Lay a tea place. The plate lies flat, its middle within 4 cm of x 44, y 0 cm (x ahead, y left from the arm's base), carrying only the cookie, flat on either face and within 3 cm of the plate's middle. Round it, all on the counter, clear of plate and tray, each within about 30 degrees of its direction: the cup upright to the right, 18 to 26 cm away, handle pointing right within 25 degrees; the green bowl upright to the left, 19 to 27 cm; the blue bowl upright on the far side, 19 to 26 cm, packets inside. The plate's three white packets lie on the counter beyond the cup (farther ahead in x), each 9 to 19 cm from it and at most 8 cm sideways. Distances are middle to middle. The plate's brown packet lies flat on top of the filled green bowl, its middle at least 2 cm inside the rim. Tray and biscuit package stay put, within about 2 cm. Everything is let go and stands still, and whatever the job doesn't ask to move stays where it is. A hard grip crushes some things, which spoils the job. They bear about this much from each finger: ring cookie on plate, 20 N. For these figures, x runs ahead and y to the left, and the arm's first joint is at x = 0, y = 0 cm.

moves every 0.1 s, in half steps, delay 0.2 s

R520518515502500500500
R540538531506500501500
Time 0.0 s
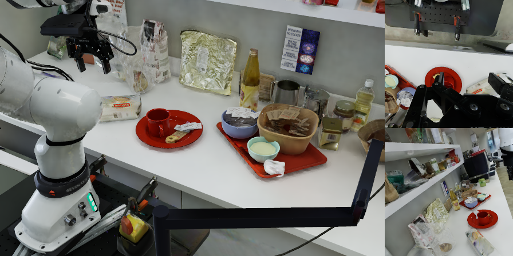C534 R428627502511599495411512543086e401535390

R572568556510500502500
R598592573510500502500
R616608584510498502500
R621616591510498502500
R622620595510498502500
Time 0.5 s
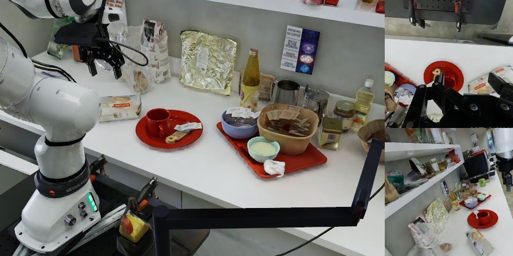C534 R439637511511599503411509545086e404531401

R622620597510498502500
R621618603510496502500
R622618609512496504500
R622618611512496504500
R622618611512498504500
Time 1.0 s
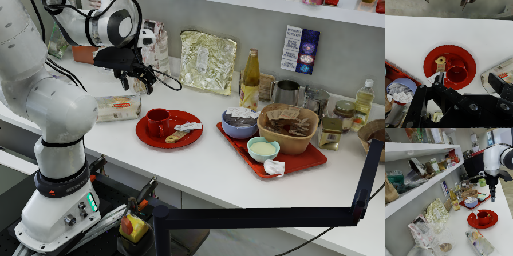C534 R460658526511599511411505546086e419525431

R607604599510498502500
R593590586510496502500
R563558563506496499500
R540530543504496499500
R524508528502496498500
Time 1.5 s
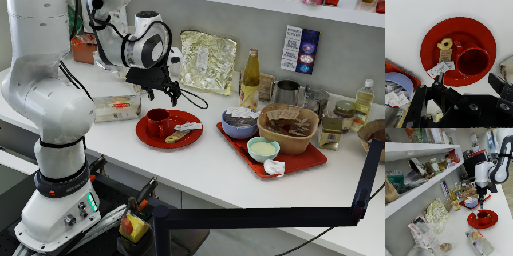C534 R477676540509598517412500547086e438531454

R515494519503496496500
R514490512503496496500
R511492510503496496500
R509494508
R508496503
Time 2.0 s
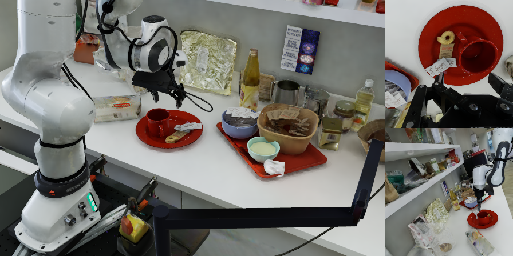C534 R479678543509598518411500546086e442533459

R506498499
R504500499
hold
hold
hold
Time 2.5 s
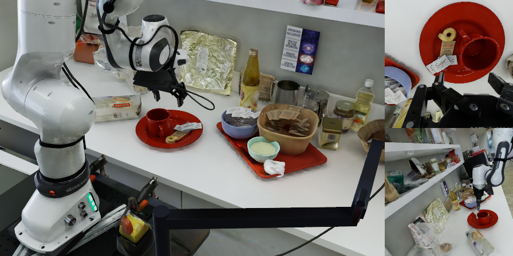C534 R480677543510598519411500545086e443534459

hold
R505514519498496502500
R512528538495494503500
R523550571493492503500
R531568592491490505500
R539578610491494505500
R543584619493496505500
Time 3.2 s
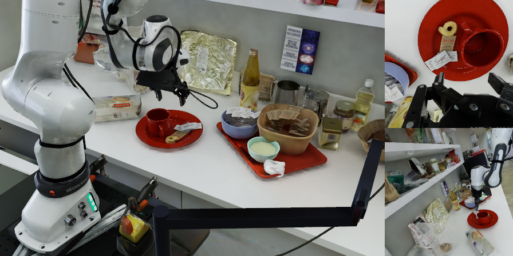C534 R484682552509598519409500542086e447539466

R547584623493498503500
R549582623493498503500
R541580608494500501500
R535578593494500501500
R520580562494500501500
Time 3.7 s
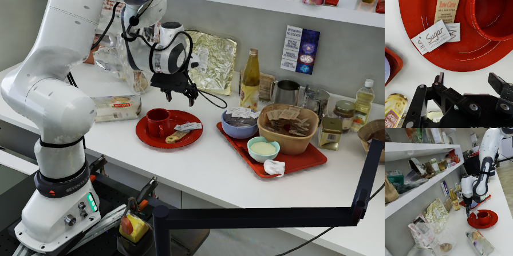C534 R491693570507598518409499541086e455552478

R510582538
R500572514
R494560499
R488536488
R483518481
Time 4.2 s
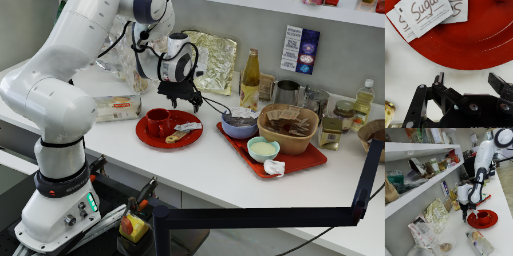C534 R494707575506599516409499540086e459564486

R480504474
R473498465
R464496446
R457492426
R449490402
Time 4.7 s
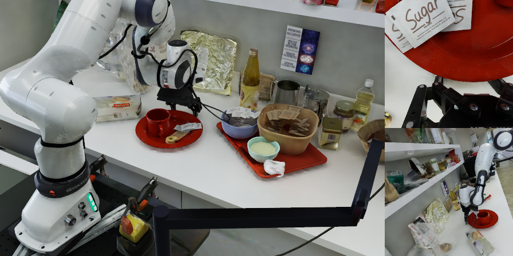C534 R493710572507598517408499540086e459565486

R443490387
R444490394496504501500
R449490404494504501500
R459488430496506501500
R469488452496506501500
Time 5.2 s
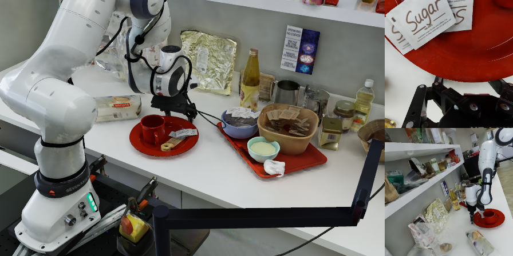C534 R487710559507598517408500538086e457560484

R477488468496506501500
R483488479498506500500
R485488483
R486488484
R486490486
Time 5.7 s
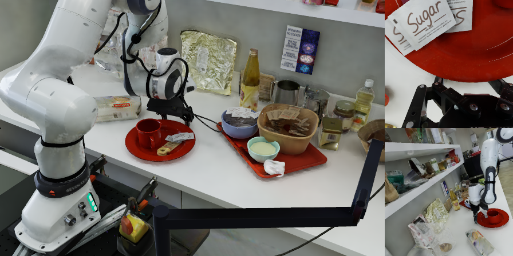C534 R485710556507598517408500539086e456557483

R489490490
R495494495
hold
hold
R504502503
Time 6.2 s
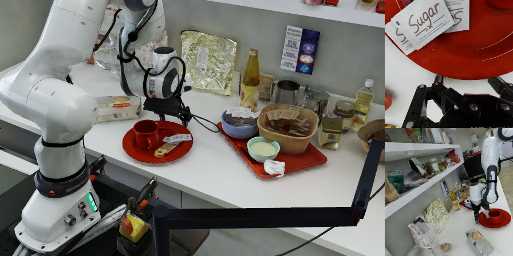C534 R483709554507598516409500541086e454556482

R504504503
R504504503
R501504504
R501504504
R501504504
R501504504
R501504504
R501474504498498502495
R503446507496498501495
R503404507493500503489
R504370503489500504493
R493350491487500506487
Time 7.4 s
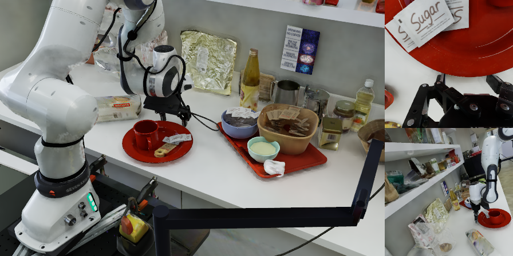C534 R484705555507598516409500541080e453552479

R481344479487500508493
R440384444487498508485
R401426409486498510491
R370474377486498510484
R356498363484498512492
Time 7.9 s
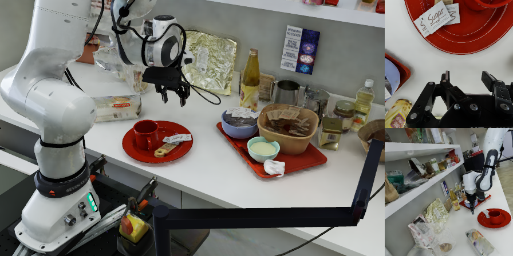C534 R478682551506599509409501541057e446539467

R360506366486500510486
R368504377489502508493
R395498402493504505490
R416494421495504503500
R449490451
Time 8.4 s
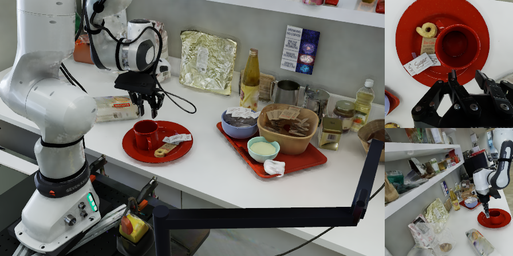C534 R457685532501600500408501539041e438533460

R472488471
R488486488
R493488495
R492490497
R493492495
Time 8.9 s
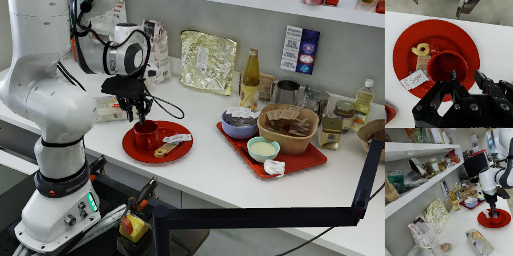C534 R451685526501600499408501539038e434530456

R493492495
R494494497
R496496497
hold
hold
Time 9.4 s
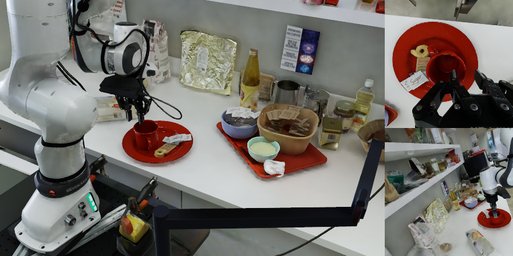C534 R450683526500600500409500542038e433530455

hold
hold
hold
hold
hold
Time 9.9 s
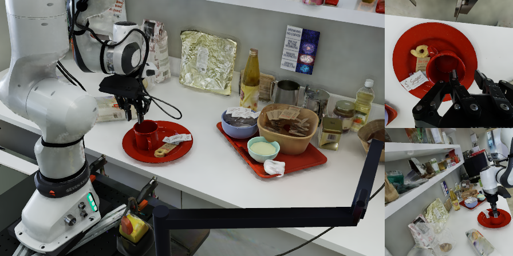C534 R450683526500600500409500541038e433530455

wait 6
R501520504
R503538509
R505554509
R507562507
R507560509
R502554511
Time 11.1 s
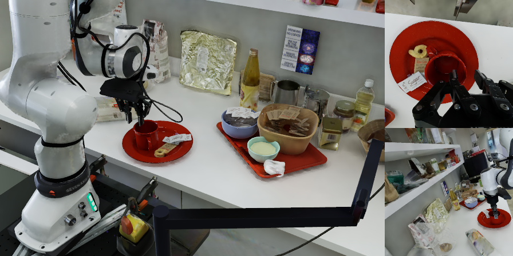C534 R450689525499600500408499540038e436532458

R502536514
R500522514
R502512514499504496462
R502506512499504496462
R502504511499502496464
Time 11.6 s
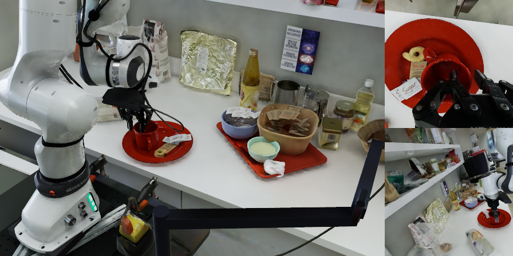C534 R450694525499600500408499540031e439535463

R503504509498502498474
R503504507498502498483
R502506502498502500489
R498484498498502500489
R498460498498500500489
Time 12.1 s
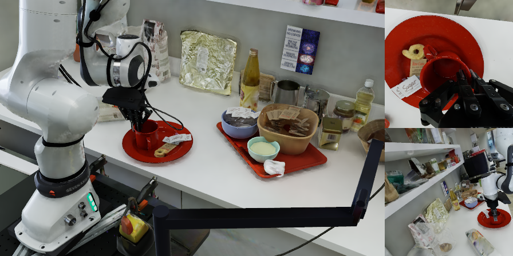C534 R451694527500600501409500541011e438535464

R499438496
R499416494
R500422490
R502438486
R501458482
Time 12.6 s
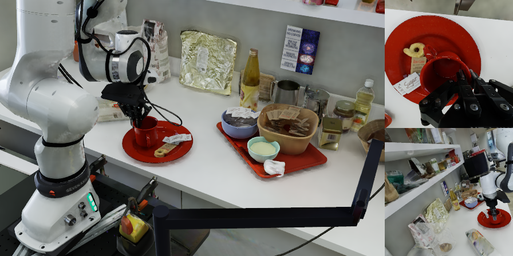C534 R451688528501600500409500542011e437533461

R498474477
R498482475
R496482475
R499482482
R500484488
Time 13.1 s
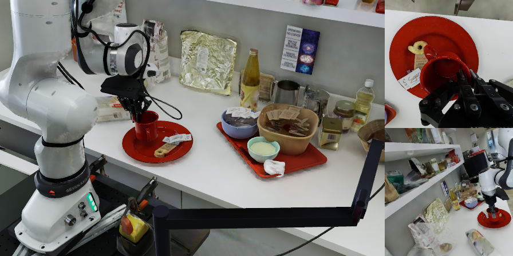C534 R451685528500600500409500542011e434531457

R499488494
R498494498
hold
R500504502
R502506502
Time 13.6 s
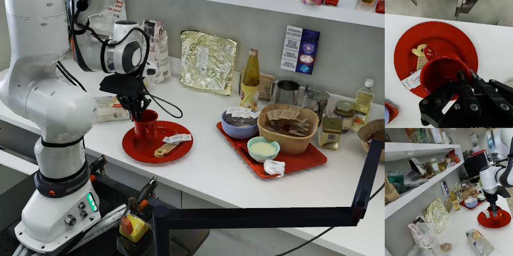C534 R451682526501600500409501541011e433529454

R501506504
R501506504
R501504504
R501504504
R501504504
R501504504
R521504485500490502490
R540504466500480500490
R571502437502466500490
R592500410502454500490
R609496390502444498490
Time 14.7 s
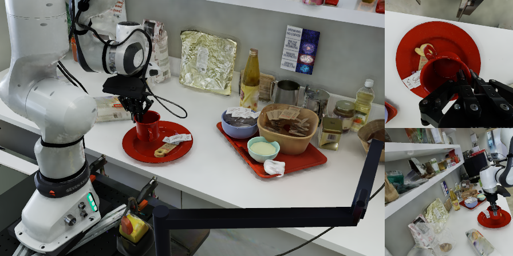C534 R455684522499600499406500533011e434529453

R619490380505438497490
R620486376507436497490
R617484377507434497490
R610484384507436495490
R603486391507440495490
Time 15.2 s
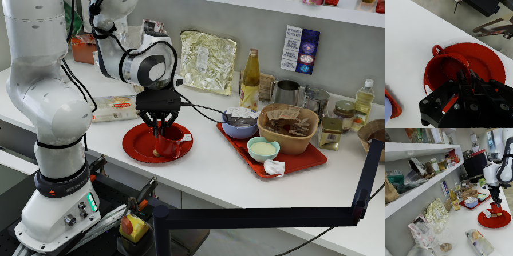C534 R478685500498600497400497495010e439528447

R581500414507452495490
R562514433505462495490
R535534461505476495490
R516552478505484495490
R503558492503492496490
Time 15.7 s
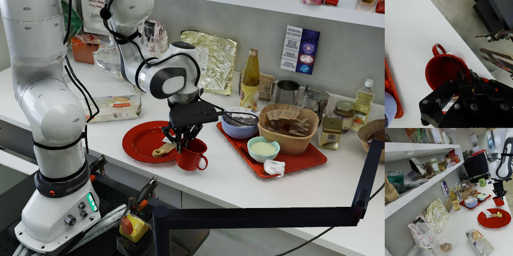C534 R494685483498600499406498467010e443529443

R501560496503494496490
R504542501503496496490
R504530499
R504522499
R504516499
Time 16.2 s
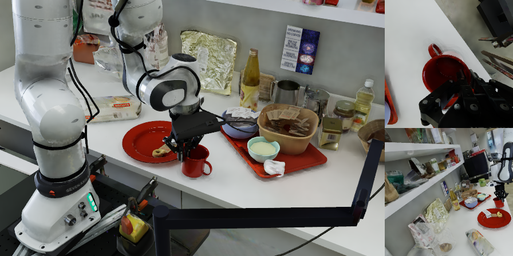C534 R494692482499600500407499464011e449531446

R506514499
R508512499
R506510499
R504508501
R500506500
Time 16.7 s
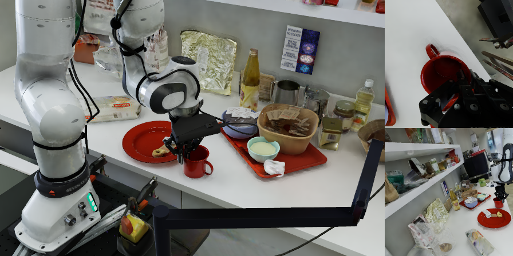C534 R494694482500600500407500463010e450532446

R500506500
R498506500
R498506500
R498506500
R498506500
R498506500
R498506500
R498506500
R498506500
R498502500498502500524
R498498500498502500524
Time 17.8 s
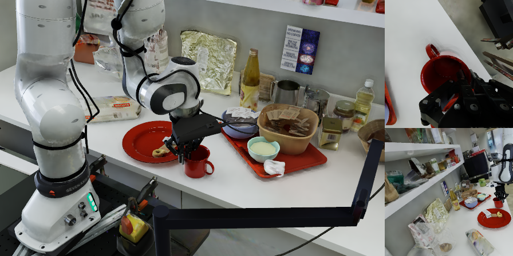C534 R495694482500600501407500463010e451532447

R498498500498502500524
R499492504500502500515
R499466508500502500506
R500440510
R499412508
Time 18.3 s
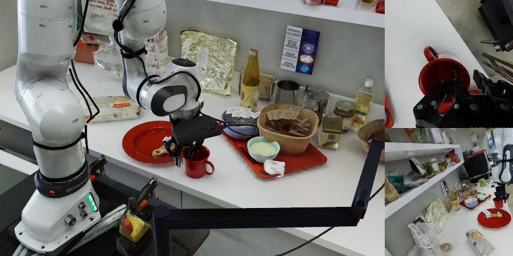C534 R495695481500600500408500462034e449531445

R495386505
R513386510502506498500
R532394517503508494500
R570432530504514490500
R603468541504520487500
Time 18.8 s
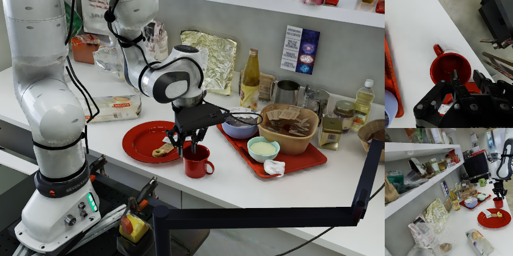C534 R499682483502600500407502463034e444529442

R629500552503526484500
R646522558503530484500
R656534564505530483500
R657540568505530483500
R637540565505528483500
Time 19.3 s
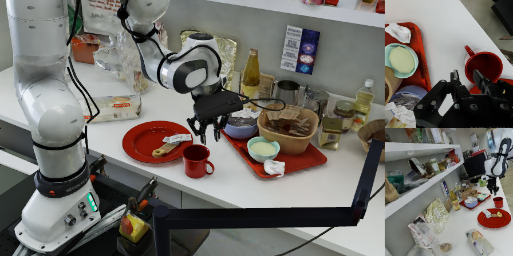C534 R521680490513599502404513475034e449532444

R617536564505524485500
R592532558504520487500
R577528551504518487500
R552514539504512490500
R530500529503508494500
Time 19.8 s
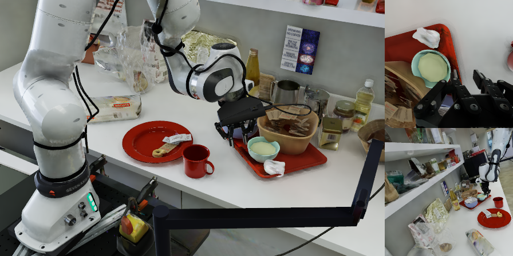C534 R542688497521598502403521488034e463541454

R514490525503506496500
R507480519503506496500
R503478519503506496500
R501478518503506496500
R497480516
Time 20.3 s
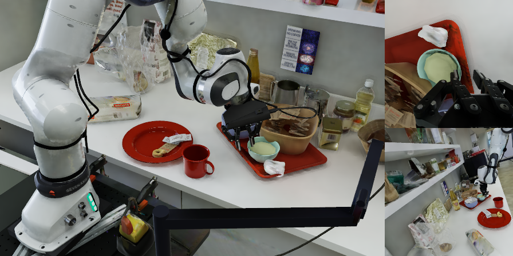C534 R547691499523597501403523491034e466545458

R496484510
R496488501
R497490495
R495494493
R493498493
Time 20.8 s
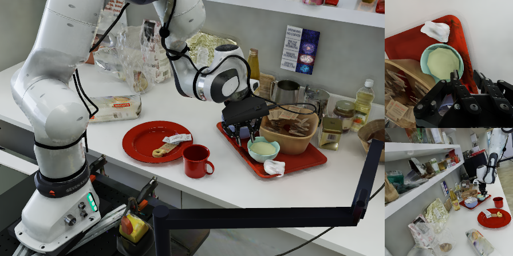C534 R547689501525597502403525492034e465545458

R491502494
R491502494
R492502497
R496500497
hold
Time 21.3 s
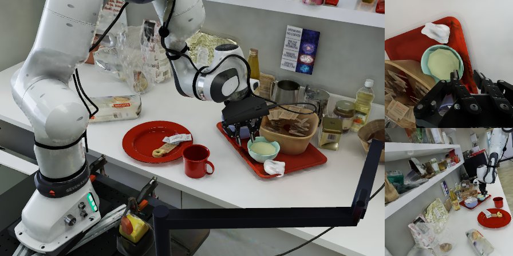C534 R546689501525597502403525492034e465544458

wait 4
R510518500
R522538500
R524550500
R528560503
R529552509
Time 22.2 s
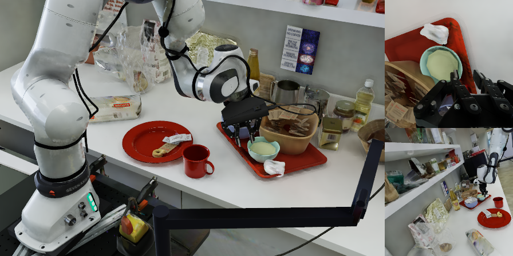C534 R546690499524597501403524493034e465545458

R528538515
R528526517
R526518516
R524514516505498497466
R522516514505498497466
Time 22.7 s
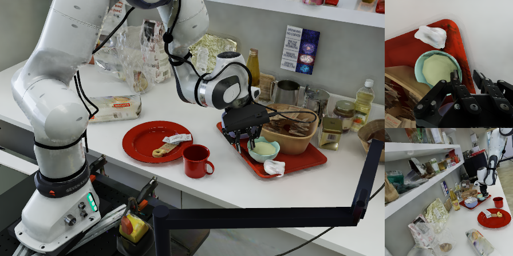C534 R547695499523597500403523493034e468548460

R518516511502498498469
R513514508502498498478
R505510505500498500488
R496508499500498502495
R483492495500498502495
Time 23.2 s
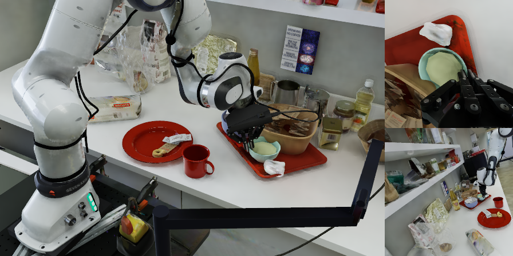C534 R550695500525597502403525493005e469549460

R471476491500498502495
R455458489
R440440484
R429422478
R425406476
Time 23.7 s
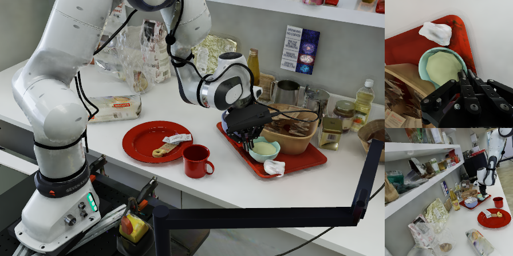C534 R548694500524597502403524493005e468548459

R437418477
R451436478
R463456480
R471468481
R474474484
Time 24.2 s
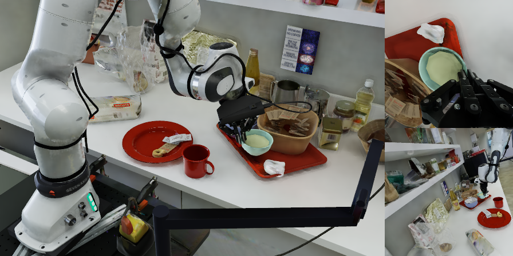C534 R542686500524597504403525491005e462541455

R478474484
R482474489
R489476492
R494482497
R498492498
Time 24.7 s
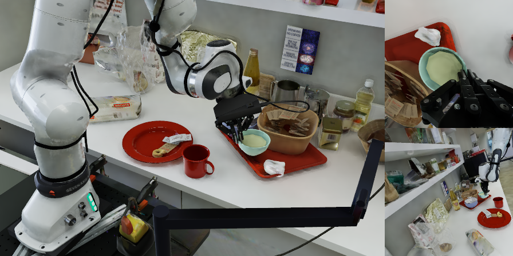C534 R539683498524597502403524492005e459539454

hold
R502506500
R504508503
R506506503
R506506503
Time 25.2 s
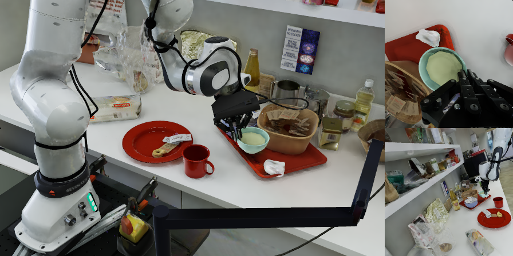C534 R538682497524597502403524492005e458538453

R506506503
R506506503
R505506505
R505504505
R507502505
R507502505
R507500505
R479498515
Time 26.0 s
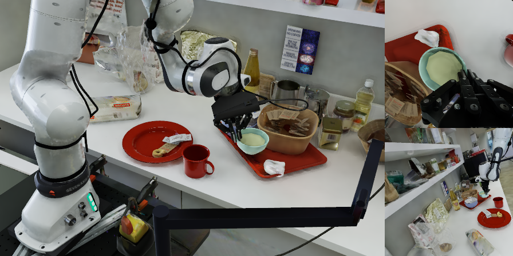C534 R538683497523597501403523492005e458538454

R453496527500504498495
R412494544500508498495
R376490553500512500495
R347486556502514500495
R331478553502516500495
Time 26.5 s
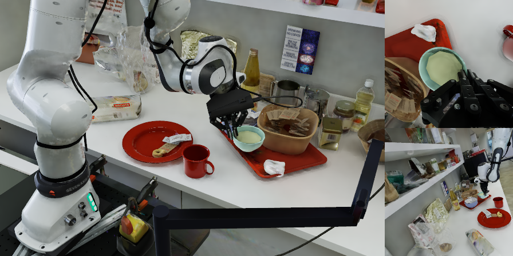C534 R529684506525597500403525496005e453537457

R325474544502516502495
R322474538502518502495
R323476530500518502495
R326478524498518502495
R327480518498518502495
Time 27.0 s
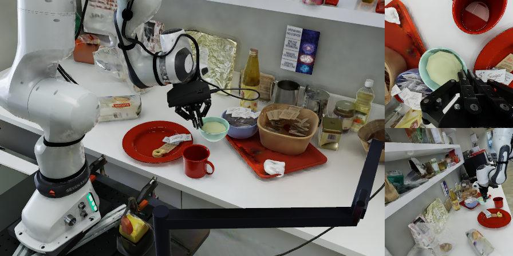C534 R497683520525597500403525505005e441534459

R327484516498518502495
R327486516498518502495
R327486516498518502495
R331488517498518500495
R331488517496520501495
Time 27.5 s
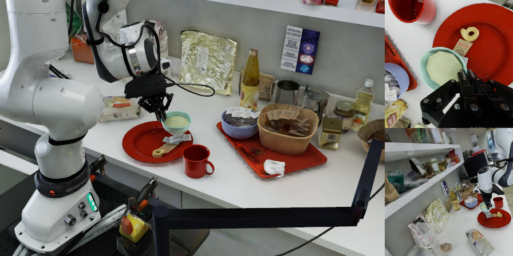C534 R468682528524597498404524514005e432531459

R333490515496520501495
R335490520496520501495
R338490526496520499495
R339492528496520499495
R348500528494518501495
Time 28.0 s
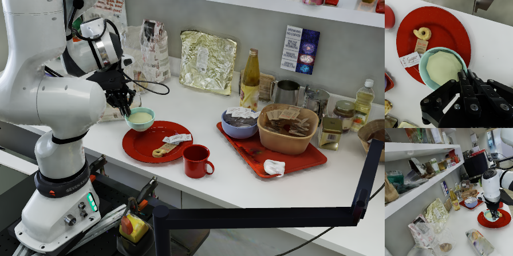C534 R432681536524597497406524525005e422532461

R358506527492518501495
R390522518492514501495
R415536512492512501495
R451554500492510501495
R475566490490508500495
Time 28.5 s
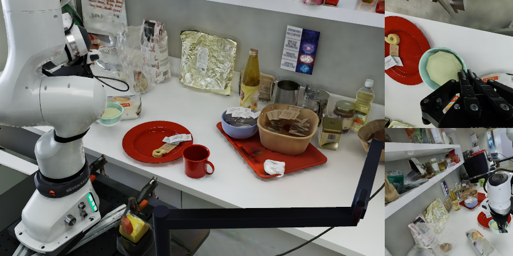C534 R409682542523597496408523531005e416534466

R490564486492506501495
R494560489494504501495
R495540493
R499522496
R501508496
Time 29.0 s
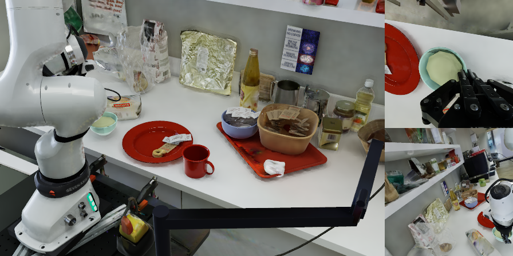C534 R406693541522597491409524534005e414539473

R501502496
R501500494
R499500494
R499500494
R501500494
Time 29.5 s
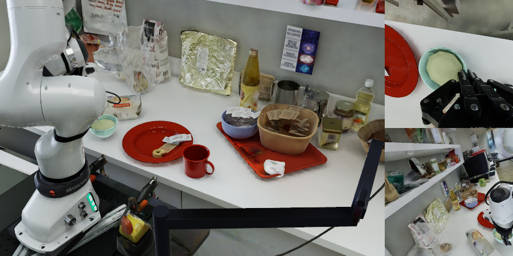C534 R406694541523597491409524534005e414540475

R501500494
R503500494
R501500494
R501500494
R501500496
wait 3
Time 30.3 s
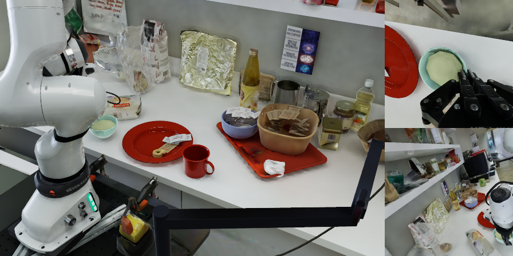C534 R406694541523597491409524534005e413540475

R500494500502500500524
R500492500502500500524
R500492500500500500523
R500492498500500500514
R494472497500500500508
R490452498
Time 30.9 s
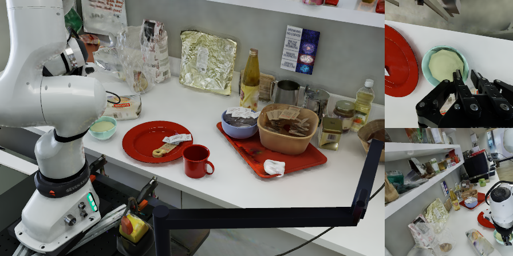C534 R406693541523597492409524534029e414539474

R488426496498500500507
R489408492
R528428480497516504508
R568456469501530508505
R617494454502546511510
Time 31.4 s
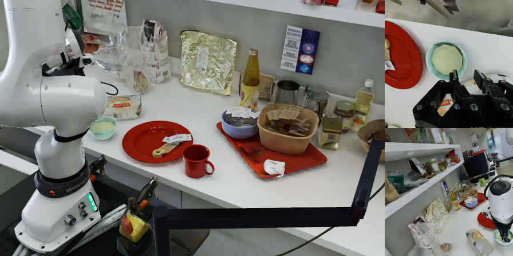C534 R405682544524597494410524536037e415536469

R650518448506558513507
R660532449510566516513
R660536451512568516508
R655534455514570516513
R651532458514570514507
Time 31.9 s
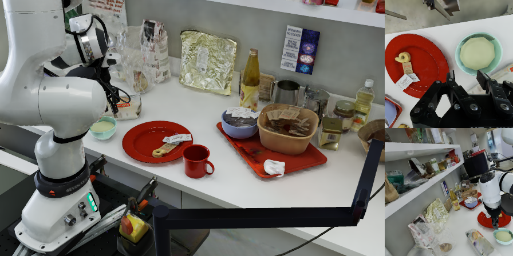C534 R433684536516598491427518565054e423533464

R650534462514570514512
R652538464514568514506
R647540469514564512511
R643544471512560512506
R615550478509546510508
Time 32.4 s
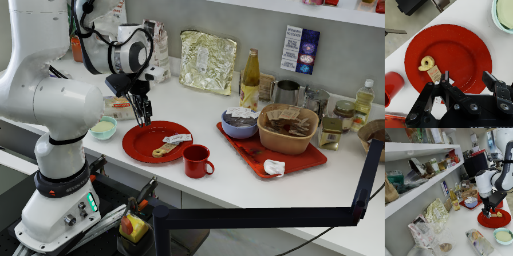C534 R464688528505600496463506593068e433534463

R591554489507536509500
R557564501505520507500
R529572509503510505500
R510574514
R502572514
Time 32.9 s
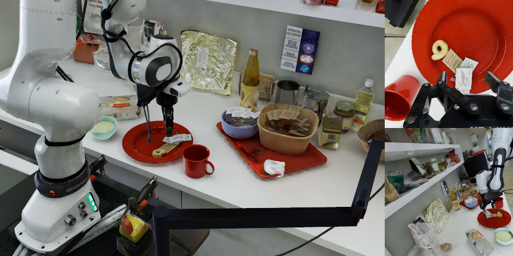C534 R481695522501600499486501599076e442538467

R502554514
R506538513
R508524513
R508516511
R506514511
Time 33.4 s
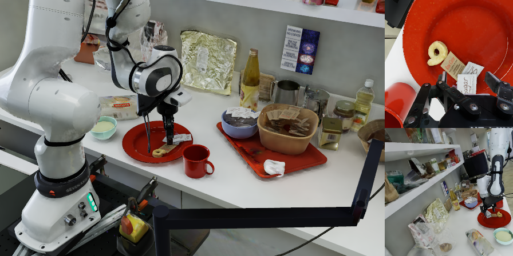C534 R480702523501600498487502599076e445542472

R506514511
R505514509
R505512507
R502508502
hold
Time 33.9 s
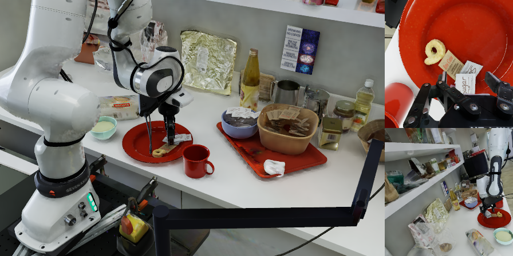C534 R481703524500600499487501599076e446543473

hold
R500496500
R500496500
R500496500
R498496498
R498496498
R498496498
R498496498
R498496498
R498496498500500500460
R498498498500500500460
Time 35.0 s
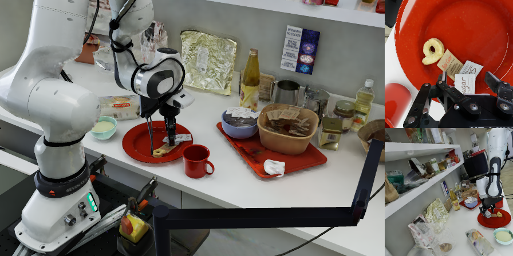C534 R481704524500600500486500599076e446544474

R498498498500500500460
R498498498500500500460
R498498498500500500460
R498498498500500500460
R498498498500500500460
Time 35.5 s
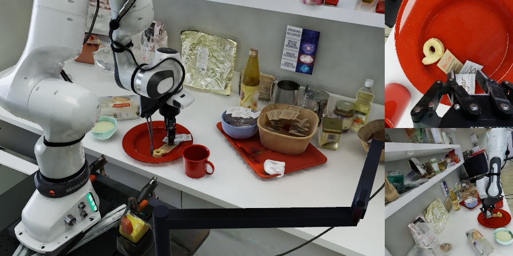C534 R481704524500600500486500599040e446544474

R498500498500500500460
R498488498500500500461
R498476498
R508464499
R516456499
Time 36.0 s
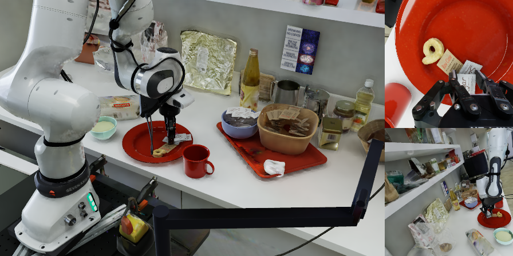C534 R481703525500600500486500599040e446543473

R527460496
R535468496
R527480494
R519492495
R511498498495498503490
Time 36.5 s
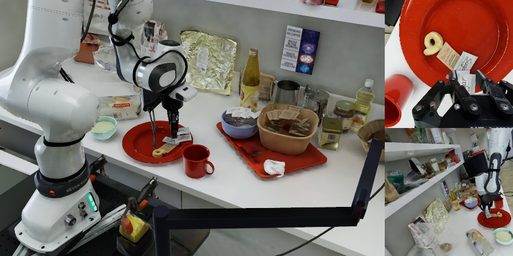C534 R485697525501600502487498599039e445540470

R506502499495498503490
R506502501
R506502501
R506502503
R506502503
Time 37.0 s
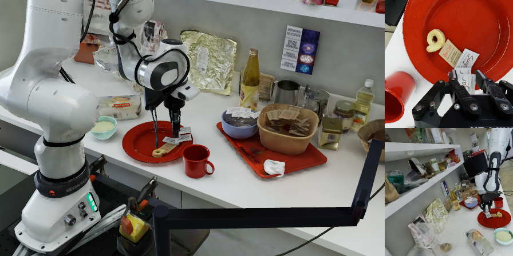C534 R486696525500600501487499599039e445540469

R504504503
R502504500
R502506500
R500506500
R502506500
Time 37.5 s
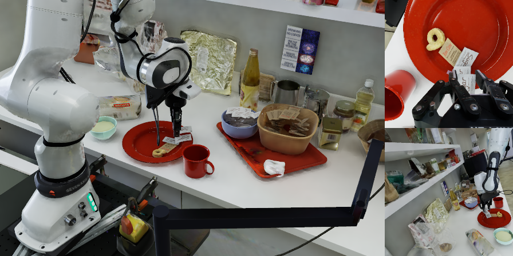C534 R486696525499600500486500599039e445540469

R502504500
hold
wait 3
R526498502499500504490
R552496502498498510490
R587494500497496518490
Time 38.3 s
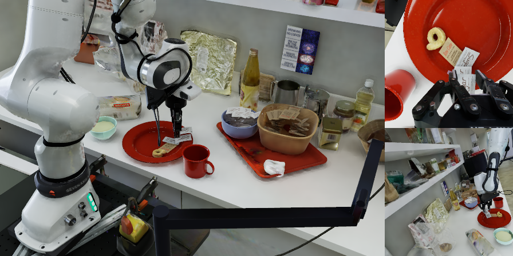C534 R487696525499600500486500599039e447541469

R611494502496496524490
R603510505498498524490
R583526512500498522490
R544550515501498516490
R513564518502498511490
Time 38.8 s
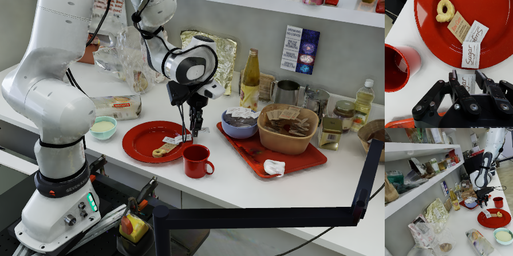C534 R507696522488599496484502599039e457545468

R495566517501500508490
R487558516
R493538517
R497520516
R499508516506502499490
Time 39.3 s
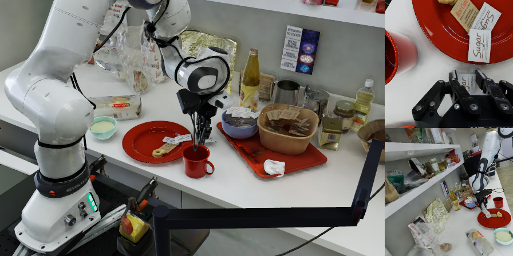C534 R507706522484599494483503598039e463552472

R500502514506502499490
R500500514506502499490
R498500514506502499490
R498500510
R497502506
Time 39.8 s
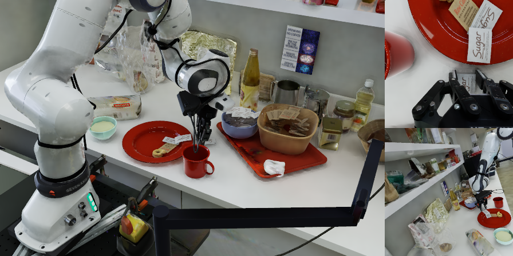C534 R508706524484599496484501599039e463553473

hold
hold
R496502497
hold
hold
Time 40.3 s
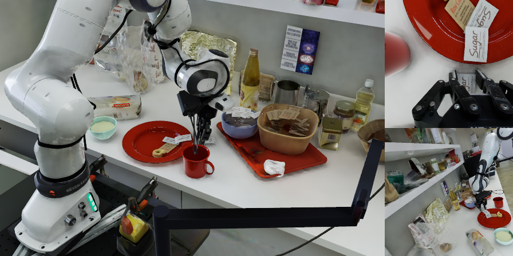C534 R508706525484599497484500599039e463553473

R499498496
R499498496
R501498496
R501498496
R500496498
hold
R500494498500500500514
R500494500500500500513
R500492500500500500513
R500490500500500500508
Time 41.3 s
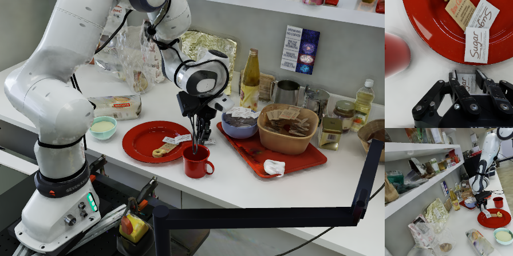C534 R507707524484599497484501599048e463553473

R502468500
R506446501
R498422502500500498508
R484406497501500496508
R436428496501500480513
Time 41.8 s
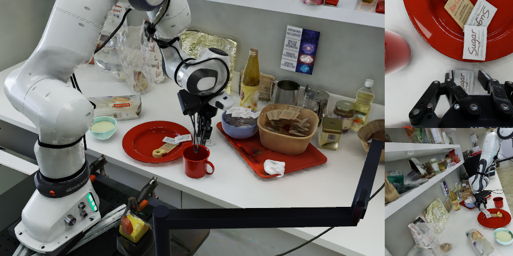C534 R509701526487599499484499599057e459550472

R394456493502502464506
R374486489503504454510
R366506488503504454500
R397522485503504468500
R434532485503504482500
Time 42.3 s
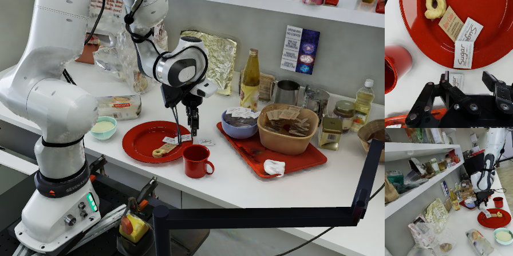C534 R495696527507600501483500599072e448543472

R474538486501504492500
R504544488
R513536494
R512526500
R509516506
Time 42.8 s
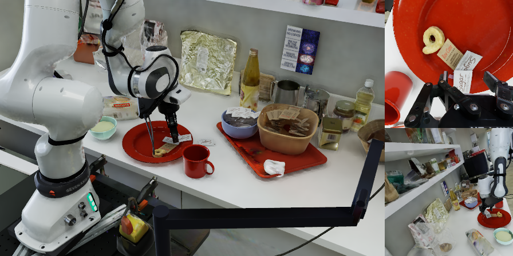C534 R486702524515599502484500599072e439543476

R509508508
R509506510
R509506510
R507506507
R505506507
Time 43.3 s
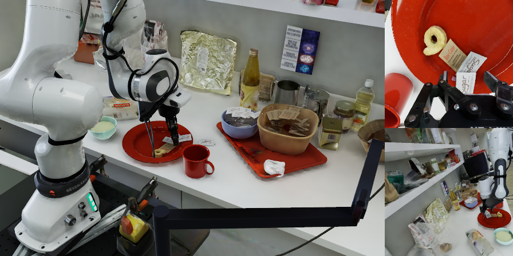C534 R486703524515599502485500599072e440545478

R501506504
R497504504
R496502501
hold
hold
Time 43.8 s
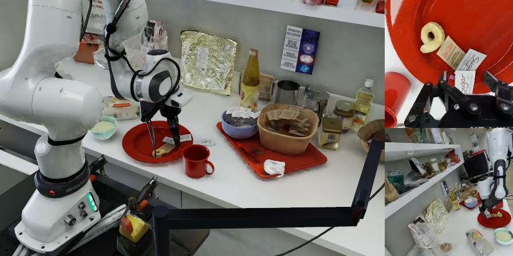C534 R487704525515599502485500599072e441545478

hold
hold
R502500498
R504502499
R504502499
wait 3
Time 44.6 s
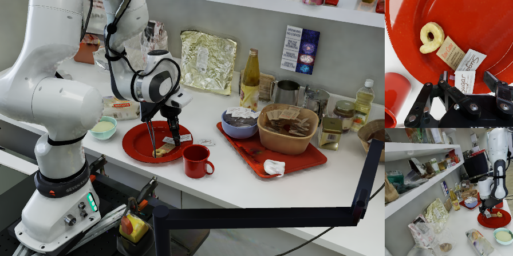C534 R487704525515599502486500599072e441546478

R500502500500498500460
R500502500500498500460
R500502500500498500460
R502500500500498500460
R502500500500498500460
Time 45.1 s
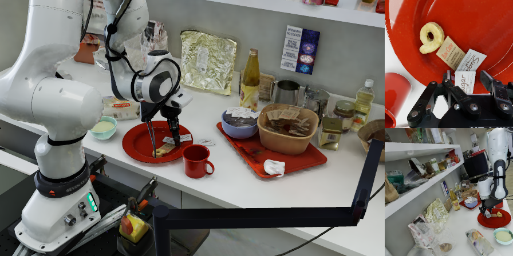C534 R487705525515599502486500599046e441546479

R502500500500498500460
R500500500500498500460
R500500500500500500460
R500488500
R500474500
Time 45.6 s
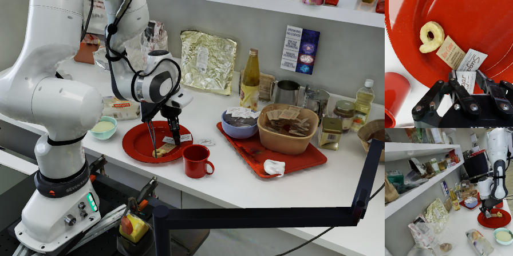C534 R487705525515599502485500599041e441546478

R510462502
R518450499
R527448498
R533450497
R523462496
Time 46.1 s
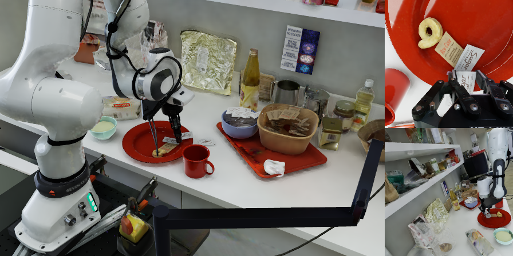C534 R490701526515599502485500599041e441545477

R513474494
R501482492
R497486491
R495488493
R495488493
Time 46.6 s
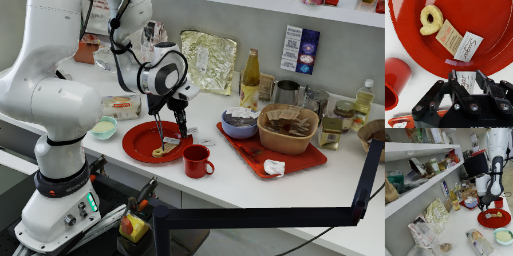C534 R493698527515599503485500599041e442543474

R497488493
R497488495
R497492495
R495496495
R495500495
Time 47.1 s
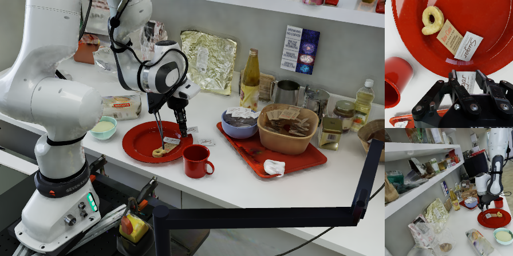C534 R494696526515599502485500599040e442542473

R495502495
R496502497
hold
hold
hold
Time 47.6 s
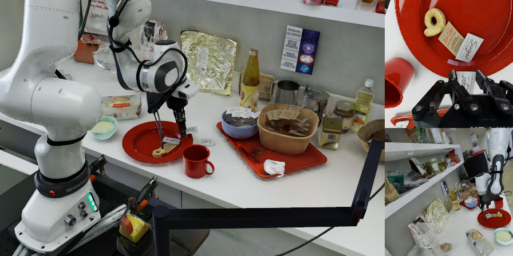C534 R493697526515599501485501599040e442541472

hold
R524490490499494504490
R544480479498486510490
R580472458497478518490
R608464445494472523490
R621480443493470527490
R618502450495470528490
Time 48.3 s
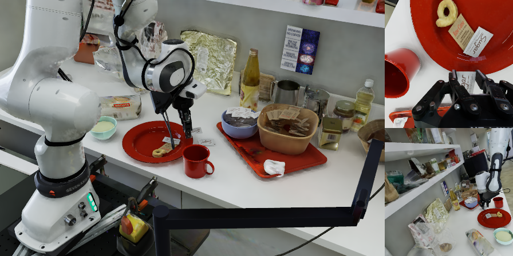C534 R501694519509600500475502597040e447540468

R586532471498476524490
R557558489499482520490
R527578508500490514490
R511588518500496510490
R502584523503500509490
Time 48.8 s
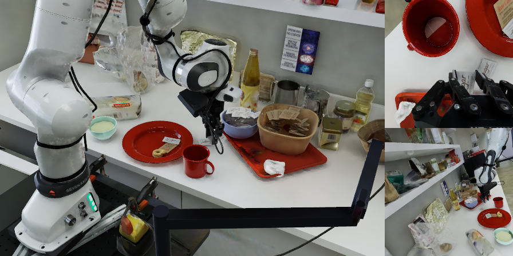C534 R518695507498600496460502592040e459543462

R504576523503502505490
R508556524506502503490
R513540522506502501490
R513528522506502501490
R513520522506504501490
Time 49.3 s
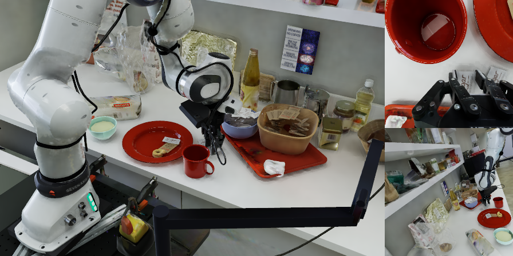C534 R517704507495600495459503591040e464548465

R511518522506504501490
R511520520506504501490
R510520516
R506516511
R503510507
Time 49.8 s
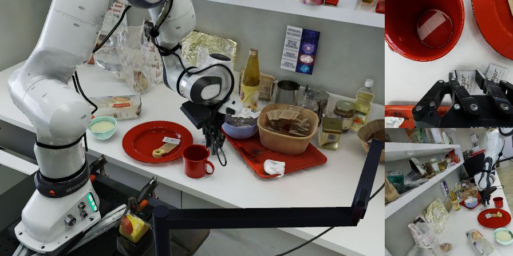C534 R518705510495600497460501592040e465549466

R501504504
hold
R498494500
R498494498
R498494498
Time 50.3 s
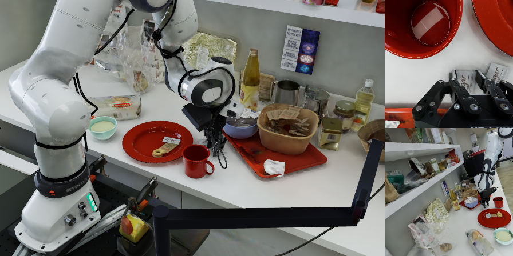C534 R519707511495600498461500592040e467551467

R498494498
R498494498
R498494498
R498494498
R498494498
R497496495
R497496495500500500514
R495496495500500500513
R495496495500500500513
R495494495500500500508
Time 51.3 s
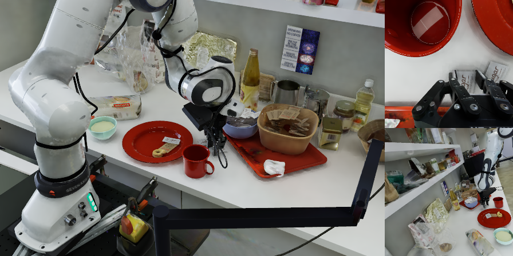C534 R519706511495600498461500592045e466551466

R497472495
R500450498
R489428504500502500500
R475414506498506502500
R430434521498526502506
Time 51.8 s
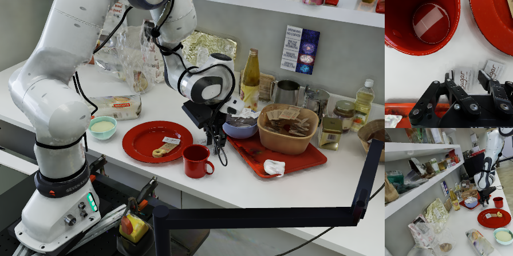C534 R519701511496600499461499592053e463548465

R386460538496544499506
R348488552496560497508
R328506559497570495500
R336512560499572494505
R349512554499572492500
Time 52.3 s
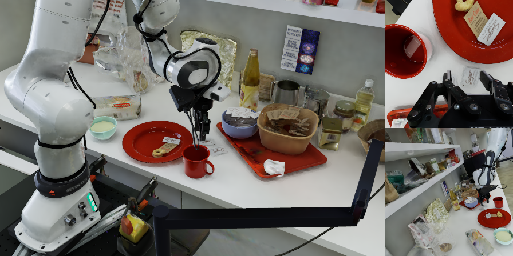C534 R500694520496600499483500599062e453541465

R384516542499560492500
R414522530499550494500
R453536517501534496500
R481552505501522496500
R500562500501514496500
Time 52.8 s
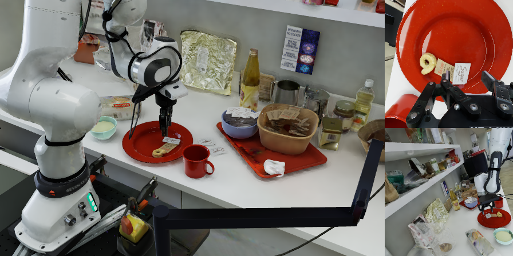C534 R475697528498600500516501599064e442540471

R504568501499510496500
R503554505498508498500
R502538511500506498500
R503524517
R503516521
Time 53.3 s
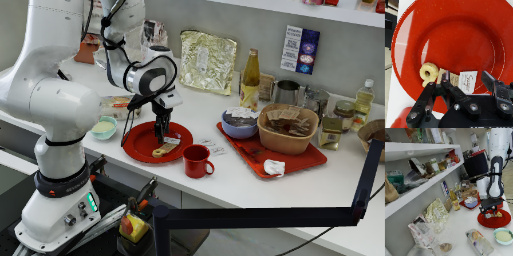C534 R475704525499600499520501598064e442543475

R505514519
R505514519
R504514515
R504512511
R503510507
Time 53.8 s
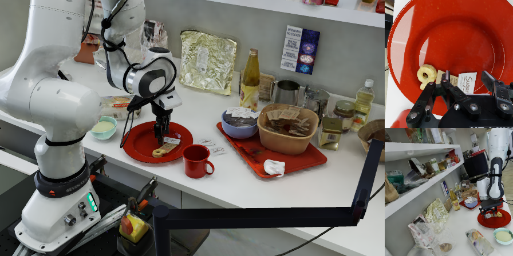C534 R475705527500600500521500598064e443544476

R502504502
hold
hold
R498496498
R498496498
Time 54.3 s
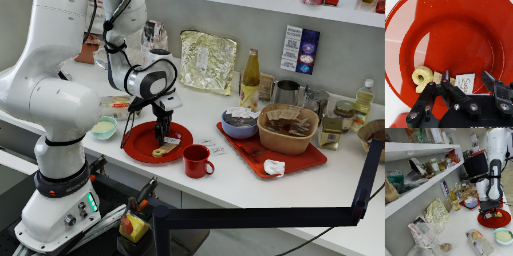C534 R475707528500600500522500597064e443546478

R498496498
R498496498
R498496498
R498496498
R498496498
R498496498500500500460
R500498498500500500460
R500498498500500500460
R498498498500500500460
R498498498498500500460
R499500496498500500461
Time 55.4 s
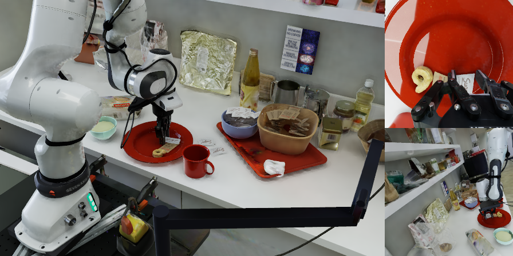C534 R475706528500600500522500597039e443546478

R499486496498500500462
R501472496498500500462
R509456493
R516446490
R525446486
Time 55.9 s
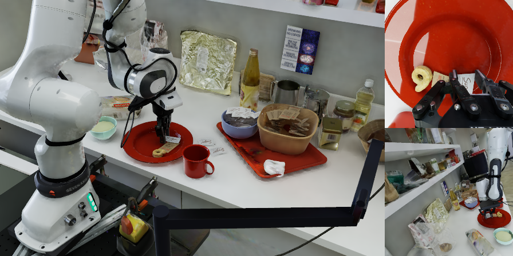C534 R476704529500600501523499597038e443544476

R529452482
R521468483
R511482484495496503490
R502492486495494503490
R500498488495494503490
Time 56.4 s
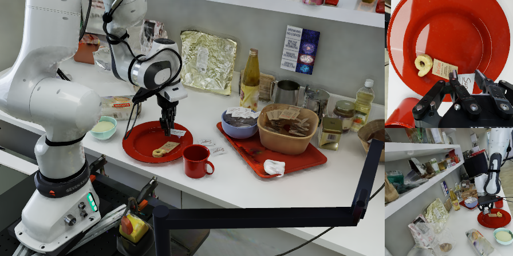C534 R480697528501600502525498597038e442540472

R498498489496494501490
R500498490496494501490
R499498492498494502490
R501496494
R503498496
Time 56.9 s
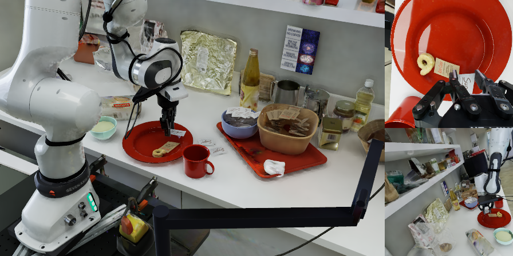C534 R480697527500600500523500597038e442540471

hold
hold
hold
hold
R523494494500492500490
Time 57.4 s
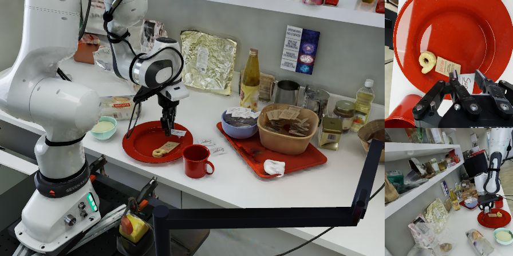C534 R480696527500600500522500598038e442540470

R547488485500482500490
R585478473500470500490
R615472466500460502490
R635472453500450502490
R645478445500446502490
R635494431500442502490
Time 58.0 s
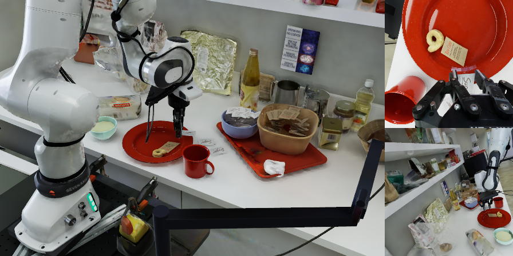C534 R495693520500600499502501600038e447539465

R622508421500440502490
R600522421500444502490
R585534427500450502490
R563548450500462502490
R545560471502472502490
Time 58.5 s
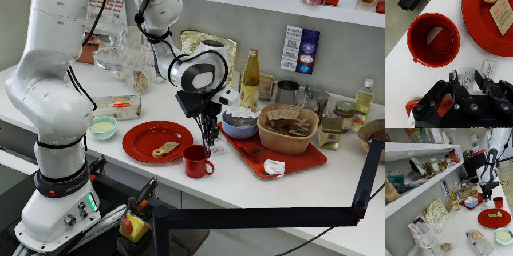C534 R518691500499600499467501594038e456539458

R529570495502484500490
R520576511502490498490
R517576521502496498490
R515572523
R517556523
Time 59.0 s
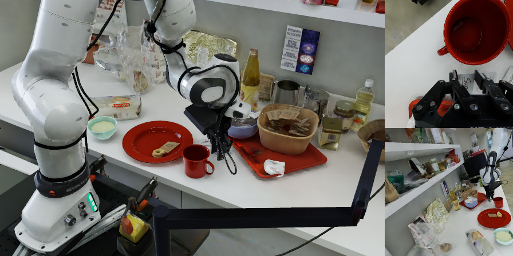C534 R521699493497600497457501590038e463543457

R518540523505500495490
R518526523505500495490
R519520521505500495490
R517518521505500497490
R517518521
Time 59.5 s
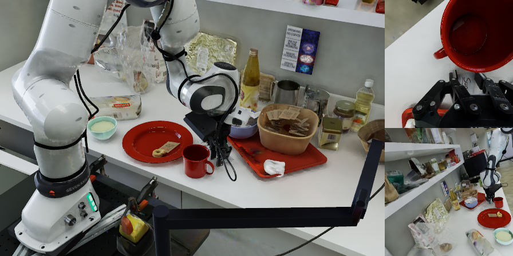C534 R521704494497600497456501590038e467547460

R514518516
R508516511
R505510507
R502504502
hold
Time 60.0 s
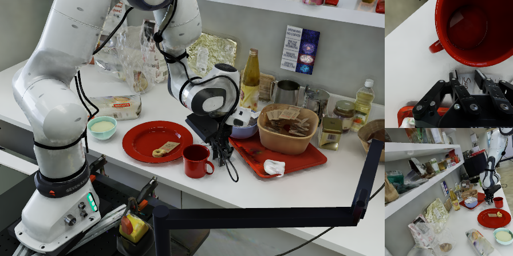C534 R523706496498600498456501590038e468548461

R498494500
R498494500
R496494499
R496494499
R496494499
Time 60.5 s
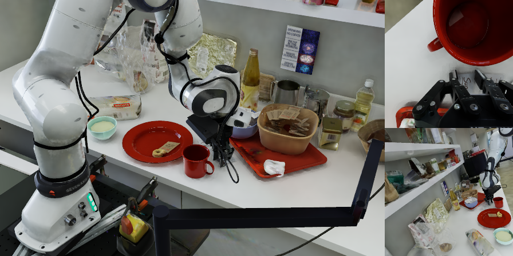C534 R524707496498600499456500590038e469549461

R496494499
R498494500
R498494498
R496496497
R496496497
R494498497
R494500497
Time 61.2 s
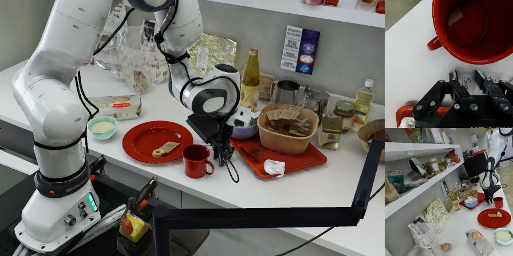C534 R524706497498600499456500590038e468549461

R494500497
R494498497500500500514
R496496497500500500513
R498496498500500500513
R500494500500500500508
R500472500
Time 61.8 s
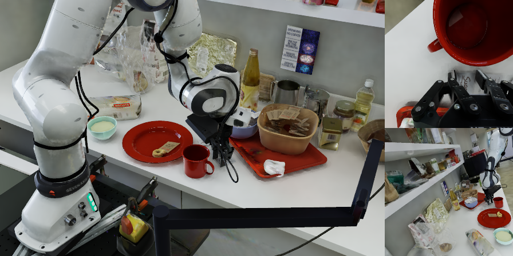C534 R523706496498600499456500590051e468548460

R500450500
R500422500500500500495
R498402500498500502495
R499396508498500502493
R500396514
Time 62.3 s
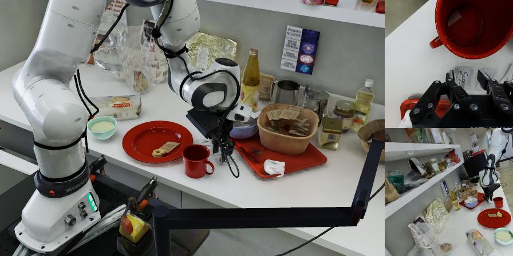C534 R524698497498600500456499590046e464544458

R502416527496476497495
R502438535497452495500
R507462544495430493500
R510478550493418491500
R517488557493412491500
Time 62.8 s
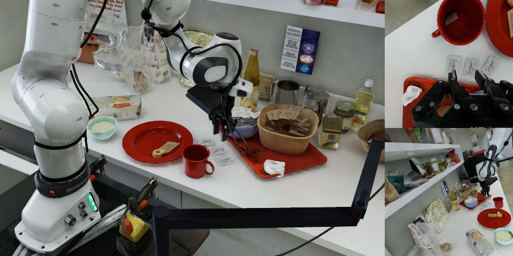C534 R524682503500600501440499580041e456537453

R522492562493410491500
R526496565493410491495
R529502568493410491495
R531508568493410491494
R533512568493408491500
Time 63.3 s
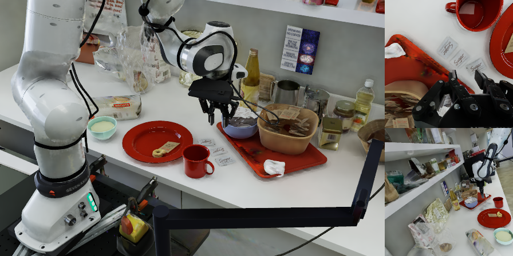C534 R524677515506600502405505530036e455537454

R535520569495408491500
R535526571495410491500
R535538569497412491500
R536546567497414491500
R534542552499440492500
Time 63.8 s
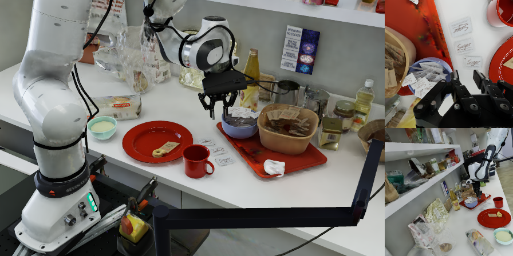C534 R525678525509600503403509477034e458539456

R532534538501466494500
R528524527503484494500
R527518521503492496500
R525514518503494496500
R523514518503496496500
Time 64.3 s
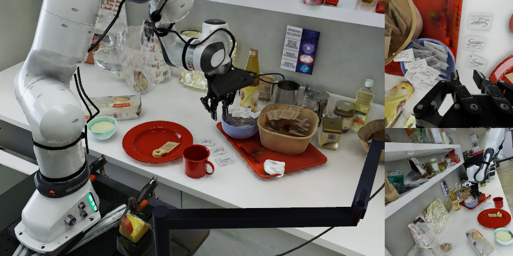C534 R526681529509599505412510454034e462543458

R520514515
R512514512
R507508507
R501502504
hold
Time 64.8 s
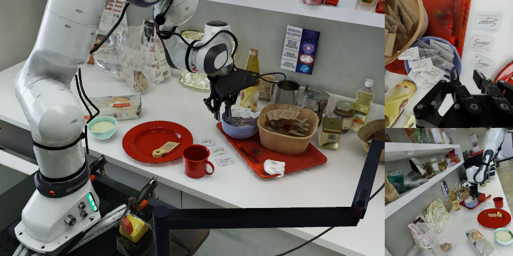C534 R529683531510599506413512452034e464544459

R498496498
R498496498
R497496495
R497496495
R497496495
R497496495
R497496495
R497496495
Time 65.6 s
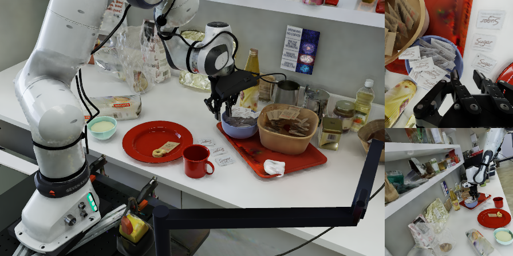C534 R529684532510599506413512453034e465545459

R502514498
R508530499
R512546500
R516558503
R515562507
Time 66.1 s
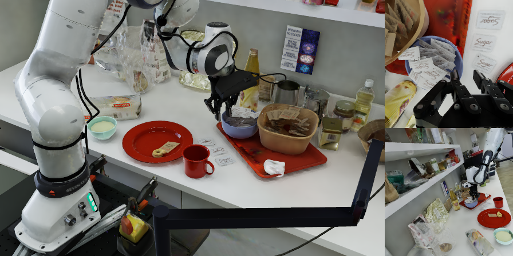C534 R529685531510599506413512453034e466546460

R517558509
R514542510
R514528512
R514518512500500498466
R512512512500500498466
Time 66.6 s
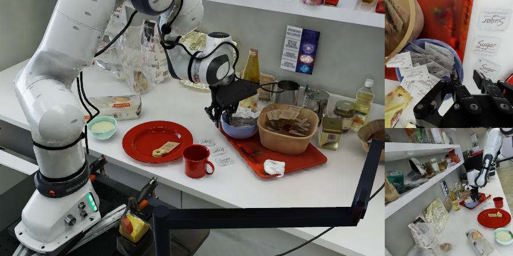C534 R530692531510599506412511453034e469549461

R511512510498500498469
R511514510498500498478
R507514507498500498487
R503514505500500500494
R493498505500500500494
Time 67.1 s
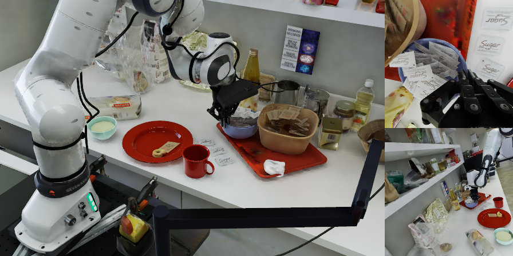C534 R531692532511599506413512453006e469550462

R485482506500500500494
R468462511
R453444515
R441428515
R434414509
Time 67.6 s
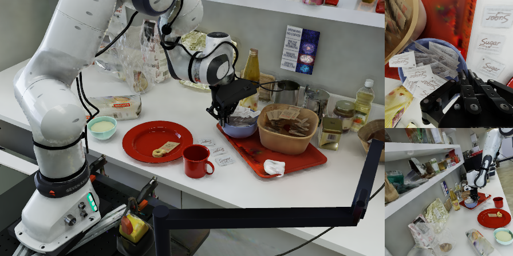C534 R529692534511599506413513453006e468550463

R445420499
R459432489
R475446480
R483456477
R485460477
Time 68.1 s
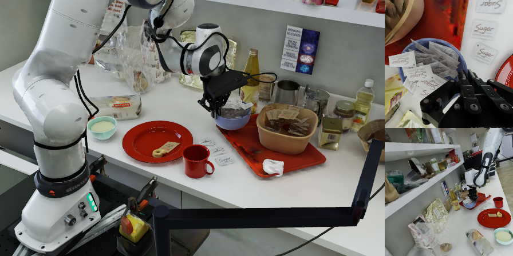C534 R523686538512599506413513452006e463546463

R489460482
R495460491
R498468500
R501478504
R501492504
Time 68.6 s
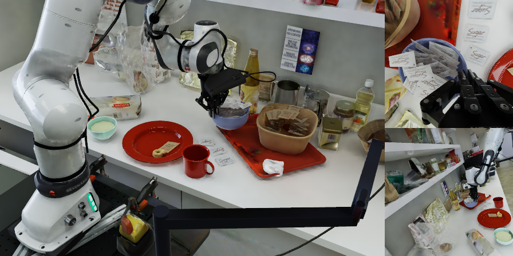C534 R521682535511599505412512454006e461543461

R501504504
R504508503
R503508505
R505508505
R505508507
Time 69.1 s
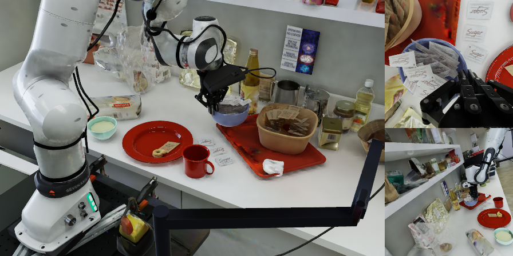C534 R520680534511599505412513454006e460542460

R505508507
R505506507
R507504507
R507502509
R507500507
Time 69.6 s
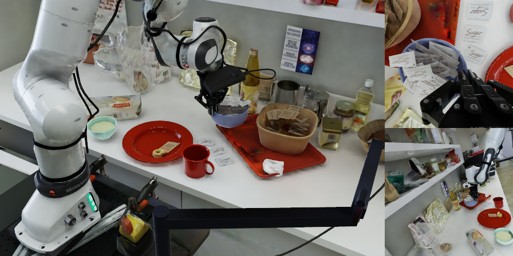C534 R520681534511599505412512453006e460542460

R505500507
R503500505
hold
hold
hold
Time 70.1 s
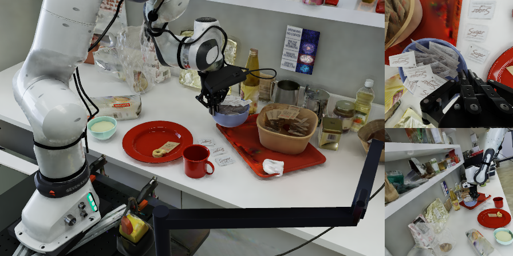C534 R521681535511599505413512453006e460543461

hold
R478498521500512500494
R459498542500522500494
R427496577500540500494
R402496602500554500494
R386496615496566499494
R379496620494572501494
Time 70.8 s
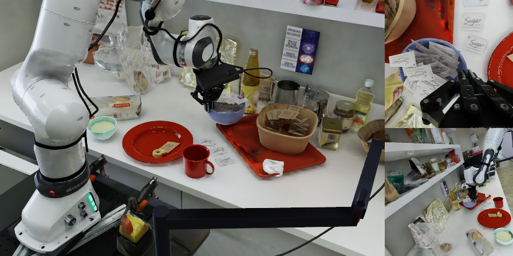C534 R513681545511599506407513466006e457543465

R388496617494574499494
R399498611494572499494
R423512587494562499494
R445526566492550499494
R474548534492534497494
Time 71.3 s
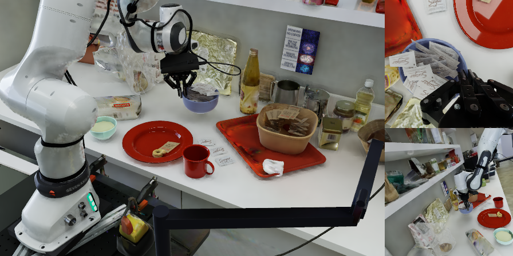C534 R488680569511599502401511506006e449547476

R494564513492522497494
R507566497492514497494
R511562492493510495494
R511540494495508495494
R509520497497506493494
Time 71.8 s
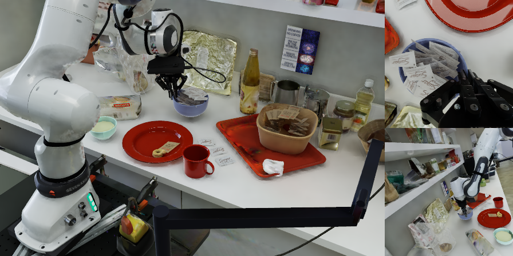C534 R483689573510600499402510518006e447553483

R508504499497506493494
R509498497497506493494
R509500495497504493494
R507502493497504493494
R505502493497504495494
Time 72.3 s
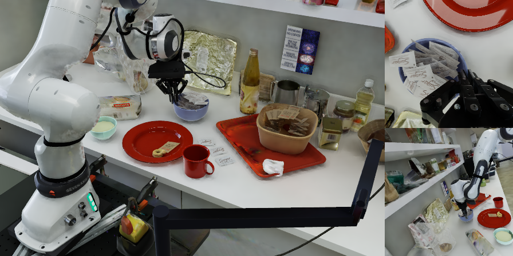C534 R483692574510600499402510519006e448556485

R505502495
R503500494
R503500494
R503498496
R501498496
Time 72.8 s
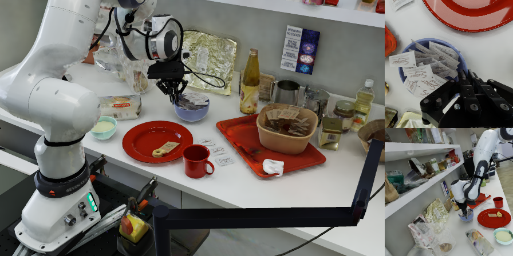C534 R484692573512599498403512521006e447556486

hold
hold
hold
R498496500500500500524
R500494500500500500524
R498492500500500500524
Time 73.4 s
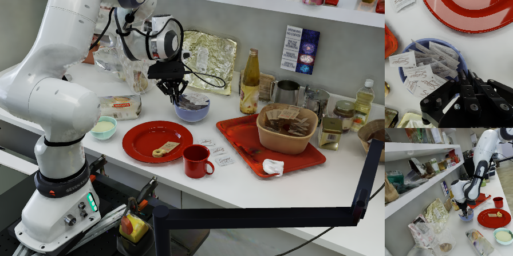C534 R484692573512599497403512521006e447556486

R497496495500500500514
R491478492498500502508
R487460490
R484434489498500502506
R477416490
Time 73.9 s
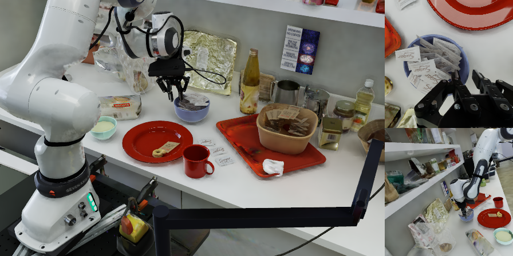C534 R485688574513599498403513520032e447554484

R475436455501506504507
R472464421501512508500
R471512370502522512508
R472544335504530515505
R475562318508534515510
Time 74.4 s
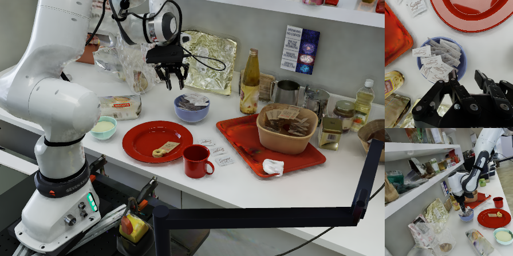C534 R484676569513599496404514524041e445547478

R475566309510536516506
R474562313510538516510
R473554319512538514505
R473548344512534512508
R473544366511530510500
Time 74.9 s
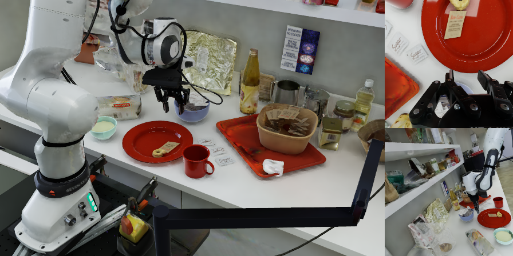C534 R484689538505600495410506544056e446540469

R477544405509520506500
R480546434508514503500
R482552461508508501500
R485562477506506501500
R488566484506506503500
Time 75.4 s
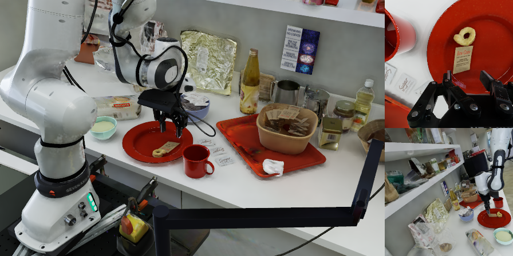C534 R481697521501600497416502554060e448540466

R490568488506504501500
R493552493504504501500
R497534495504504501500
R500520498504504501500
R502512500504504499500
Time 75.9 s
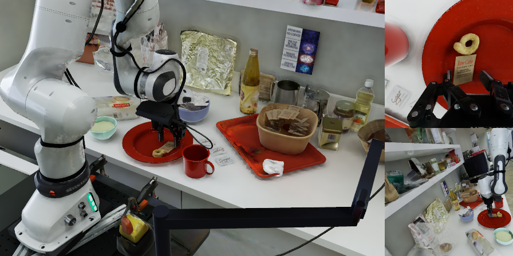C534 R480705519500600498416501554060e451543470

R502512500504504499500
R500512498504504499500
R498512498
R495510495
R495506495
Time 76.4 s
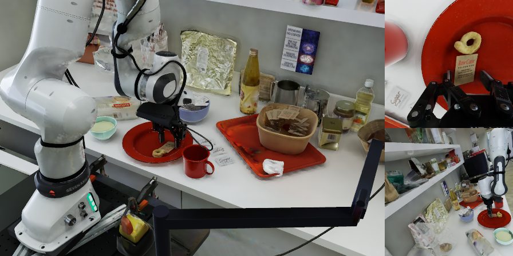C534 R481706520501600499417501555060e451544471

R495500495
R497496495
R498496498
R500494498
R500494498
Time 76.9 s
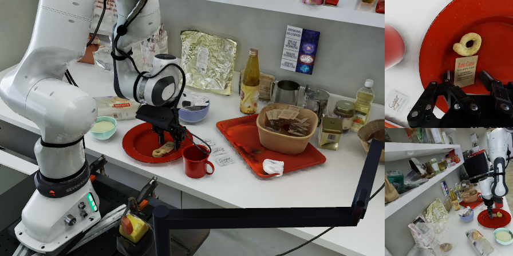C534 R480707519500600499417501556060e452545472

R500494498
R500494498
R500494498
R500494498
R500496498
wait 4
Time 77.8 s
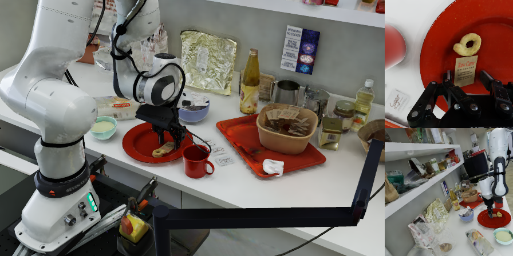C534 R480707519501600500417501556060e451544471

hold
R499504504
R497506506500502502500
R499506506
R497506506
R497506506
R497506506
R497506506500502502460
R497506506500502502460
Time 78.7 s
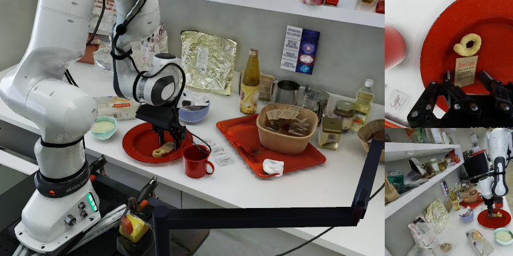C534 R480707519501600500417501556058e451544471

R497506506500500500460
R499506504500500500460
R501506504500500500460
R501506504500500500460
R506502511500500500461
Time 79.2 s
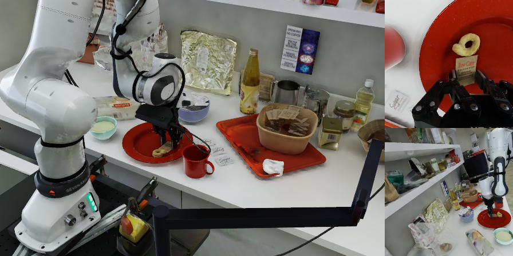C534 R480707519500600500418500557040e451544471

R511498520
R508482526
R504470527
R496456524
R489442518
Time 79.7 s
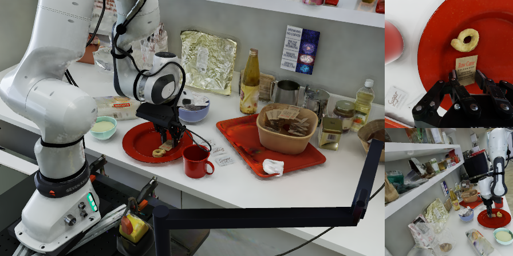C534 R480705523501600501417500556039e451544471

R490448511
R491458503
R495472495
R495482491498506502490
R493486491498506502490
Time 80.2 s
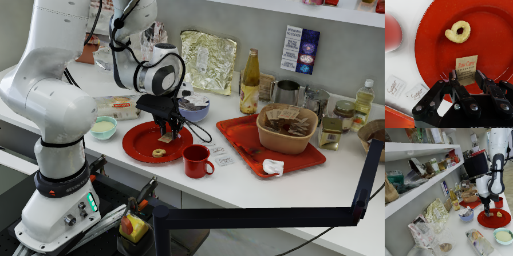C534 R480700526500600501416500555039e449542469

R493486491
R495486493
R495488493
R497492493
R497496495
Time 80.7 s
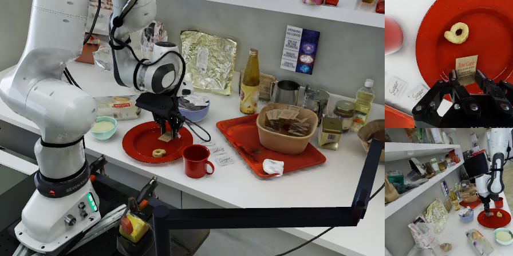C534 R479699525500600500418500557039e449541468

hold
hold
hold
hold
hold
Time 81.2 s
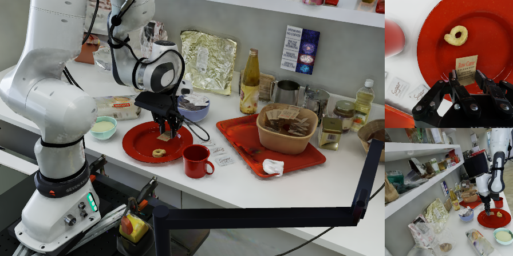C534 R479698524500600500418500557039e447539467

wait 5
R475490506500504500490
R447476512500510500490
R406454519500518500490
R373436522498524500490
R347430521498528498490
R337430520500530498490
R331448515500532498490
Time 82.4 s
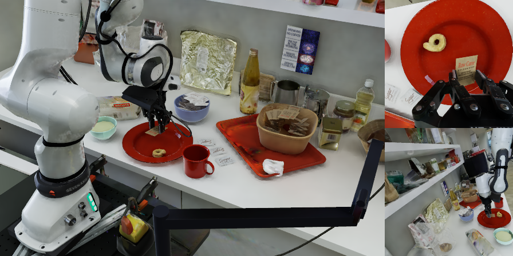C534 R462693530499600500425500566039e440537466

R334468513500532500490
R344486513498532500490
R354500515498532500490
R384504513498526500490
R411506512498520500490
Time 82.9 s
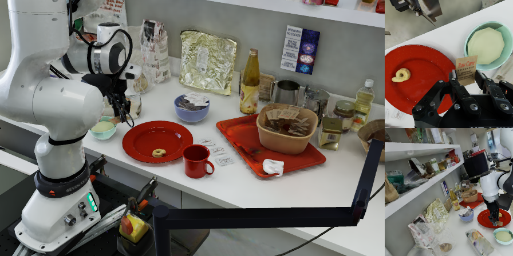C534 R429687535500600500439500579039e427532462

R454506509498514498490
R485508508498508498490
R503508509
R511508510
R511508508
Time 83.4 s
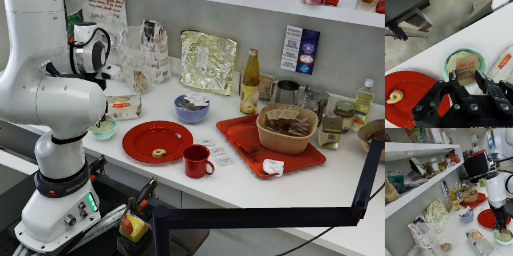C534 R417687535499600500447500585039e422532463

R509508510
R509508508
R505506507
R503504505
hold
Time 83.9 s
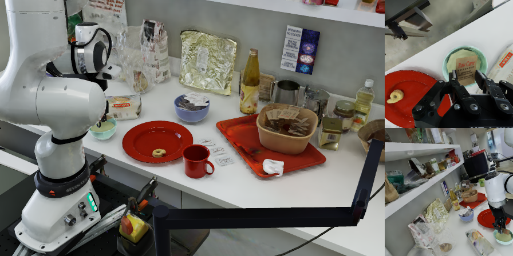C534 R418687536500600500447500585039e422533464

hold
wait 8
R498508500
R496520499
R496530499
R496540501
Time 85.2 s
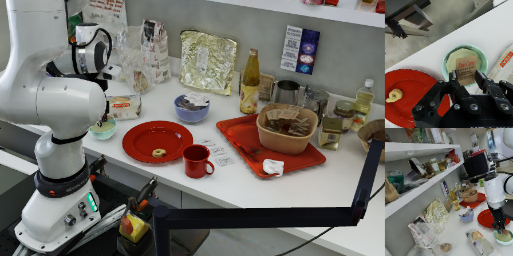C534 R418688536501600499447501585039e422534466

R495544505
R494544511
R496534513
R495524515
R497514516506500501490
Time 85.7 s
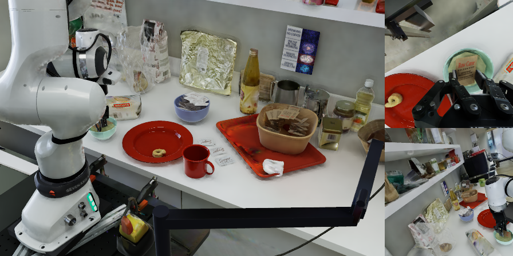C534 R418693535501600497447503584039e422535469

R497508516506500501490
R498508514506500501490
R498508512506500501490
R499508508
R499506504
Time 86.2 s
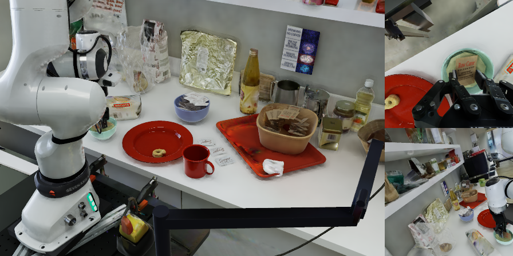C534 R417694536501600499447502585039e422536471

R500504502
hold
hold
hold
R500496500500500500514
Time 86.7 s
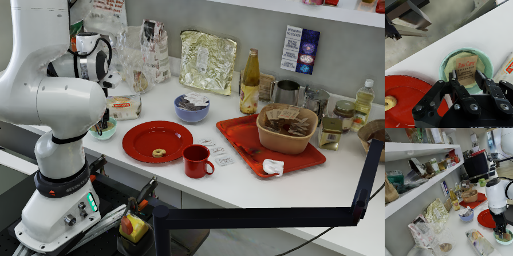C534 R417695537500600500447500585039e422537472

R500494500500500500513
R500492500500500500513
R500492498500500500508
R500470498
R500450498
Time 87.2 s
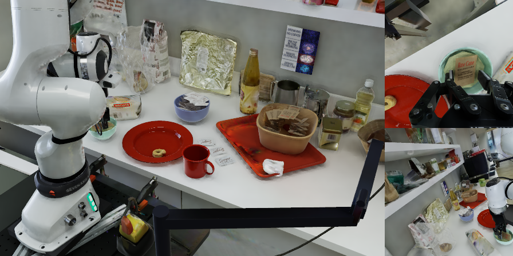C534 R417695537500600500447500585052e422537471

R505424493
R511406484
R543424460496510501500
R575452437495518503500
R610486413495526503507
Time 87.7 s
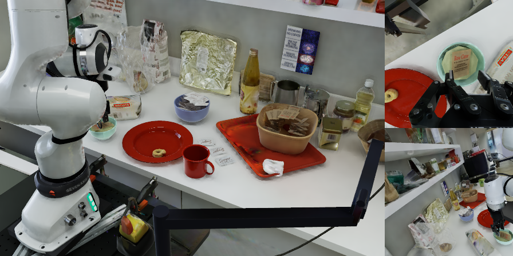C534 R420686539502600502449499586052e424533465

R630510400495528503507
R636522399497530504509
R636526403499532504500
R629526408501532504505
R626526413501532504500
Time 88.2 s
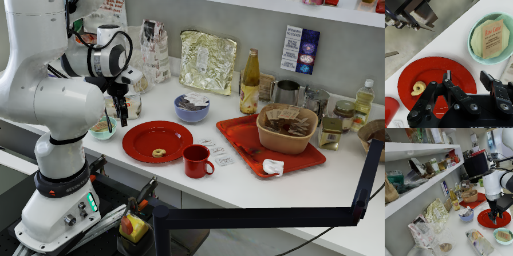C534 R446688524502600499468501595063e429531460

R605528426501526504500
R589532438502522502500
R567538450502512502500
R552544458
R540544466
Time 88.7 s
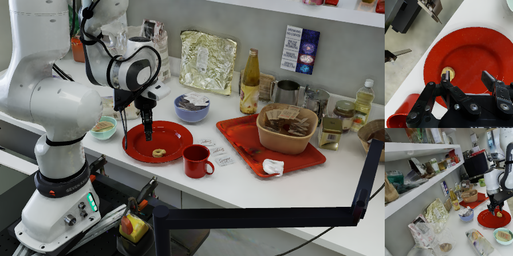C534 R466694513501600499485501599065e437533460

R533544471
R521532483
R509520493
R502510500
R498502502
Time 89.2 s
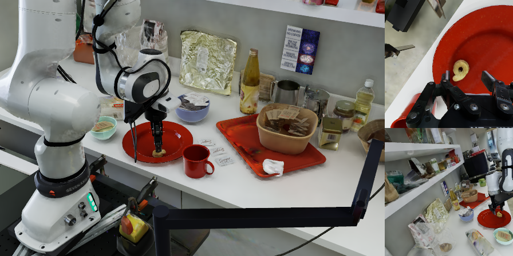C534 R472699508501600499485501599065e441536464

R498500502
hold
hold
hold
hold
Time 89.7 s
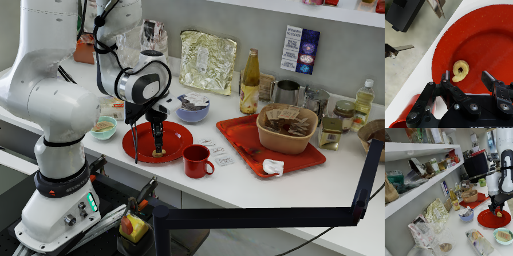C534 R471700508500600500485500599065e442536464

hold
hold
hold
R498512500500504500500
R498526502500506500500
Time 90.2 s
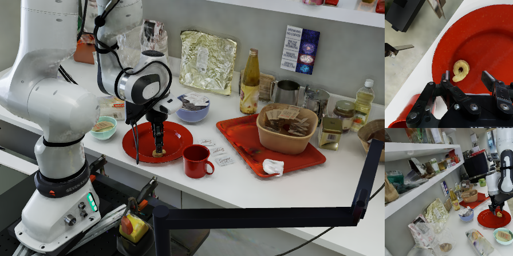C534 R471700508500600500484500599065e443537465

R497534504500508500500
R497540508500508500500
R499532508
R499522506
R501512506
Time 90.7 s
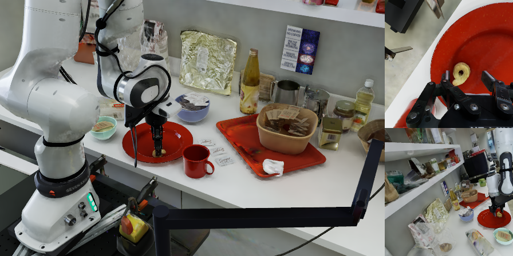C534 R471704509500600500486500599065e444539467

R501506504
R499504504
R500504502
hold
hold
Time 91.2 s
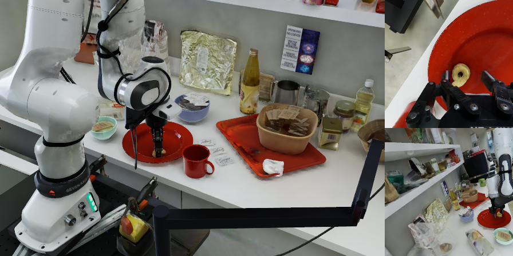C534 R471705509500600500487500599065e445540469

hold
R497506508
R498506514
R498506526
R496502538
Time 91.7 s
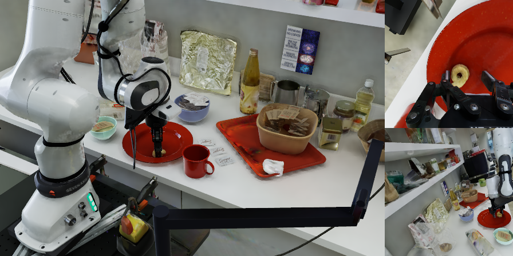C534 R471706510500600500489500599065e445541470

R494500548
R490500551
R490498551
R490498549
R493498545494498501500
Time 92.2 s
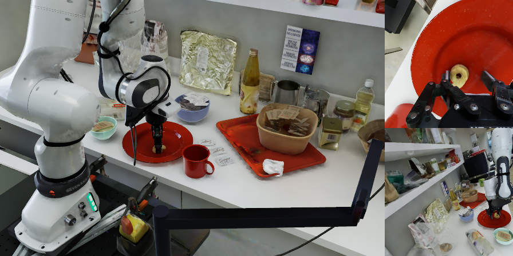C534 R470706518501600502489498599065e444543473

R495498542494498501500
R498498526494498501500
R500498510
R502496498
R503496492
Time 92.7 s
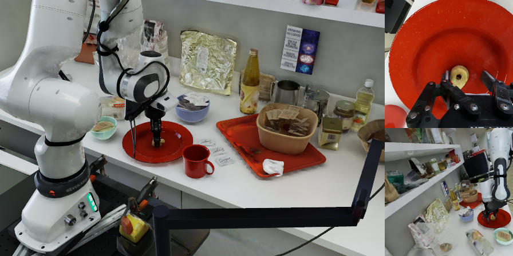C534 R468707527500600502488498599065e443544476

R501494492
R499494494
R499492496
R498492498
R498492498
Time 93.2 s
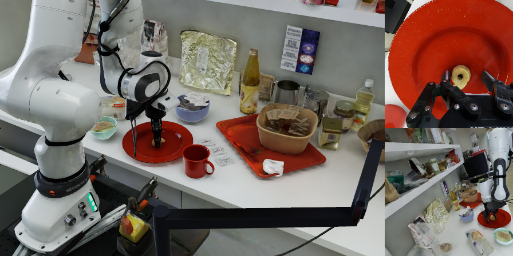C534 R469707526500600500488500599065e443545477

R500492498
R500492498
R500494498
R498496498
R498498498
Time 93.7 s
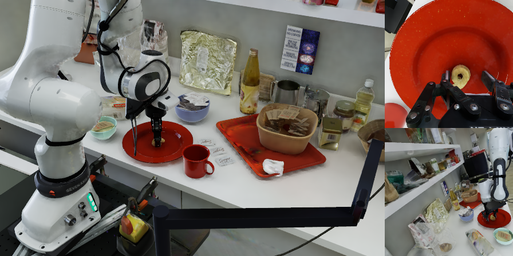C534 R469706526500600500488500599065e442544477

R499498496
R499500496
R499500496
R499500496
R499500496
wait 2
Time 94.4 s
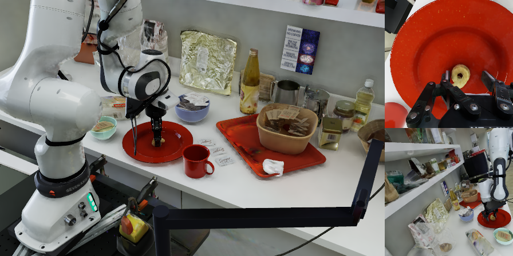C534 R469706526500600499488501599065e442544476

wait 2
R501486494
R502472488
R502442488500500500506
R502416490500500500506
R503390496500484500508
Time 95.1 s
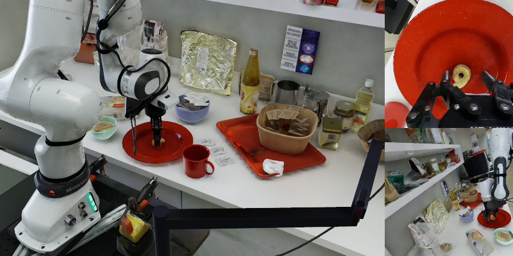C534 R469703525500600500489500599068e440540471

R502372500500468500500
R504366503500446500506
R508366503500430500500
R512370504500420500506
R515376505500416498500
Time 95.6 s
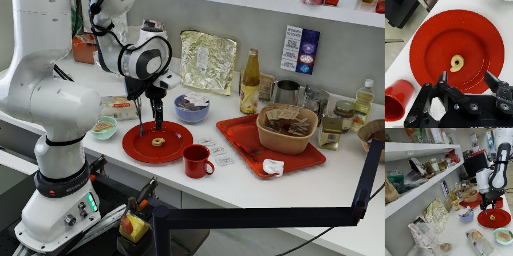C534 R470683526499600500469500595077e435532458

R519378507500414498506
R520378513500414498500
R519390517498420498506
R519400519498428498500
R518436515498450498500
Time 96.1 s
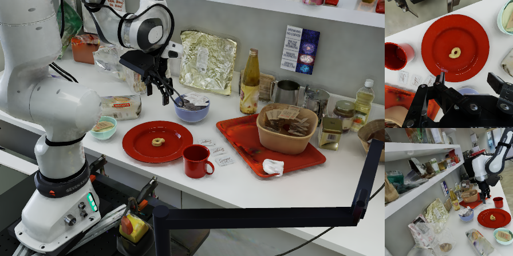C534 R471660527499600501426499568084e430526442

R514466512498470498500
R513490510498484498500
R513500510496490497500
R513502510496492497500
R513502510496492497500
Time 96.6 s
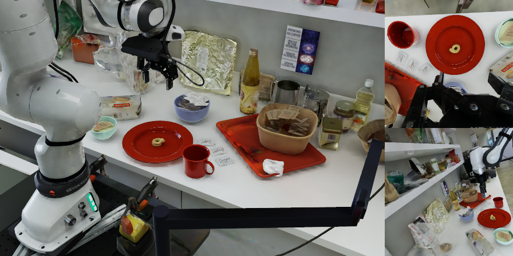C534 R472652528499600501415498553086e427525436

R512502512
R510502512
R507504509
R505504505
hold
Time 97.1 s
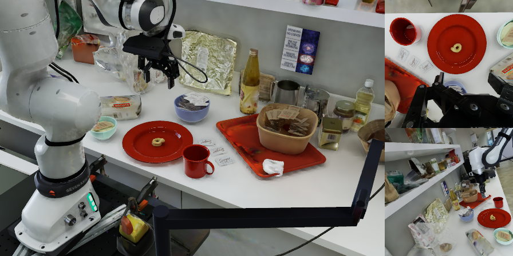C534 R473652529500600500413500550086e428525437

hold
hold
hold
R498498498
R498498498
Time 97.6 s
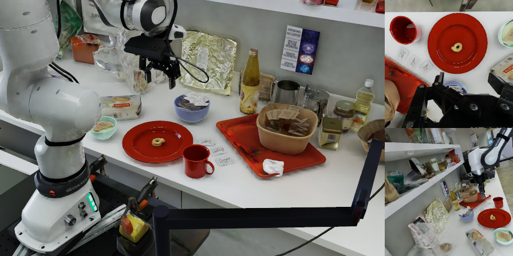C534 R474652529500600499413500550086e428525439

R498498498
R498498498
R498498498
R498498498
R498498498
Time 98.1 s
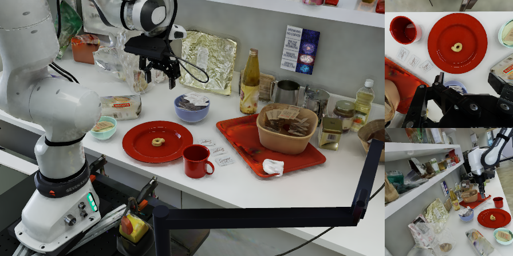C534 R474652529500600499413500550086e428525439

R498498498
R498498498
hold
hold
hold
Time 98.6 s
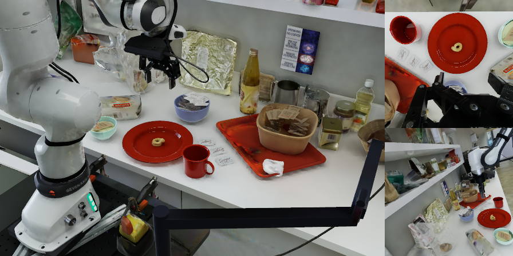C534 R474652529500600499413500550086e428525439

done
